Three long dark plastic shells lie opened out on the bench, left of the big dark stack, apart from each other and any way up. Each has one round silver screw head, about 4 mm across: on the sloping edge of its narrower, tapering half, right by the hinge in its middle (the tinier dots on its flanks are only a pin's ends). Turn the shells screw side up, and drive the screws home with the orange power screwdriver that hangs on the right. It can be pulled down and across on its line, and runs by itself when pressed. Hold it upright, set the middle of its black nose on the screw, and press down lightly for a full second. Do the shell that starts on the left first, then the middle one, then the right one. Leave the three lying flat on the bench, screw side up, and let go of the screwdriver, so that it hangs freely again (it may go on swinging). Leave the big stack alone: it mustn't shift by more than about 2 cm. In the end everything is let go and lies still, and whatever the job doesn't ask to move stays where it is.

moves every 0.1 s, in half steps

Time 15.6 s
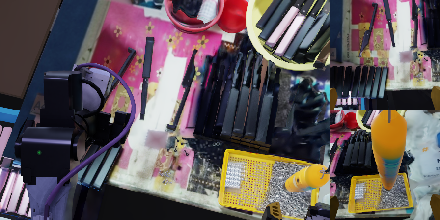C571 R566688271523553582597497475093 L469688318514586550597499474093

R473504507500500504460 L500520520500502500460
R447508514500500509460 L501540539502504499460
R407514523503500516473 L503576573502508499472
R444504511506514513494 L502558565504508500493
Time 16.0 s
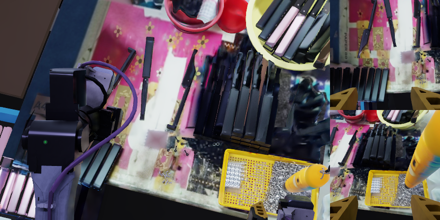C571 R550691273505557582600501493050 L469697322514587546596499474049

R446502517508530518500 L502568586508512499500
R453504531510548524500 L503574603514514496500
R408512549511538530500 L505598622514516496500
R419530574509548535500 L505612633514518496500
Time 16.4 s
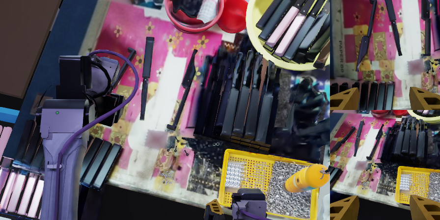C571 R531694277496560580599510497049 L469712335516588545595498470048

R430538596510552539500 L508608638517520495500
R427540612515542546500 L506600639520520496500
R410534620520526552500 L507600641522520495500
R397532623521514554500 L507602637520520496500
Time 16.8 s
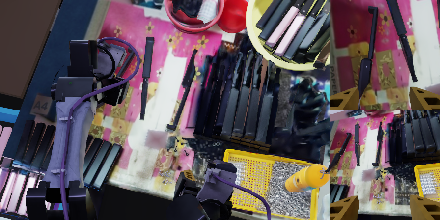C571 R519706292502562579595524479049 L469733354520587545593498463048

R387532625520508557500 L508602634518520497500
R383532627518504557500 L506584624518518497500
R381530628519502559500 L504560620522516495500
R382528625519500559500 L503532601522514495500
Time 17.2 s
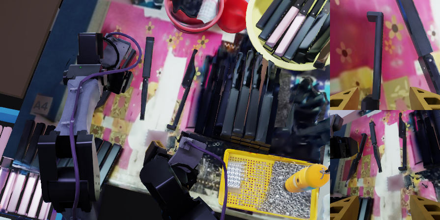C571 R502718310492560579588542477049 L470752369524587544590497457048

R383530623518500557500 L502518584520512496500
R394520612519500553500 L503504557516510497500
R403502603520500550500 L503494538512508497500
R419476590522500545500 L504488524509506496500
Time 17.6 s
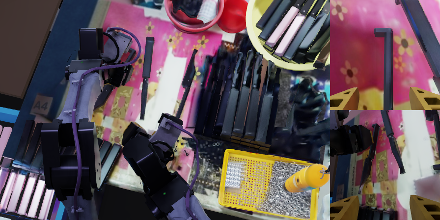C571 R488731324481558579579557477049 L470755375525585547589499455048

R433462577521500539500 L503488523509506496500
R458460553517500530500 L502490521507506497500
R474462535513502520500 L503490518507506497500
R486466523511502515500 L502494514506504498500
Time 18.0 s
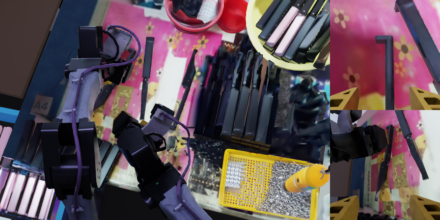C571 R482730330476553582573565479049 L470754377526583549588500453048

R490470522509502511500 L499498507
R491474519508500509500
R493476518508500509500
R494480516508500508500
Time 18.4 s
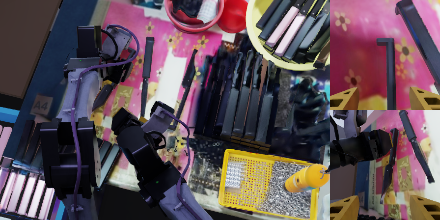C571 R481728331475549583571568481049 L470754378527583549588499452048

R496488511504500505500
R497494503
hold
hold
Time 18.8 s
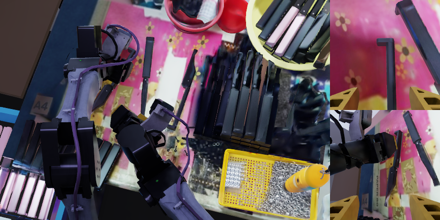C571 R481727332474548584569570482049 L470754378527583549588499452048

hold
L503516507
L506530513
L510548518
L514556518
L513546516
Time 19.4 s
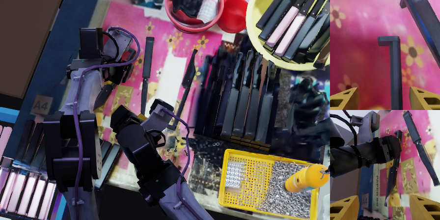C571 R481727332474548584569570482049 L470762380527583548588499452048

L512534517
L513514514
L513504510
L511498506
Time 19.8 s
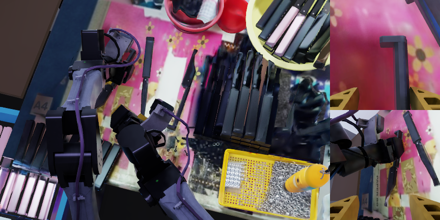C571 R481727332474548584569570482049 L470765381527583549588499452048

L512500503
L512500502
L511502500
L510502498
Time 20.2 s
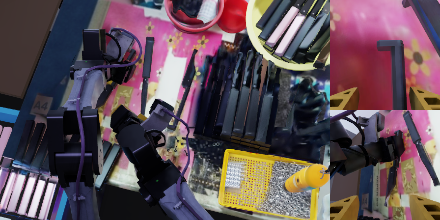C571 R481727332474548584569570482049 L471765382528582549587500451048

L504502498
hold
L496502500
L496502500
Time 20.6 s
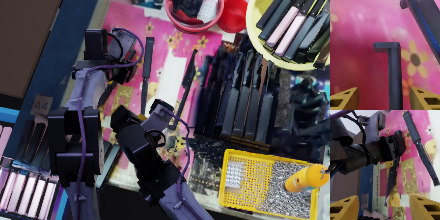C571 R481727332474548584569570482049 L472765382527582549588499452048

L497502499
hold
hold
L499502498499500498460
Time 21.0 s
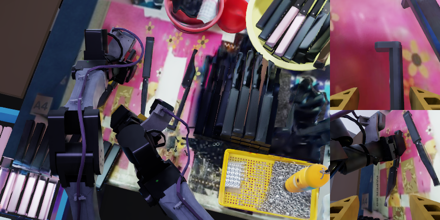C571 R481727332474548584569570482049 L471765382527583550588500453038

L499502498499500498460
L499502498499500498472
L499502498500500500475
L499480498500500500475
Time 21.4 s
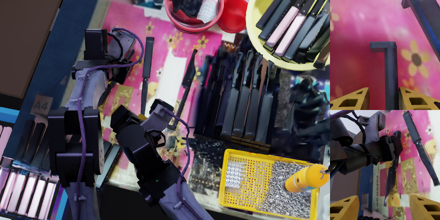C571 R481727332474548584569570482049 L471765382527583550588500453026

L499458498500500500475
L501418502495496489490
L504378505490492478490
R489510516 L510378509485486454490
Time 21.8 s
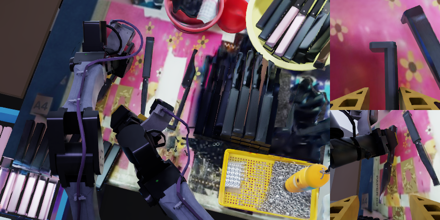C571 R481727332474548584569570482049 L472756385529582550589495455026

R477516532 L513400501473482433490
R458528560 L512436488463478420490
R444538577 L517466484456478412490
R443542586 L526490480453482416490
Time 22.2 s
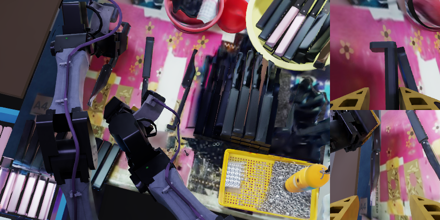C571 R475732340475550583570568480049 L471744390549572548587463467026

R448540590 L531488480457486421490
R456536589 L530478483466490436490
R462534588506500504500 L523468488474492446490
R470528572506500504500 L517470488484496463490
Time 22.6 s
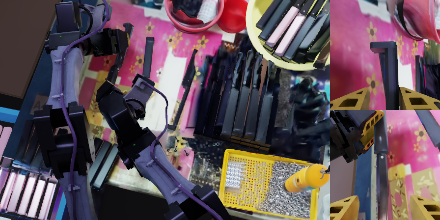C571 R469739353476551583570568479049 L475744389565563543575436480026

R473524559505498502500 L512478488489498474490
R479512537505498502500 L508486488491500484490
R484506522505498502500 L504488489494502487490
R490506511 L502490490495502489490
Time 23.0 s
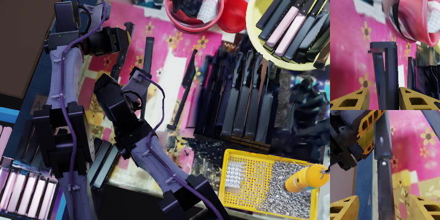C571 R468741358475550583569569479049 L476743389568560542571432483026

R490506511 L502490488496502491490
R490506511 L500492491497502493490
R490506511 L499496492
R491506508 L501496493
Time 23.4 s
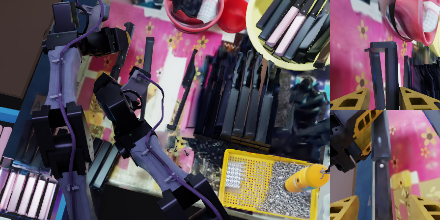C571 R467741359475550583569569479049 L476742388570558541569429484026

R493502505 L500498496
R495496504
R497494503
R496496502
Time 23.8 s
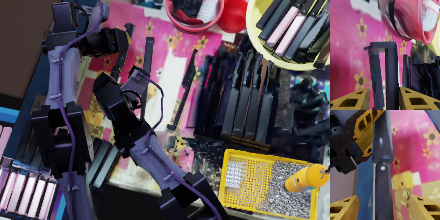C571 R467741359475548584569570481049 L476742388571558540568428484026

hold
hold
hold
R499502498499500498460
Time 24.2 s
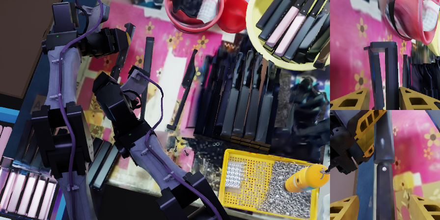C571 R467741359475548584569570481040 L476742388571558540568428484026

R499502498499500498460
R501502497500500500470
R502500499500500500486
R502500499500500500487
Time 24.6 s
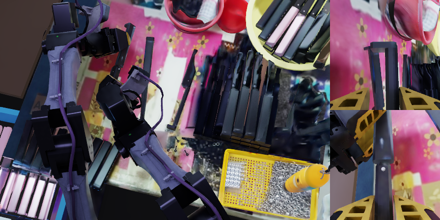C571 R467741359475548584569570481014 L476742388571558540568428484026

R502500499500500500487
L501498502501500502522
L500498500501500502522
L483484492501500502519
R499502498 L466470482
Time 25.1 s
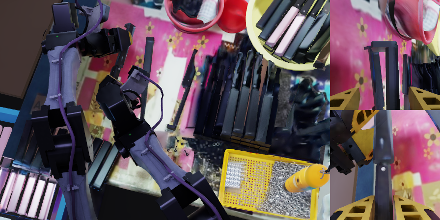C571 R467741359475548584569570481014 L475742387571559540568428485046

L435448465502498504500
R499500498 L409424452505498507500
R502506499496498486490 L384410443511492519500
R507512501494502472490 L368408442516488532500
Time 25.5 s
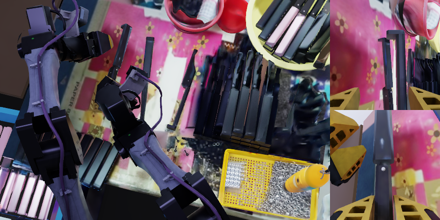C571 R465741359473549583570569483015 L460736382567561543571431488046

R508522503490502446490 L362422444516484543500
R509534500485502426490 L370448441513482549500
R509544492480500413490 L387480445507482547500
R513556479477500407490 L400496450502484545500
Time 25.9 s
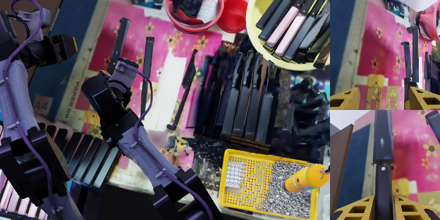C571 R464742362487556582586547482015 L439726375548568555585447491046

R522564475475500408490 L419496463503488538500
R531564476475502413490 L432490475506490534500
R536578478479504426490 L458488483506494524500
R534586479482504443490 L477486492505496517500
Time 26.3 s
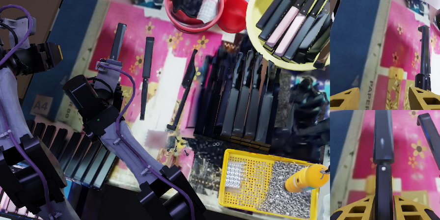C571 R463751362506562578597515481015 L429727371538574556590457496046

R532586478486504458490 L488486498506498513500
R524576481490504472490 L493486499505500511500
R518552486495504483490 L495486498507500510500
R512540488499504487490 L495486498507500510500
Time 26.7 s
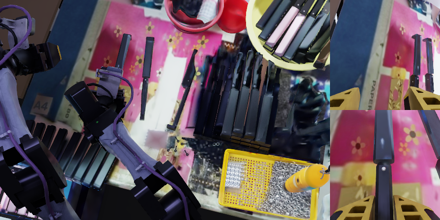C571 R466760361512565575598503481015 L429727371536574557591459496046

R510532487500504489490 L496486500506500508500
R510528487498504490490 L496488502505500507500
R510524487498504490490 L499496503
R510520487498504490490
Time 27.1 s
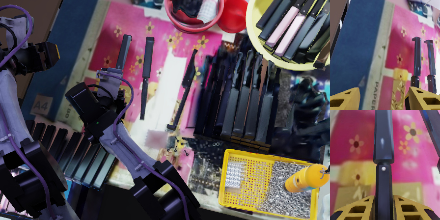C571 R466762361513565575598503481015 L428725371533574559593463495046

R510518487498504490490 L502504499
R510520487498504490490
R510518487496502491490
R508516488497502493490
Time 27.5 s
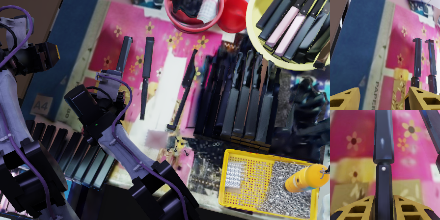C571 R466763360515564575598500480015 L428725371533574559593463495046

R508510492
R507504497
R504502498
R503502497
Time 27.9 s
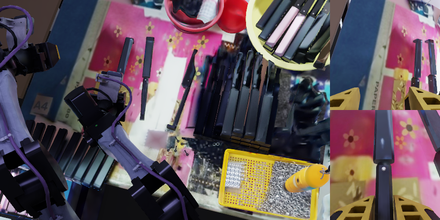C571 R467764359516564575598499479015 L428725371533574559593463495046

R503502497
hold
R501500497498500501534
R502500499498500501534
R500476500502500504526
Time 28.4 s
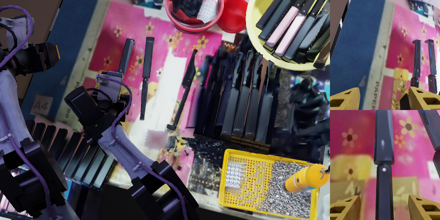C571 R467764359517564575598498479047 L428725371533574559593463495046

R498454501505500507500
R499404503514500511500
R496352506521500519500
R525316487525500533500 L524508496499502503500
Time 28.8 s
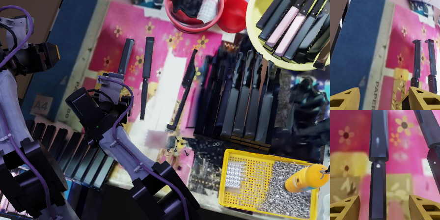C571 R469761357517564575598498479047 L428725370533574559593463495046

R554298470526500545500 L548516495500504504500
R589324448522498556500 L586528491500508511500
R605352450522498565500 L615530498505510515500
R612382447519498568500 L631534500506510519500
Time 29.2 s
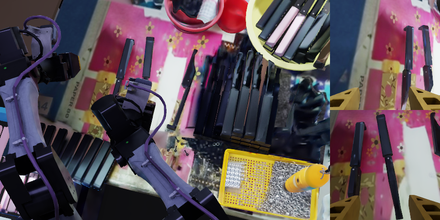C571 R487742345508564576596514478047 L444731366534577554593466489046

R606396443517496569500 L631534504509506520500
R595392442517492569500 L623534508510504522500
R589388439519490570500 L620536509510502522500
R589386438521490567500 L620536509510500524500
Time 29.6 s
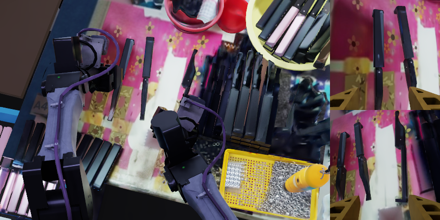C571 R510734332495565576589538473047 L468739363532580551594476478046

R589394433520488566500 L620538509511500521500
R574404440517486560500 L621538508511498521500
R562414442515484555500 L620536509511498521500
R535432450512480543500 L618536510511496521500
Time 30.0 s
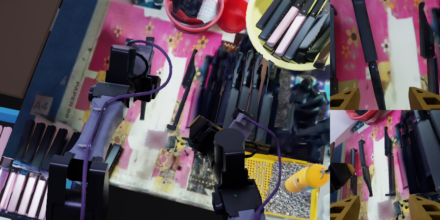C571 R529724323484557580575560473047 L492744360528581551594487469046

R519448453509480535500 L616546511509496520500
R495462467507480525500 L600558509503494518500
R482466479508482518500 L585568509499492518500
R477466488510484513500 L559552516502490514500
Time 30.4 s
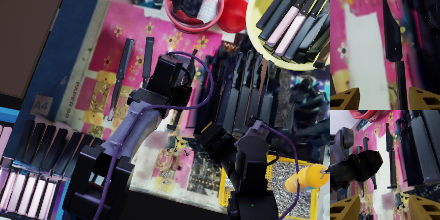C571 R532723319475557579570566474047 L510752356524584549593495463046

R482466493511488510500 L548530525507490510500
R487464495510490509500 L527512532509488505500
R488464497512490508500 L514508533508488503500
R489466496511492506500 L505508531505488502500
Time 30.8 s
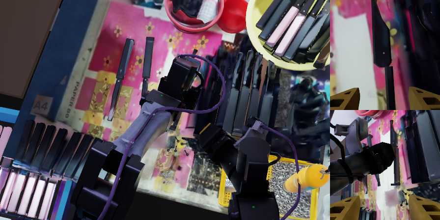C571 R530721318471555579569569477047 L514753357522583551593498463046

R493474499509494505500 L503512527503490503500
R496484502505498502500 L504512524503492501500
R500492504 L506514524503492501500
R500494504 L505514517501492502500
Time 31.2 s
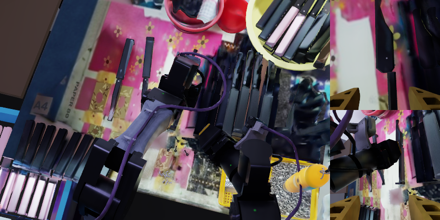C571 R530719318469553579568570480047 L514754359520583552594499465046

R500494504 L503506512
R500494504 L502498506
R500494504 L501496502
R502494504
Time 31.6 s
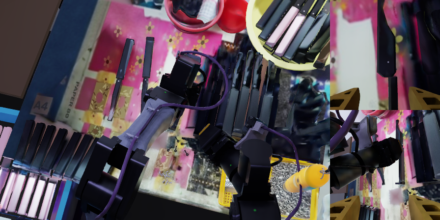C571 R530719318469553579568570480047 L515755360518583553595500468046

R502494504
R502494506
R502496504
R502494506
R502496506 L505514507
R504496505 L509530511
R502496504 L510546518
R502498504 L511558519
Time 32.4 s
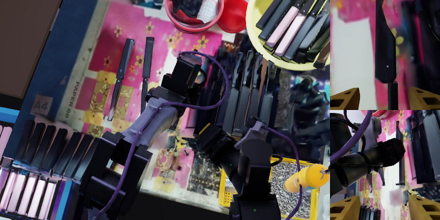C571 R530719318469552580568570480047 L516759361518583552595500468046

L508552518
L508538518
L506518515
L506504513
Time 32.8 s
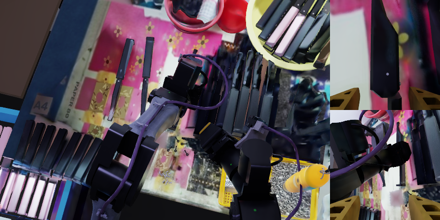C571 R530718318470552580568570481047 L516765363518584552595500468046

L504500509
L501502506
L499506503
L498508501
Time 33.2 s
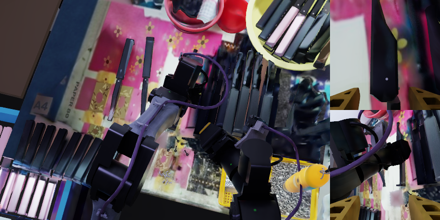C571 R530718318470552580568570481047 L517765364518583553595500468046

L498508501
L497506499
hold
hold
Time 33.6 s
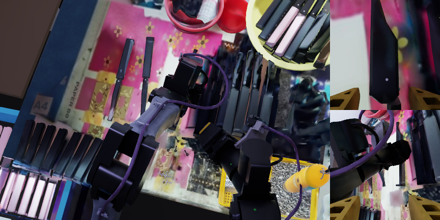C571 R530718318470552580568570480047 L517765364518583553595500468046

hold
L499500498500502500460
R499500498 L499500498500502500460
L499500498500502500474
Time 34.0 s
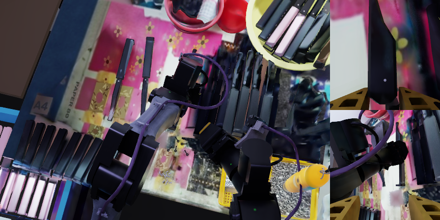C571 R530718318470552580568570480047 L517765364518583553595500468025

L501500497500502500475
L501480497500502500475
L501458497500502500475
L497416499498500490490
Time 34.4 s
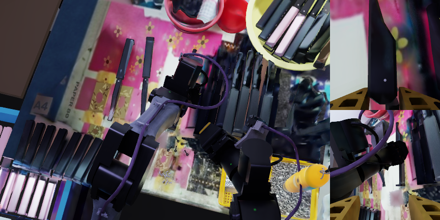C571 R530718318470552580568570480047 L517765364518583552595500467026

L494372501494498481490
R480508515 L488356503489496455490
R460514533 L480358504484492433490
R430524554 L474386496476490419490
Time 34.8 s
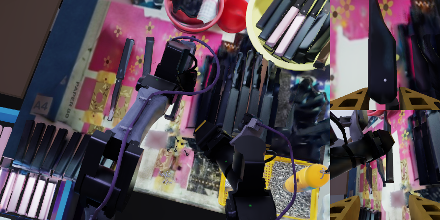C571 R526720321469553579569570480047 L514749367533580551593481470026

R417528569 L481412486469492413490
R418528581504504500500 L498422479471496417490
R423526588507506501500 L508420477475498422490
R440528593509508500500 L514422477480500434490
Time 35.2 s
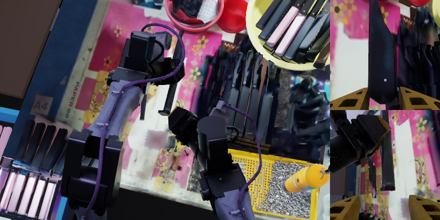C571 R511728332467555577570569480047 L510744368557570543582446481026

R452532595510506502500 L513426479487500445490
R469530583509506500500 L512438482492502462490
R477526569507504501500 L510448483497502473490
R484510539507502501500 L508452483501502482490
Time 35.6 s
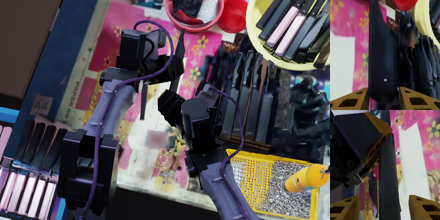C571 R506734344469554579569569480047 L511740367567563540572433485026

R489500520 L504458485502502488490
R492498508 L503460486502502490490
R493502503 L501460487502502490490
R493504503 L500464489503500492490
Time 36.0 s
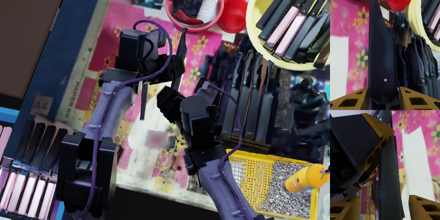C571 R506733346469551580569570481047 L511737366569560540570430484026

R494506501 L499480492
R498508501 L498496496
R500506500 L500508500
R500504500 L498508501
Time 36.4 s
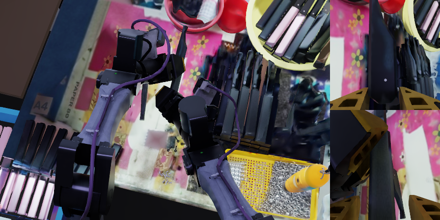C571 R505734346469551580569570481047 L511734366570558541569429483026

L499508503
L499508503
L499508503
L501508502
L500508500
L498508501
L500508500
L500506500
L500506500
R500500500498500501460 L500506500
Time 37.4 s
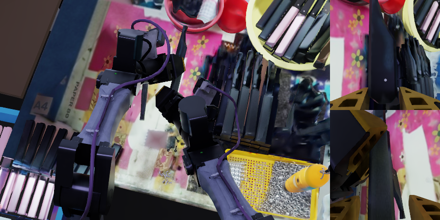C571 R505734346469552580569570481038 L511734366570558541568429483026

R500500500498500501460 L498506501
R500500500498500501472 L498506501
R504504498497502499479 L500506500
R504504498497502499479 L500506500
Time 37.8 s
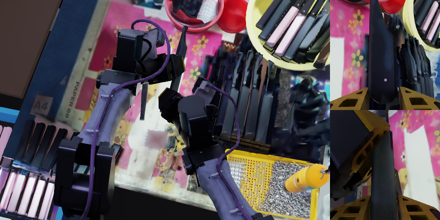C571 R505733346468551580569570482022 L511734366570558541568429483026

R504504498497502499479 L500504500
R504504498 L500504500
R504504498 L500504500
R504504498 L500504500
R504504498 L500504500
R504504498 L500504500
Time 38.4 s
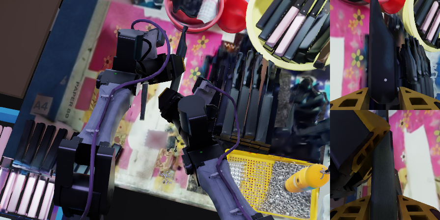C571 R505734346469552580569570482022 L511734366570558541568429484026

R504504498 L498504501
R504504498 L498504501
R504504498
R504502498
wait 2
L498502501501500502522
L499500503501500502522
L481484491501500502519
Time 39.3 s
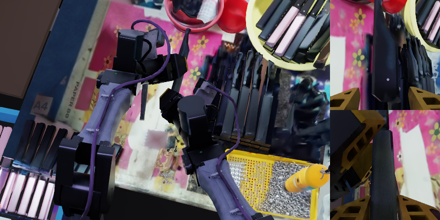C571 R506735346471553579569569479022 L511735366570559541569429484046

R496496500 L463466479
R494492501504494500490 L424444461502498506500
R492492501504494500490 L394420446504498509500
R501502502503498486490 L360420449509488526500
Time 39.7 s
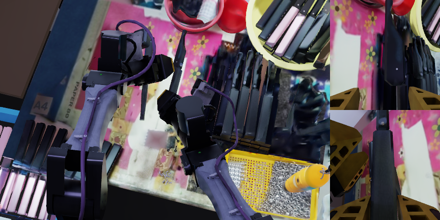C571 R504735345469554579569570479022 L498731364565561544572432487046

R505512502499498472490 L344436463514482542500
R504530500492496447490 L364466467513482551500
R501546497486494428490 L379486472510484552500
R496560491481492417490 L405492476506488545500
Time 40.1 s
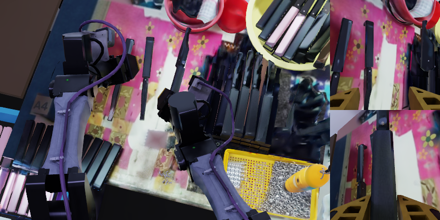C571 R505737347482560578582553478022 L476727363545570555587450493046

R501570482480492413490 L421488478505490537500
R514574481479494416490 L454482479506494524500
R519570483480496419490 L480476478506500515500
R518574486485496435490 L496472480506502508500
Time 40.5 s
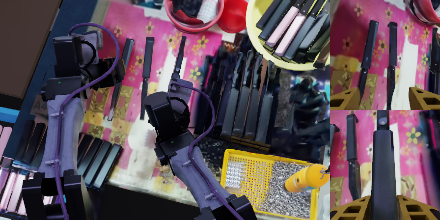C571 R504747346504569572596518478022 L468729362533575557592461497046

R516580487487496451490 L502468484506502504500
R512578488492498466490 L504468483505502502500
R509572492495498478490 L504468485505504502500
R502558495499498487490 L505470487
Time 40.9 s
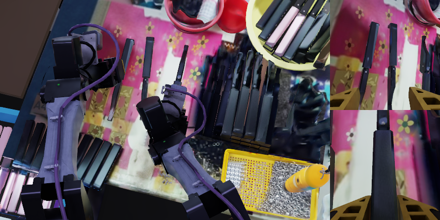C571 R506758345514571569598502478022 L468726361532574559593463496046

R499548492501496493490 L505484491
R497532493502496495490 L504496494
R495522493 L504502498
R495516493
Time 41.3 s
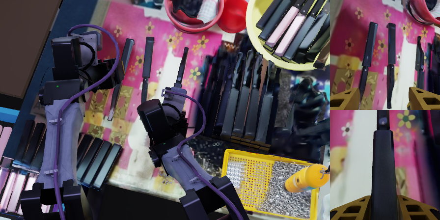C571 R507761345514570570598502478022 L468725360532574559593463495046

R497516493498498494490
R498518490498498494490
R497520488498498494490
R496518491498498494490
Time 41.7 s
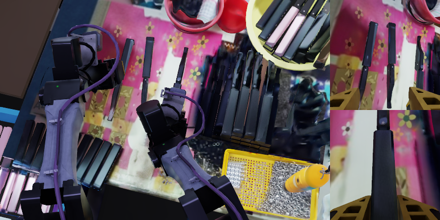C571 R506762345515570570598501479022 L468725360532574559593463495046

R499512492
R501506497
hold
hold
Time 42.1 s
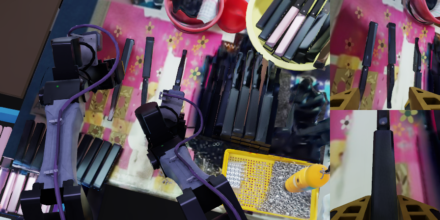C571 R506763344515570569598499479022 L468725360532574559593463495046

hold
hold
hold
R500498500498500501540 L501498502499500498493
R500500500498500501540 L501498502500500500493
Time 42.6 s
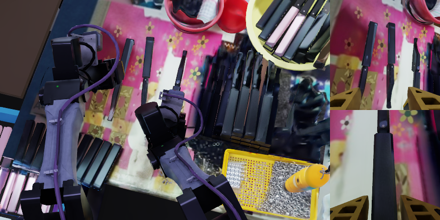C571 R506763344515570569598499479044 L468725360533574558593463495042

R500476500503500503540 L499498503500500500495
R500454500509500505516
R499408503520500511511
R497360503529500516500
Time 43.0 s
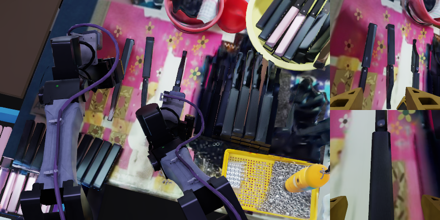C571 R507761343515570570598500479074 L468724360533574559593463495039

R508320488541498515500 L502504499
R519308468547498512500 L502506499
R541338428542498501500 L497528488509500507500
R551364406539498494500 L491552475521502513500
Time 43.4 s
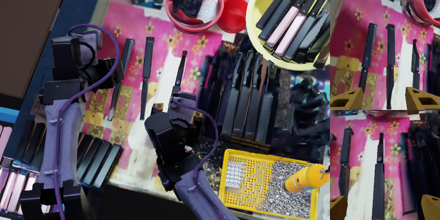C571 R511737336512555583598508481074 L468727359533574559593464494039

R556380393539498490500 L486594454540504526500
R559380389538498488500 L480600448562506538500
R560376391540500487500 L473578464578506545500
R562376390540500487500 L471550489587508545500
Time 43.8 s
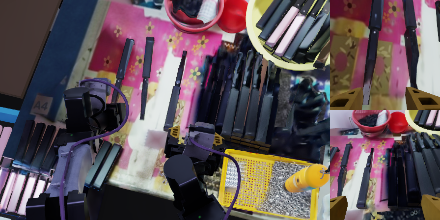C571 R521720317514538591598505483074 L467752343527571565596476486039

R564386387539500483500 L473510514585506540500
R567398384533500481500 L475490522578504534500
R570412380527502477500 L478476525559500525500
R572422379522502475500 L482466523543498518500
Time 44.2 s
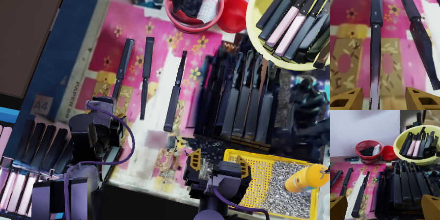C571 R531700299515514598598506484074 L466758343524555580597492477039

R582442388514508477500 L483458521532494512500
R591460399507512475500 L485470511521494508500
R601482417499520478500 L486484502514494507500
R608494432491524480500 L488492498509494507500
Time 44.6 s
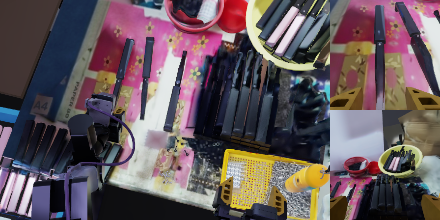C571 R547691283527502596596502473074 L466754345522548585597497476039

R608494447494526485500 L489494496506494504500
R594488455496518491500 L493496499503496503500
R561492485507500491500 L496496500
R533488512517484488500 L498496501
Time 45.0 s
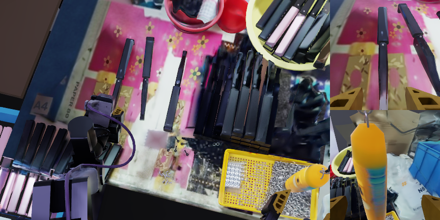C571 R572692275555503583583497445074 L465754345520547586597499478039

R495486550524466485500
R479478572531460482500
R475460574530466483500
R487446560528476484500
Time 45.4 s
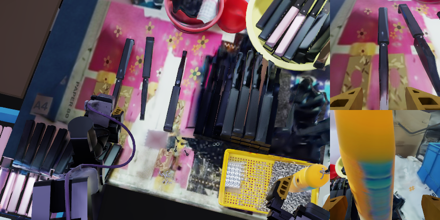C571 R574697285548499588588497452074 L465754345520547586598499478039

R490432542527484486500
R490434533525486487500
R486442517521488489500
R482448508518488490500
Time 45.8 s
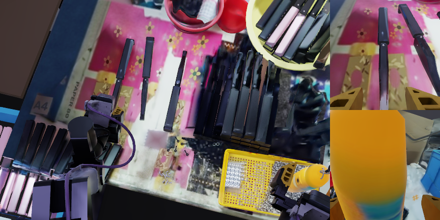C571 R576694290546494589589497454074 L465754345520547586598499478039

R478452501516488491500
R478458499514488492500
R478462501512488493500
R480462500512488493500
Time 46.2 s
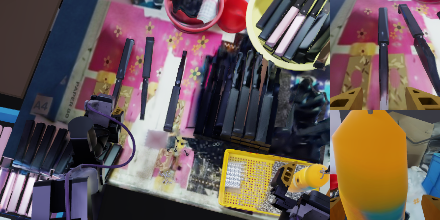C571 R575693290545492589589497455074 L465754345520547586598499478039

R482466499510490493500
R486472497508494494500
R492476497506496498500
R497484497
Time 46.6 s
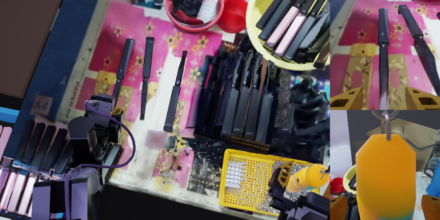C571 R573689290541487590591496459074 L465753345520546586598499478039

R501490497
R504500498
R504506498
R504506498
R504506498
R504506500
R504506500
R504506500
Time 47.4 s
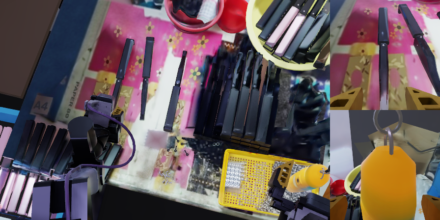C571 R573688290540486591591496459074 L465754345520547586598499478039

R503506501
R503506501
R501506502
R500504500498502501460
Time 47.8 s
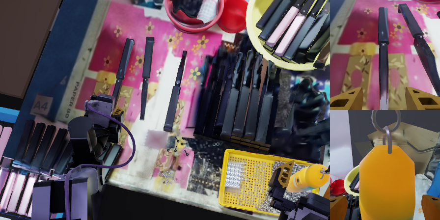C571 R573688290540486591591496459074 L465754345520547586598499478039

R500504500498502501460
R502502499500502500460
R500502500500500500460
R500502500500500500460
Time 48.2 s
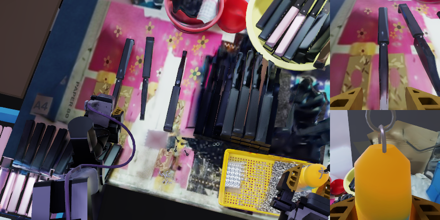C571 R573689290541487590591496459043 L465754345520547586598499478039

R500502500500500500460
R480498513500490500490
R457494525498480501490
R417488549498460501490
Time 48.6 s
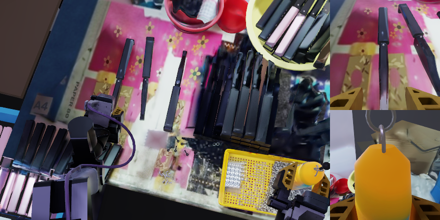C571 R569688292535487593593496464043 L465754345520547586598499478039

R388480568497446503490
R367474580497436503490
R354470585499430503490
R347464584503424503490
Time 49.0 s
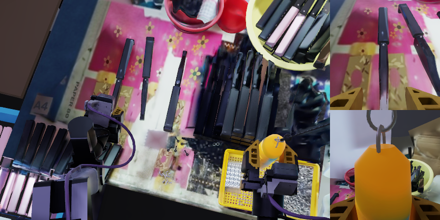C571 R550687305506493600600498494043 L465754345520547586598499478039

R341462582506422504490
R338460579506422504490
R334460579508422503490
R334466579508428503490
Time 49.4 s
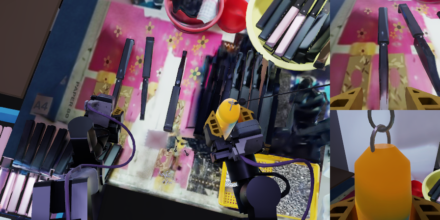C571 R528684321472496596596501528043 L465754345520547586598499478039

R335478582508434503490
R340488584508444503490
R345496589508450503490
R350506591505458502490
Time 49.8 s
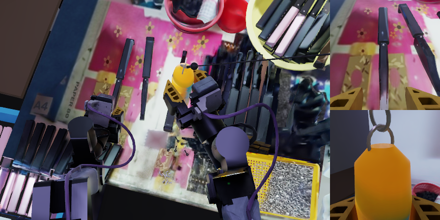C571 R506682338450493586587501550043 L465754345520547586598499478039

R351516593503462501490
R354526591500464500490
R356536591497464499490
R367554580495468498490
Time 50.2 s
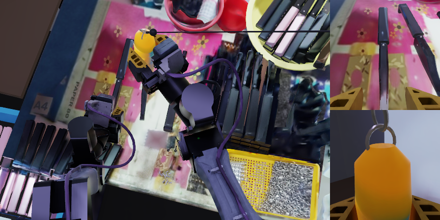C571 R487680356440488579580499561043 L465754345520547586598499478039

R375572569492470497490
R391596550488474497490
R403614538485478496490
R419624524484482494490
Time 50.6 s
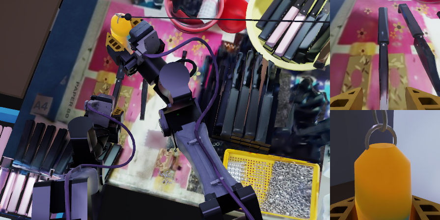C571 R475685365435486574575498566043 L465754345520547586598499478039

R428624516484484494490
R440612507484486494490
R445600504484488494490
R452584499487488495490
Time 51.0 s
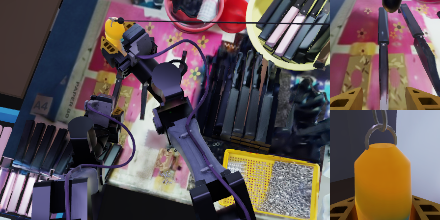C571 R471693368433486573574499567043 L465754345520547586598499478039

R457572497487490495490
R461568495486490493490
R463568494484490494490
R463568494484490494490
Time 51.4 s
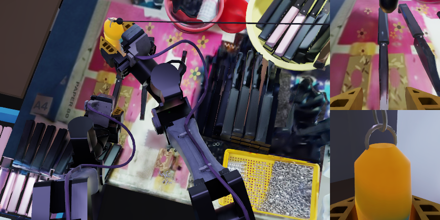C571 R471693368433486573574498567043 L465754345520547586598499478039

R463570494484490494490
R465566495484490494490
R474556496486492493490
R487540499489494496490
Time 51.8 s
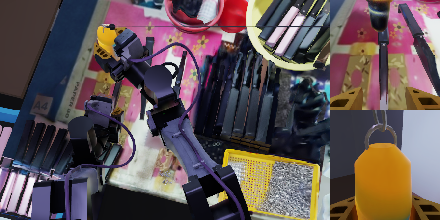C571 R466700367430489571571500570043 L465754345520547586598499478039

R498522501492498497490
R503512501495500498490
R503508501
R504506500
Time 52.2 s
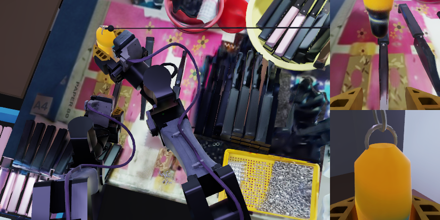C571 R466701367430491570571500571043 L465754345520547586598499478039

R504504500
R504502500
hold
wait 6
R506510504 L498506501492500501500
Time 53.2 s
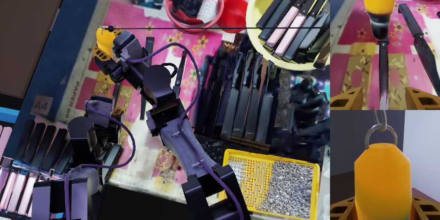C571 R466702367429492570571501571043 L465754345520547586598499478039

R508518508 L497512503482498503500
R508524508 L499520507475498507500
R505530507 L498522516471498508500
R501534506 L503536523475500507500
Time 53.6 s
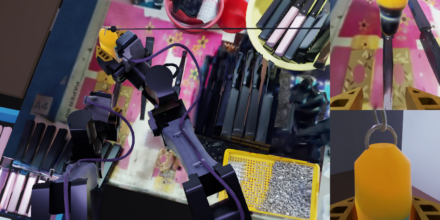C571 R467704367430493571571501570043 L463755346517555582598499481039

R498534505 L509552525478502505500
R497530503 L513562520483504505500
R499524503500500500490 L516562517486504504500
R499516503 L513536516494504502500
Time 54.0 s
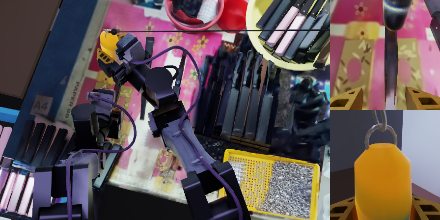C571 R467707367430494571571501570043 L463763347516563576598498481039

R499512503 L512514519
R499512503 L511500521505504502500
R499512503 L511496521505506502500
R499510503 L511498519505506502500
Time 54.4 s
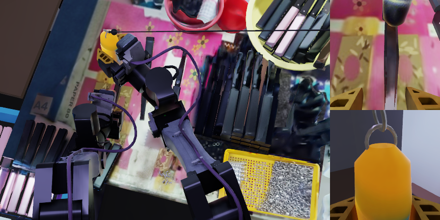C571 R467707367430494571571501570043 L463764347516564576598498481039

R497510503 L511498519505506502500
R499510503 L509500516
R499508503 L507500510
R498504501 L504500505
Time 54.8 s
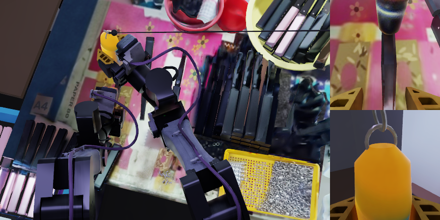C571 R467708368430493571571501570043 L464764349516562576598499480039

R500500500
hold
hold
hold
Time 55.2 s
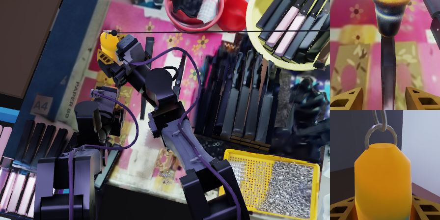C571 R467708368430493571571501570043 L464764350516562577598500479039

R500464500 L502502499497498499473
R500430500503500501490 L504502498497498499473
R500396500 L504502498497498499485
R499360498 L503502497
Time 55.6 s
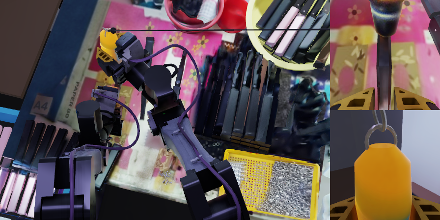C571 R466707369430496571571502570043 L465764350517562577598500479015

R504386489505500502490
R511418480510500502490 L500502496
R509458481511500504490 L500502496497498499507
R508496488507500501490
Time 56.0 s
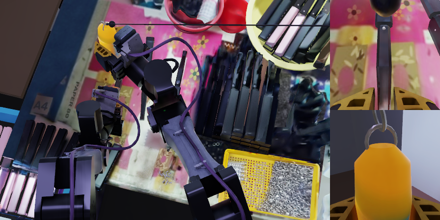C571 R467701368430495571571502570043 L465764350516562577598500479015

R504506494507500501490
R501502497507500501490
R502494499508500503490
R502494499507500501490 L500502496
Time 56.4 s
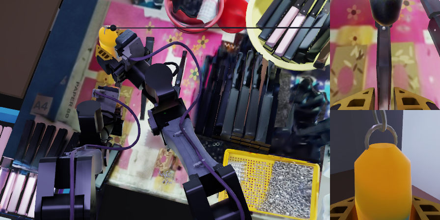C571 R467703368430494571571501570043 L465764350516562577598500479015

R502492499
R502492499
R502492499
R502492499
R500492500
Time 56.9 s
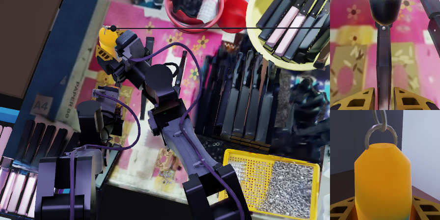C571 R467703367430493571571501570043 L465764350516562577598500479015

R500494500
R501494502
R500494500
hold
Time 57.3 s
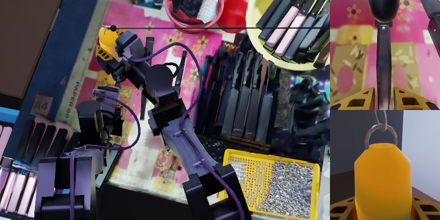C571 R467703367430492571571501570043 L465764350516562577598499479015

hold
hold
hold
hold
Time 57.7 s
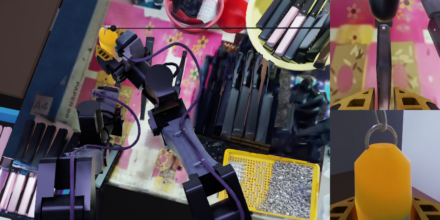C571 R467702367430492571571501570043 L465764350516562576598499479015

R501506506 L500500500500500500490
R500512511
R500518511 L500502500
R500522509
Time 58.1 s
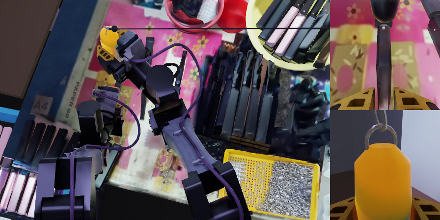C571 R467705368430492571571500570043 L465764350516562576598499479015

R498518505
R496512502
R497510499
R497512499
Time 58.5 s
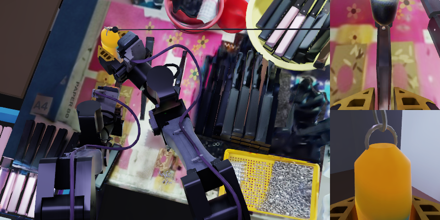C571 R467706369430491571571500570043 L465764350516562576598499479015

R497512499
R497512499
R497512499
R497512499
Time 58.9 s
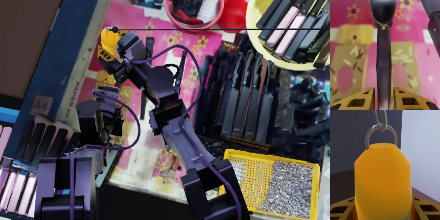C571 R467706369430491571571500570043 L465764350516562576598499479015

R497512499
R499512498
R499510498
R497510499
R498508501
R498506501
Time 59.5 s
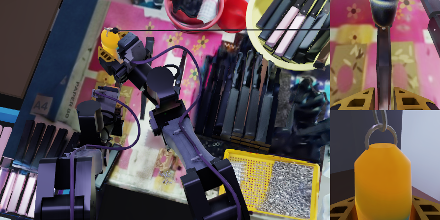C571 R467707369430491571571500570043 L465764350516562576598499479015

R498504501
hold
hold
hold
R499500498496500500490
hold
hold
R499496498496498502490
R498496496
R499496498
R499496498
R499496498
R499496498
R499496498
R499496498
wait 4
R499496498
R499496498
R501464493503500503490
R505430487511500504490
R506422484511500506490
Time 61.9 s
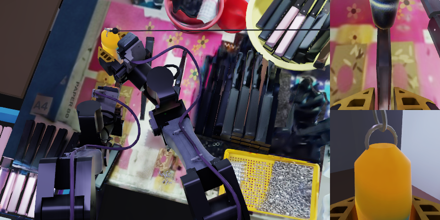C571 R467707369430492571571500570043 L465764350516562576598499479015

R505416482513500505490
R505430487513500505490
R502444490513500505490
R502462495511500504490
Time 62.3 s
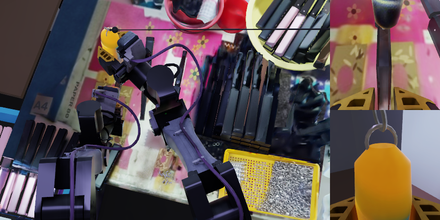C571 R467706368430493571571501571043 L465764350516562576598499479015

R501474497508500503490
R500484500506500504490
R499492503505500502490
R499496503
R499500503503500501490
R498504505
R498506505
R500504504
R500500504
R499496503
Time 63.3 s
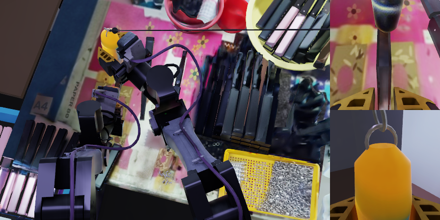C571 R467707368430494571571501571043 L465764350516562576598499479015

R499496503
R499496503
R499496503
R499494503
R501488502
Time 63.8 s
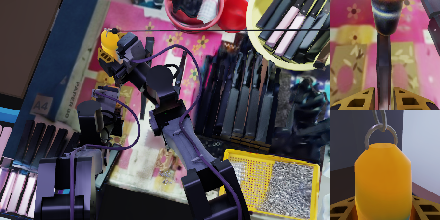C571 R467708368429494570571501571043 L465764350516562576598499479015

R501486502
R501486502
R501486502
R501486502
R501486502
R501484502505502502490
R501482502508502503490
R501482502508502503490
R501480502508502503490
R503480501508502503490
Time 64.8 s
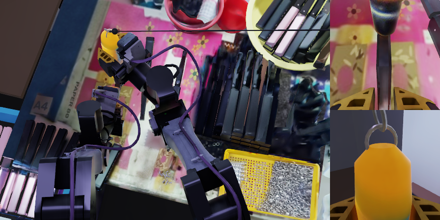C571 R467708368429494570570502571043 L465764350516562576598499479015

R501480502508502503490
R503480501508502503490
R503480501508502503490
R503480501508502503490
R503482501507502501490
R503484501505502502490
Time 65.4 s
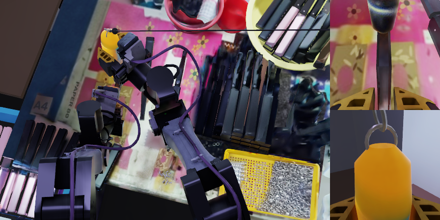C571 R467707368429493570570501571043 L465764350516562577598499480015

R501486502
R501488502
R501492502
R501494502
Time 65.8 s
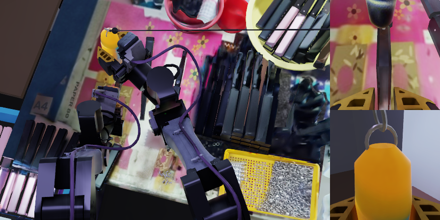C571 R467706368429491570570500571043 L465764350516562577598499480015

hold
hold
hold
hold
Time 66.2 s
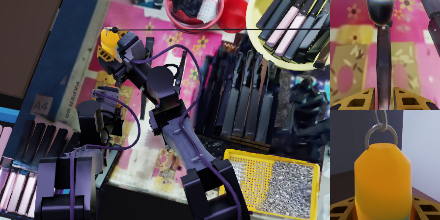C571 R467706369430490570571500571043 L465764350516562577598499480015

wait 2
R500506500
R500510500497500497490
R498512501
R498514501495500498490
R498514501495500498490
R498514501495500498490
R498526501489500496490
R499538503487500495490
R499556503482500493490
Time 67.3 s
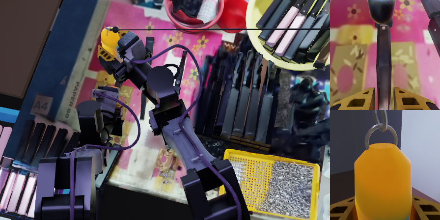C571 R467706369430491571571500570043 L465764350516562577598499480015

R499572503478498490490
R498588501473498488490
R498604501468498488490
R498598501471498489490
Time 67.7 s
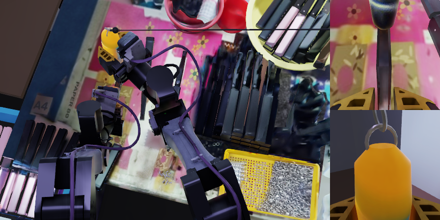C571 R467707369430493571571501570043 L465764350516562577598499480015

R498598501471498489490
R498596501471498489490
R498596501471498489490
R498596501471498489490
R500598500471498489490
R498598501471498489490
R498596501471498489490
R498598501471498489490
R500598500471498489490
R498592501473498488490
R498586501474498490490
R498562501482498493490
R498536501489498496490
R497518499495498498490
R499498498500498500490
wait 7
R497478499503498503490
R498454501509498505490
R498460501506498504490
R498472501
R501498497498500501490
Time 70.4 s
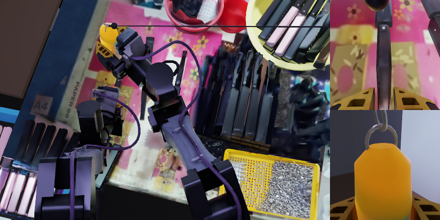C571 R467703370430489571571499570043 L465764350516562577598499480015

R500514496493500499490
R500520496490500498490
R502526495490500498490
R502528495490500498490
R500532496489500496490
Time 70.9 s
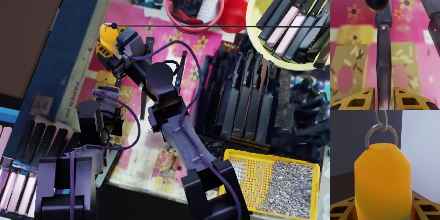C571 R467703370430490571571499570043 L465764350516562577598499480015

R500534496488500497490
R500536496488500497490
R500546496485500496490
R501556497482500495490
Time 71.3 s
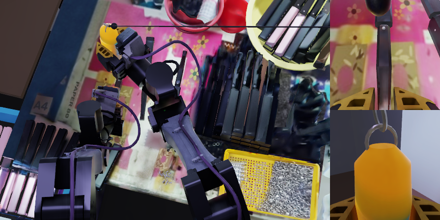C571 R467704370430491571571500570043 L465764350516562577598499480015

R501572497479500492490
R501586497474500491490
R501602497471500489490
R502616495468500488490
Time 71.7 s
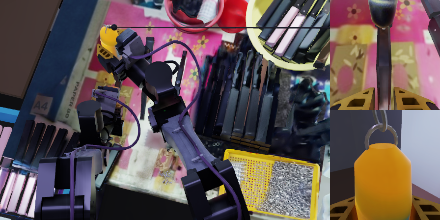C571 R467707370430495571571502570043 L465764350516562577598499480015

R502606495471500489490
R502600495474500490490
R502598495474500490490
R502598495474500490490
R502598495474500490490
R502600495474500490490
R502598495474500490490
R502598495474500490490
R502598495474500490490
R502600495474500490490
R502594495474500491490
R502588495476500491490
R500564496484500494490
R500538496490500498490
R502518495496500500490
R501500493501500502490
R501502493
R502504495
R502504495
R501504493
R501504493
R502504495
R502504495
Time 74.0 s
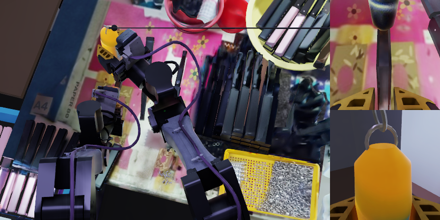C571 R467707370430495571571502570043 L465764350516562577598499480015

R502504495
R500504496
R500504496
R500504496
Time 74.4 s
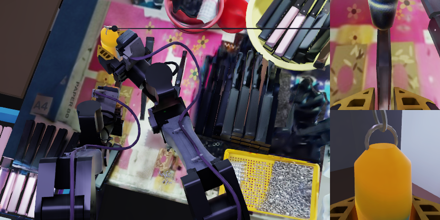C571 R467707370430495571571501570043 L465764350516562577598499480015

R501504497
R501504497
R501506497
R501466497 L499500498500500500525
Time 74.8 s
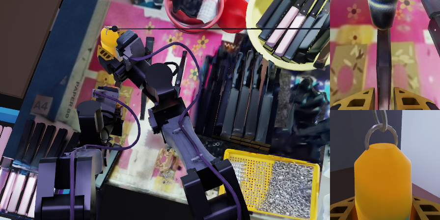C571 R467707370430494571571501570043 L465764350516562576598499480017

R499428498 L499500498500500500525
R515400495500496500490 L499480498500500500518
R531374491503494503490 L498452505
R566388482509488505490 L499410503
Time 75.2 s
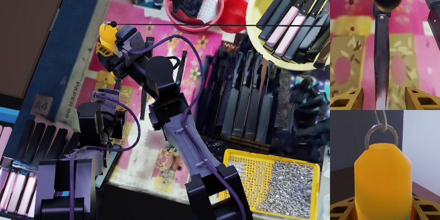C571 R468701369428498569569503572043 L466765347516566574598498480038

R600410480511486506490 L502370504509500500500
R607446480511484506490 L541376500525492498500
R604482483511484504490 L580404494536484497500
R563508490511486504490 L601460482534482494500
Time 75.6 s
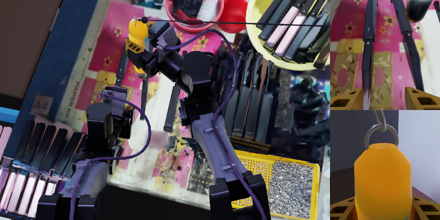C571 R486697368425497566566502575043 L475753343517561577598501478038

R522516490511488504490 L588488486535474491500
R494510492511490506490 L543480523539470490500
R490514498509492507490 L517476549539472490500
R493514505507496506490 L501462552535478489500
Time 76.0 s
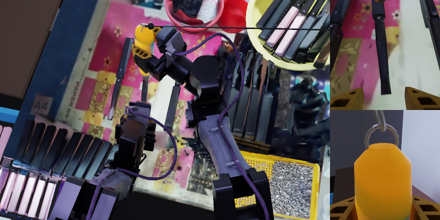C571 R487699366422494562562500578043 L485760340511558581599503485038

R496512506 L497448543530484489500
R499510507 L501442537528490490500
R501508506 L505448531524494490500
R501508506 L505452526520496491500
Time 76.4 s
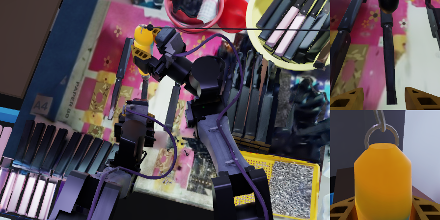C571 R486700366421493561561499579043 L484758342508553584599502489038

R501508508 L506456524518496492500
R501508508 L505462522517496493500
R501506506 L505466517513498494500
R502504504 L504474514509500496500
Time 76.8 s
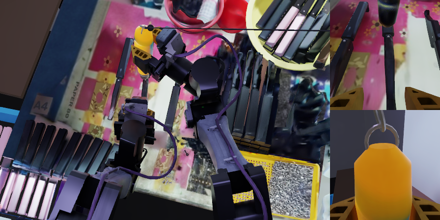C571 R486701367421492561561500579043 L484756343508549587600501491038

L505480511506500498500
L504482509
L503484507
L502490504
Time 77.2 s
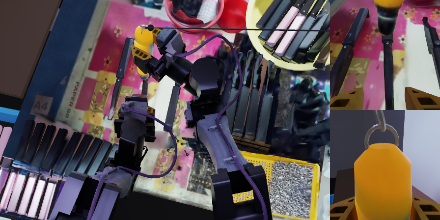C571 R486701367421492561561500579043 L484753345508547588600500491038

hold
L500504500
L500504500
L499504498
L501506497
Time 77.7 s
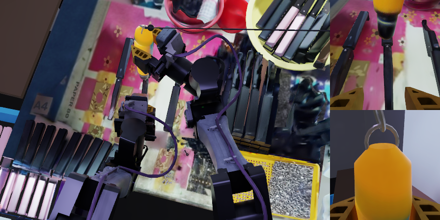C571 R486701367421492561561500579043 L485753345508546588600500491038

L500508496
L500506496
L498506496
L498506496
L498506496
R502506504 L502514499490500502500
R502516504 L503520503479500502500
R502520506 L506526508473498503500
R502526506 L507534510467498504500
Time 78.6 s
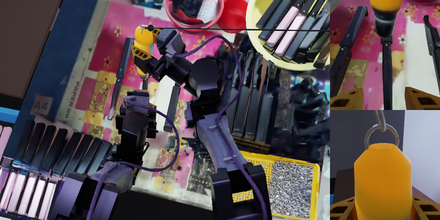C571 R486701367421491561561500579043 L485753347507552585600500491038

R502528506 L507552510470498502500
R502528506 L503572512473500503500
R504522505 L501582508477500503500
R503518503 L501576506481502502500
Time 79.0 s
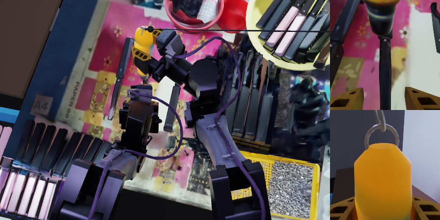C571 R486703367421491561561500579043 L486759350506559580600501492038

R503514503 L500546504491502500500
R503512503 L501524506
R503512503 L502514504
R503514503 L500514504
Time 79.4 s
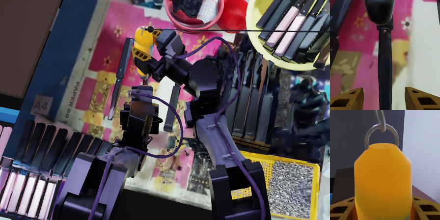C571 R486703367421491561561499579043 L486763350505562578600502492038

R503512503 L500512504
R503510501 L500512504
R503506501 L500510504
R503504501 L500506504
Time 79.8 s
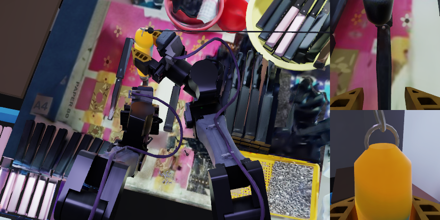C571 R486705367421492561561500579043 L487764350506563578600501492038

L500500504
L500498504
hold
hold
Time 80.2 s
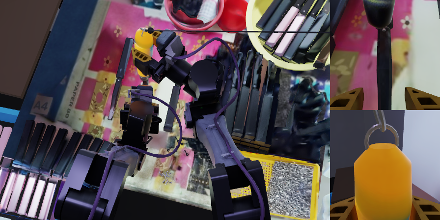C571 R486705367421492561561500579043 L487764350506562578600500491038

hold
hold
hold
R503502501 L499502498498500501471
R503504501501502497490 L499502498498500501471
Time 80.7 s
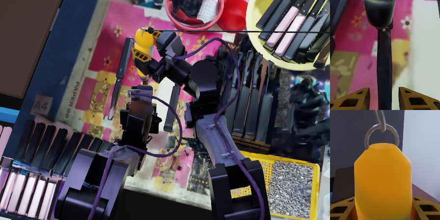C571 R486705368421492561561500579043 L487764351506562578600500491020

R503508501 L499500498498500501484
R501512502500502496490 L499502498498500501494
R501512502498502494490 L499502498498500501495
R499512503 L499502498498500501495
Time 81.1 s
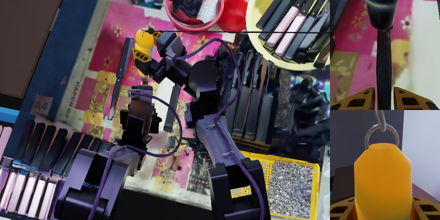C571 R486706368421492561561500579043 L487764351506562578600500491015

R499512503 L499502498498500501504
R501512502 L499502498498500501490
R499522503492500497490 L499502498498500501504
R499532503489500496490
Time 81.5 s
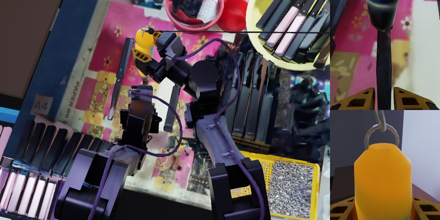C571 R486706368421492561562499579043 L487764351506562578600500491015

R499546503484500494490
R499556503480500494490
R499566503477500492490 L498502496
R498580501473500492490 L498502496
R498580501473500492490 L498502496500500500490
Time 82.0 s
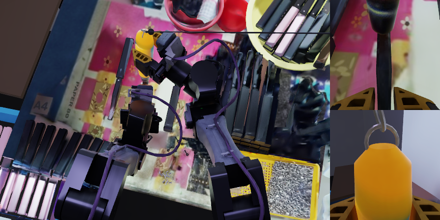C571 R486707368421493561562500579043 L487764351506562578600500491015

R500580500473500492490 L498502496500500500504
R500580500473500492490
R498580501473500492490
R498580501473500492490
R500580500473500492490
R500580500473500492490
R498580501473500492490
R498580501473500492490
R500580500473500492490
R500574500473500492490
R498570501474500491490
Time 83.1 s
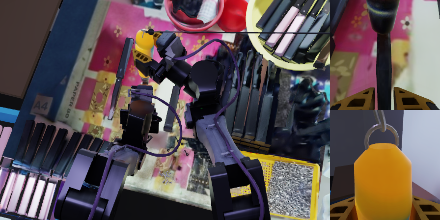C571 R486707368421493561562500579043 L487764351507562578600500491015

R498550501482500495490
R500528500489500496490
R500512500494500496490
R500498500499500498490
hold
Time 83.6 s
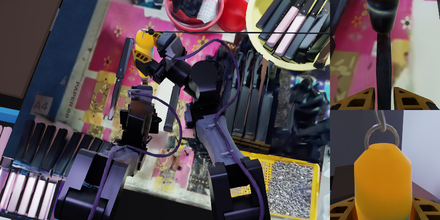C571 R486707368421493561562500579043 L486764351507562578600500491015

hold
L500502500498500501490
L500502500498500501504
R500466500 L500502500498500501529
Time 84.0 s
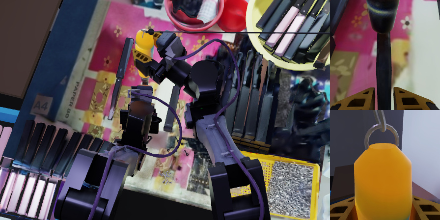C571 R486707368421493561562500579043 L486764350507562578600500491019

R500428500 L500500500498500501529
R512402497499502498490 L501482497498500501519
R524378490 L501460497
R557384475509508500490 L505414496
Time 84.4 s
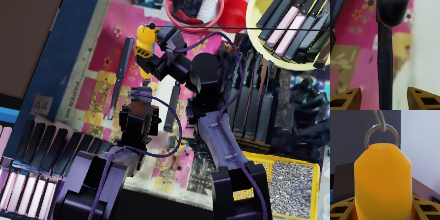C571 R488704369422499563563505578043 L486764349506565576600501491043

R583396466513510501490 L509372496507502497500
R595418459516512502490 L549382477522508495500
R596444456513510501490 L586412458534516494500
R578470464513508501490 L606466443537518495500
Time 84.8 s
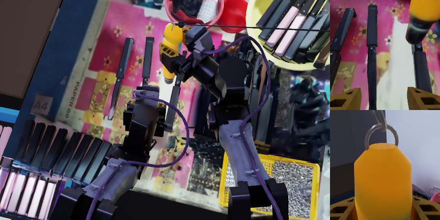C571 R505700366429499571571505571043 L494749343513557581599501484043

R556480467516504502490 L598494444536514493500
R521482473520498502490 L563488490537502490500
R499482478520494502490 L542484526536496487500
R489476485522492501490 L521476534528492488500
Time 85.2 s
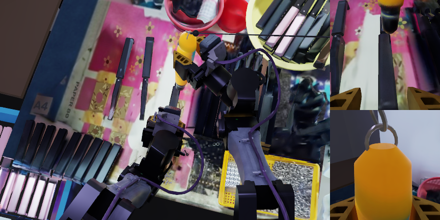C571 R511704364432499573573505568043 L504755336519551584597503476043

R490480491520492500490 L511470526523492488500
R490482491516492502490 L507462521519494489500
R490484491512492502490 L507470517516496491500
R492482491509494500490 L505478511510496493500
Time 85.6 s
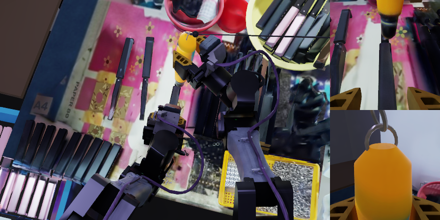C571 R511704365431496572572502569043 L505752338519545587597502478043

R492482491509494500490 L504482509508496494500
R492482491509494500490 L503488507507496495500
R492482491509494500490 L504492505506498498500
R492484491507494501490 L505496502
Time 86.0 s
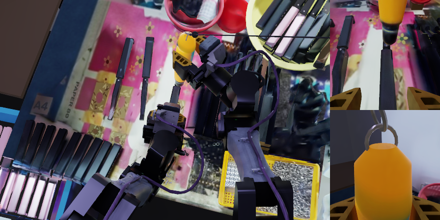C571 R510703364430495571572501570043 L505751339519542589598501479043

R495486493505496502490 L504498500
R496490495
R497494497
R497496499
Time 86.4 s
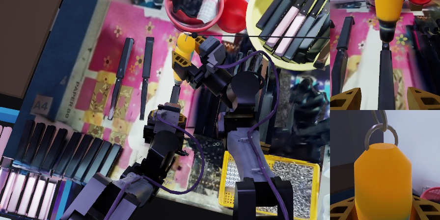C571 R510702364429493570571500571043 L505751339519541589598501479043

hold
hold
R497508499 L502508504490500502500
R497518499 L502514506482500503500
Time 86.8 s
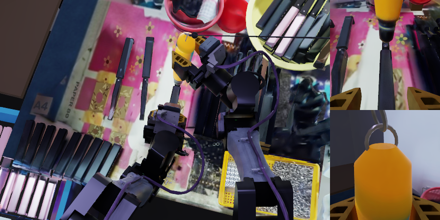C571 R510702363429493570571500571043 L505751339518543589598501480043

R497526499 L505524511472500506500
R496530502 L505530515466500506500
R497532503 L506542519469502505500
R497532503 L501560522472502506500
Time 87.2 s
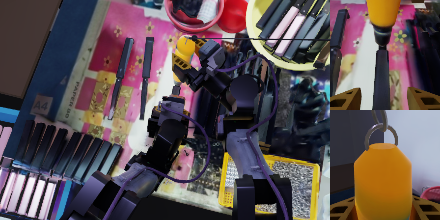C571 R510704363429492570571499571043 L507753343517551584598500480043

R497528503 L496568517478502505500
R497524503 L498556516484502503500
R497520503 L501526513491502500500
R497518503 L505504515
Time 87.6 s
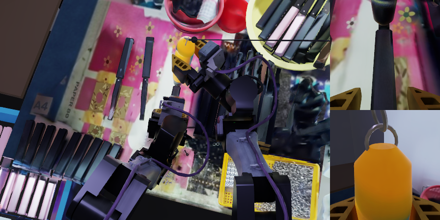C571 R510706363429491570571499571043 L507762343515559580598502480043

R497518503495500498490 L504492514
R497518503495500498490 L501494513
R497516503495500498490 L500496511
R499514503 L500496511
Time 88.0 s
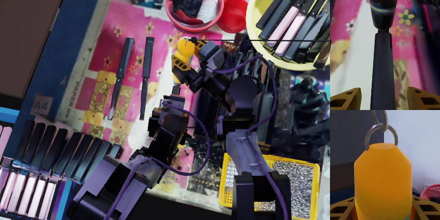C571 R510707363429492570570499571043 L507762344516558580598501480043

R499512503 L501496508
R498510501
R498508501 L499506498
R500506500 L498508496
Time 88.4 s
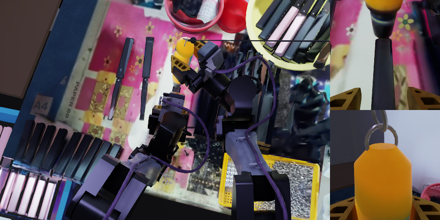C571 R509707363429492570570500571043 L507761345517558580598500479043

L497506497
L497504499
hold
hold
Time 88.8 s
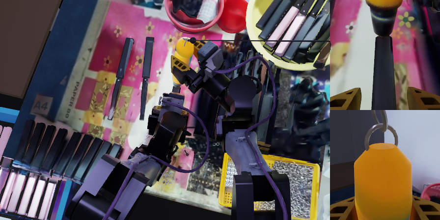C571 R509707363429492570570500571043 L507761345517559579598500479043

hold
hold
R502502504 L500500500502500499479
R503502503 L500498500502500499479
R503502503 L500498500502500499488
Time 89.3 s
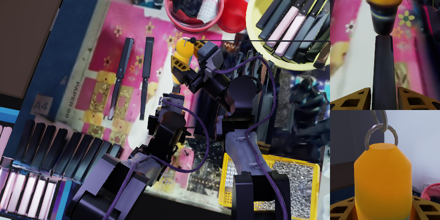C571 R509707363429492570570500571043 L507762345517559579598500479023

R503502503
R502512504494500501490
R502522504489500500490
R502536504485500500490
R502550504478500501490
R499568503472498501490
R499582503465498500490
R499582503467498499490
R498582501467498499490
R498582501468498501490
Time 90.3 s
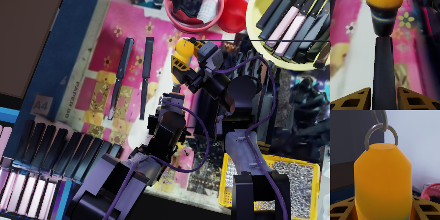C571 R509707363429493570570500571043 L507761345517558579598500479023

R498580501468498501490
R500582500468498501490
R500582500468498501490
R498582501468498501490
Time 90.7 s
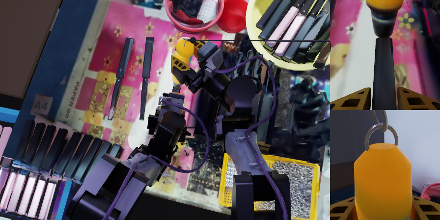C571 R509707363429493570570500571043 L507761345517558580598500479023

R498580501468498501490
R498582501468498501490 L499504498
R500582500467498499490 L501502497
R501576502470498500490
R501572502470498500490
R501552502478500501490
R502532504487500499490
R502516504494500501490
R503500503500500500490
R503500503
R503502503
R503502503
R503502503 L497504499
R503502503
R503502503
R503502503
R503502503
R503502503
R503502503
R503502503
R503502503
R503502503
R503502503
R503502503 L500500500498500501517
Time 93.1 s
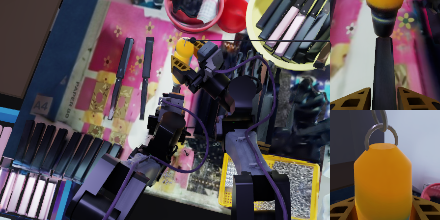C571 R509707363429493570570500571043 L507761345517558580598500479026

R503502503 L500500500498500501517
R503466503 L499484498498500501510
R503430503 L501464497
R509386500 L498422496
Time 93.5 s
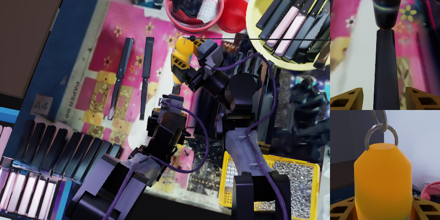C571 R509707364429496570570502571043 L506762344515561577598501479039

R517344495 L499374498506500498500
R527310462510506502490 L465358504508500494500
R537288429516512502490 L430366509508500494500
R542320381520522500490 L387408505
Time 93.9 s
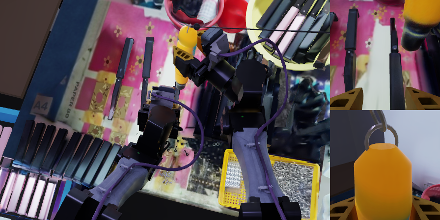C571 R511691360430501571571506570043 L498744344515557581598499483039

R542358351522530499490 L369440500
R546410334520536500490 L374462491497510503500
R546436339517540499490 L386470484495516504500
R561446349521550498490 L409470485497520503500
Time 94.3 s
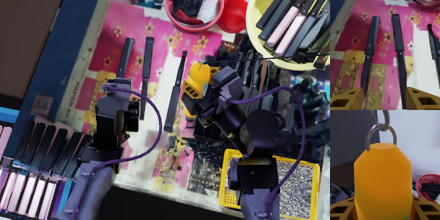C571 R517684334442504581582506558043 L473739345510559580599499489039

R574446354525556498490 L425466489502520504500
R605448370529566496490 L451464493505522502500
R629454385531572495490 L467458499507520501500
R650464404530578494490 L489454505512518502500
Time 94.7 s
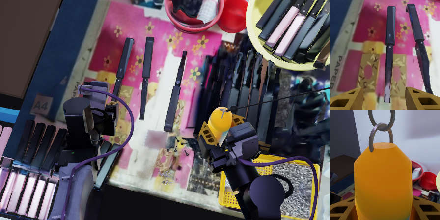C571 R529687313468505595595502532043 L462740343512563577599498486039

R666472415530582494490 L504450509513516501500
R662474421529580492490 L510446513514514503500
R649472420529576492490 L508446514514510503500
R629466425528566490490 L505446515516508502500
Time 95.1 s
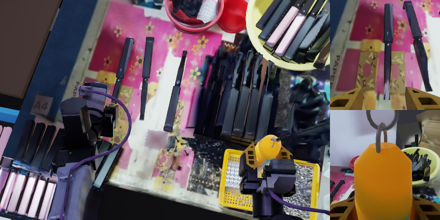C571 R554693302509504600600499491043 L462740342515563576598498483039

R613464429528558490490 L505446515516508502500
R595458437528548490490 L504452514514506503500
R579454446528540488490 L501470508509504500500
R559450455528530488490 L499490503
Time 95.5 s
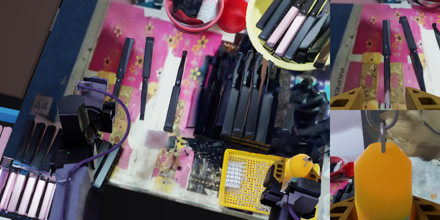C571 R569696294533503594594497467043 L463733344517558580598500480039

R543446459528524488490
R526438469529516487490 L499504498
R513432475529510487490 L500504500
R508430479529508487490
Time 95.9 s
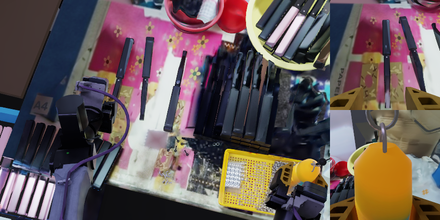C571 R572698293538504593593497462043 L463733344517558580598499479039

R508430479529508485490
R508430479529508485490
R506430480529506487490
R505432482528506488490
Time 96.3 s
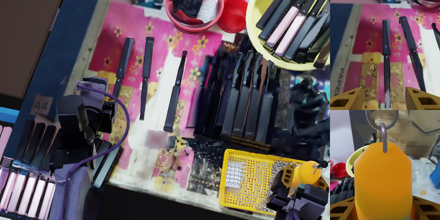C571 R572696291539501592592497461043 L463733344517558580598499479039

R503436488526504489490
R501444493522502490490
R499452494520500491490
R500460496517500493490
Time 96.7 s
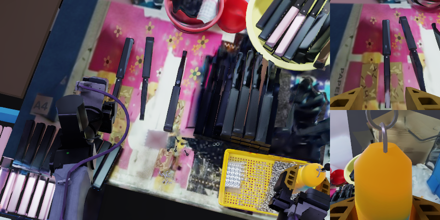C571 R573692290541495591591497459043 L463733344517558580598499479039

R498468496513500494490
R497478499509498496490
R496488500
R496494502
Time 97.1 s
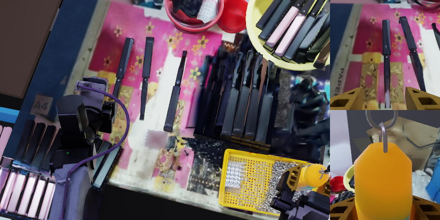C571 R573689290541490591591496458043 L463733344517558580598499479039

hold
hold
hold
hold
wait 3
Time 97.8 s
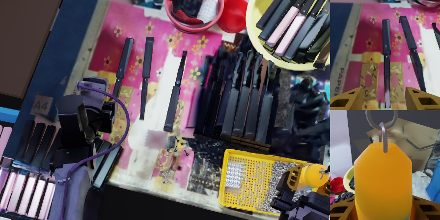C571 R573688290541489591591496458043 L463734344517558579598499479039

R500502500498500501540
R500502500498500501540
R492504482494500502538
R484504463489500505507
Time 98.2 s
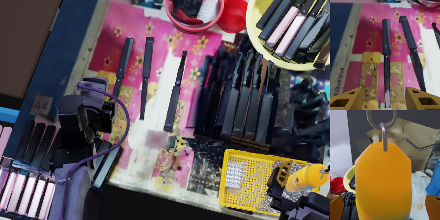C571 R573689289541490591591496458083 L463734344517558579598499479039

R472508440482500508500
R466508426476500510500
R466510427474500511500
R471528438469500514500
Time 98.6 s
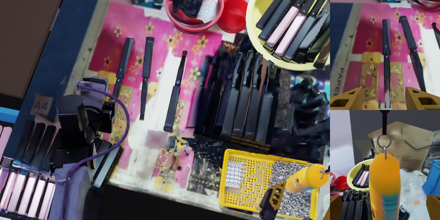C571 R568684278541491591591496458085 L463734344517558579598499479039

R484542463471500513500
R491540480476500510500
R495530489483500507500
R494516492489498505500
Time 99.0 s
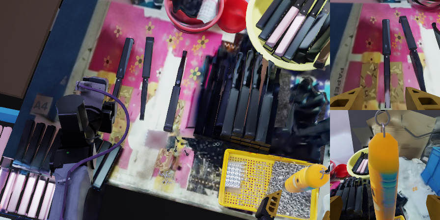C571 R567689275542502591591497458085 L463734344517558579598499479039

R494504492493498503500
R492500492
R493496494
R495498498
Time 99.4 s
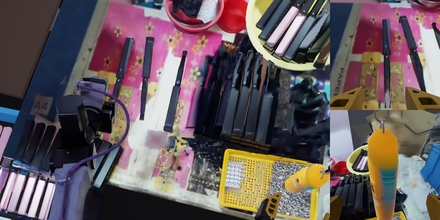C571 R566689274542504591591497458085 L463734344517558579598499479039

hold
hold
R499496498
R499496498
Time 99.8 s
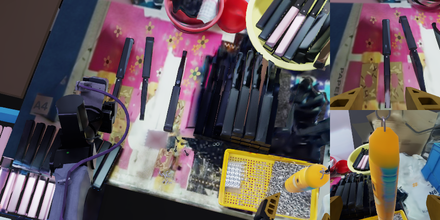C571 R566690274542505591591497459085 L463734344517558579598499479039

R500496500
hold
hold
hold
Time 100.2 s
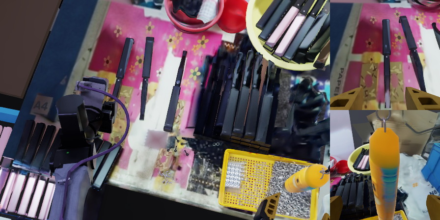C571 R566689274542505591591497459085 L463734344517558579598499479039

hold
hold
hold
hold
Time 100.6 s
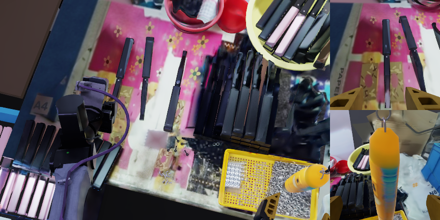C571 R566689274542505591591497459085 L463734344517558579598499479039

hold
hold
hold
hold
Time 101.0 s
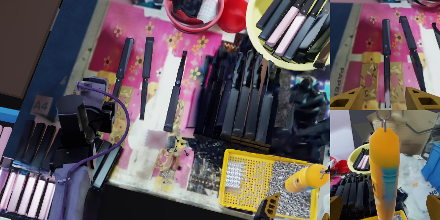C571 R566689274542505591591497459085 L463734344517558579598499479039

done
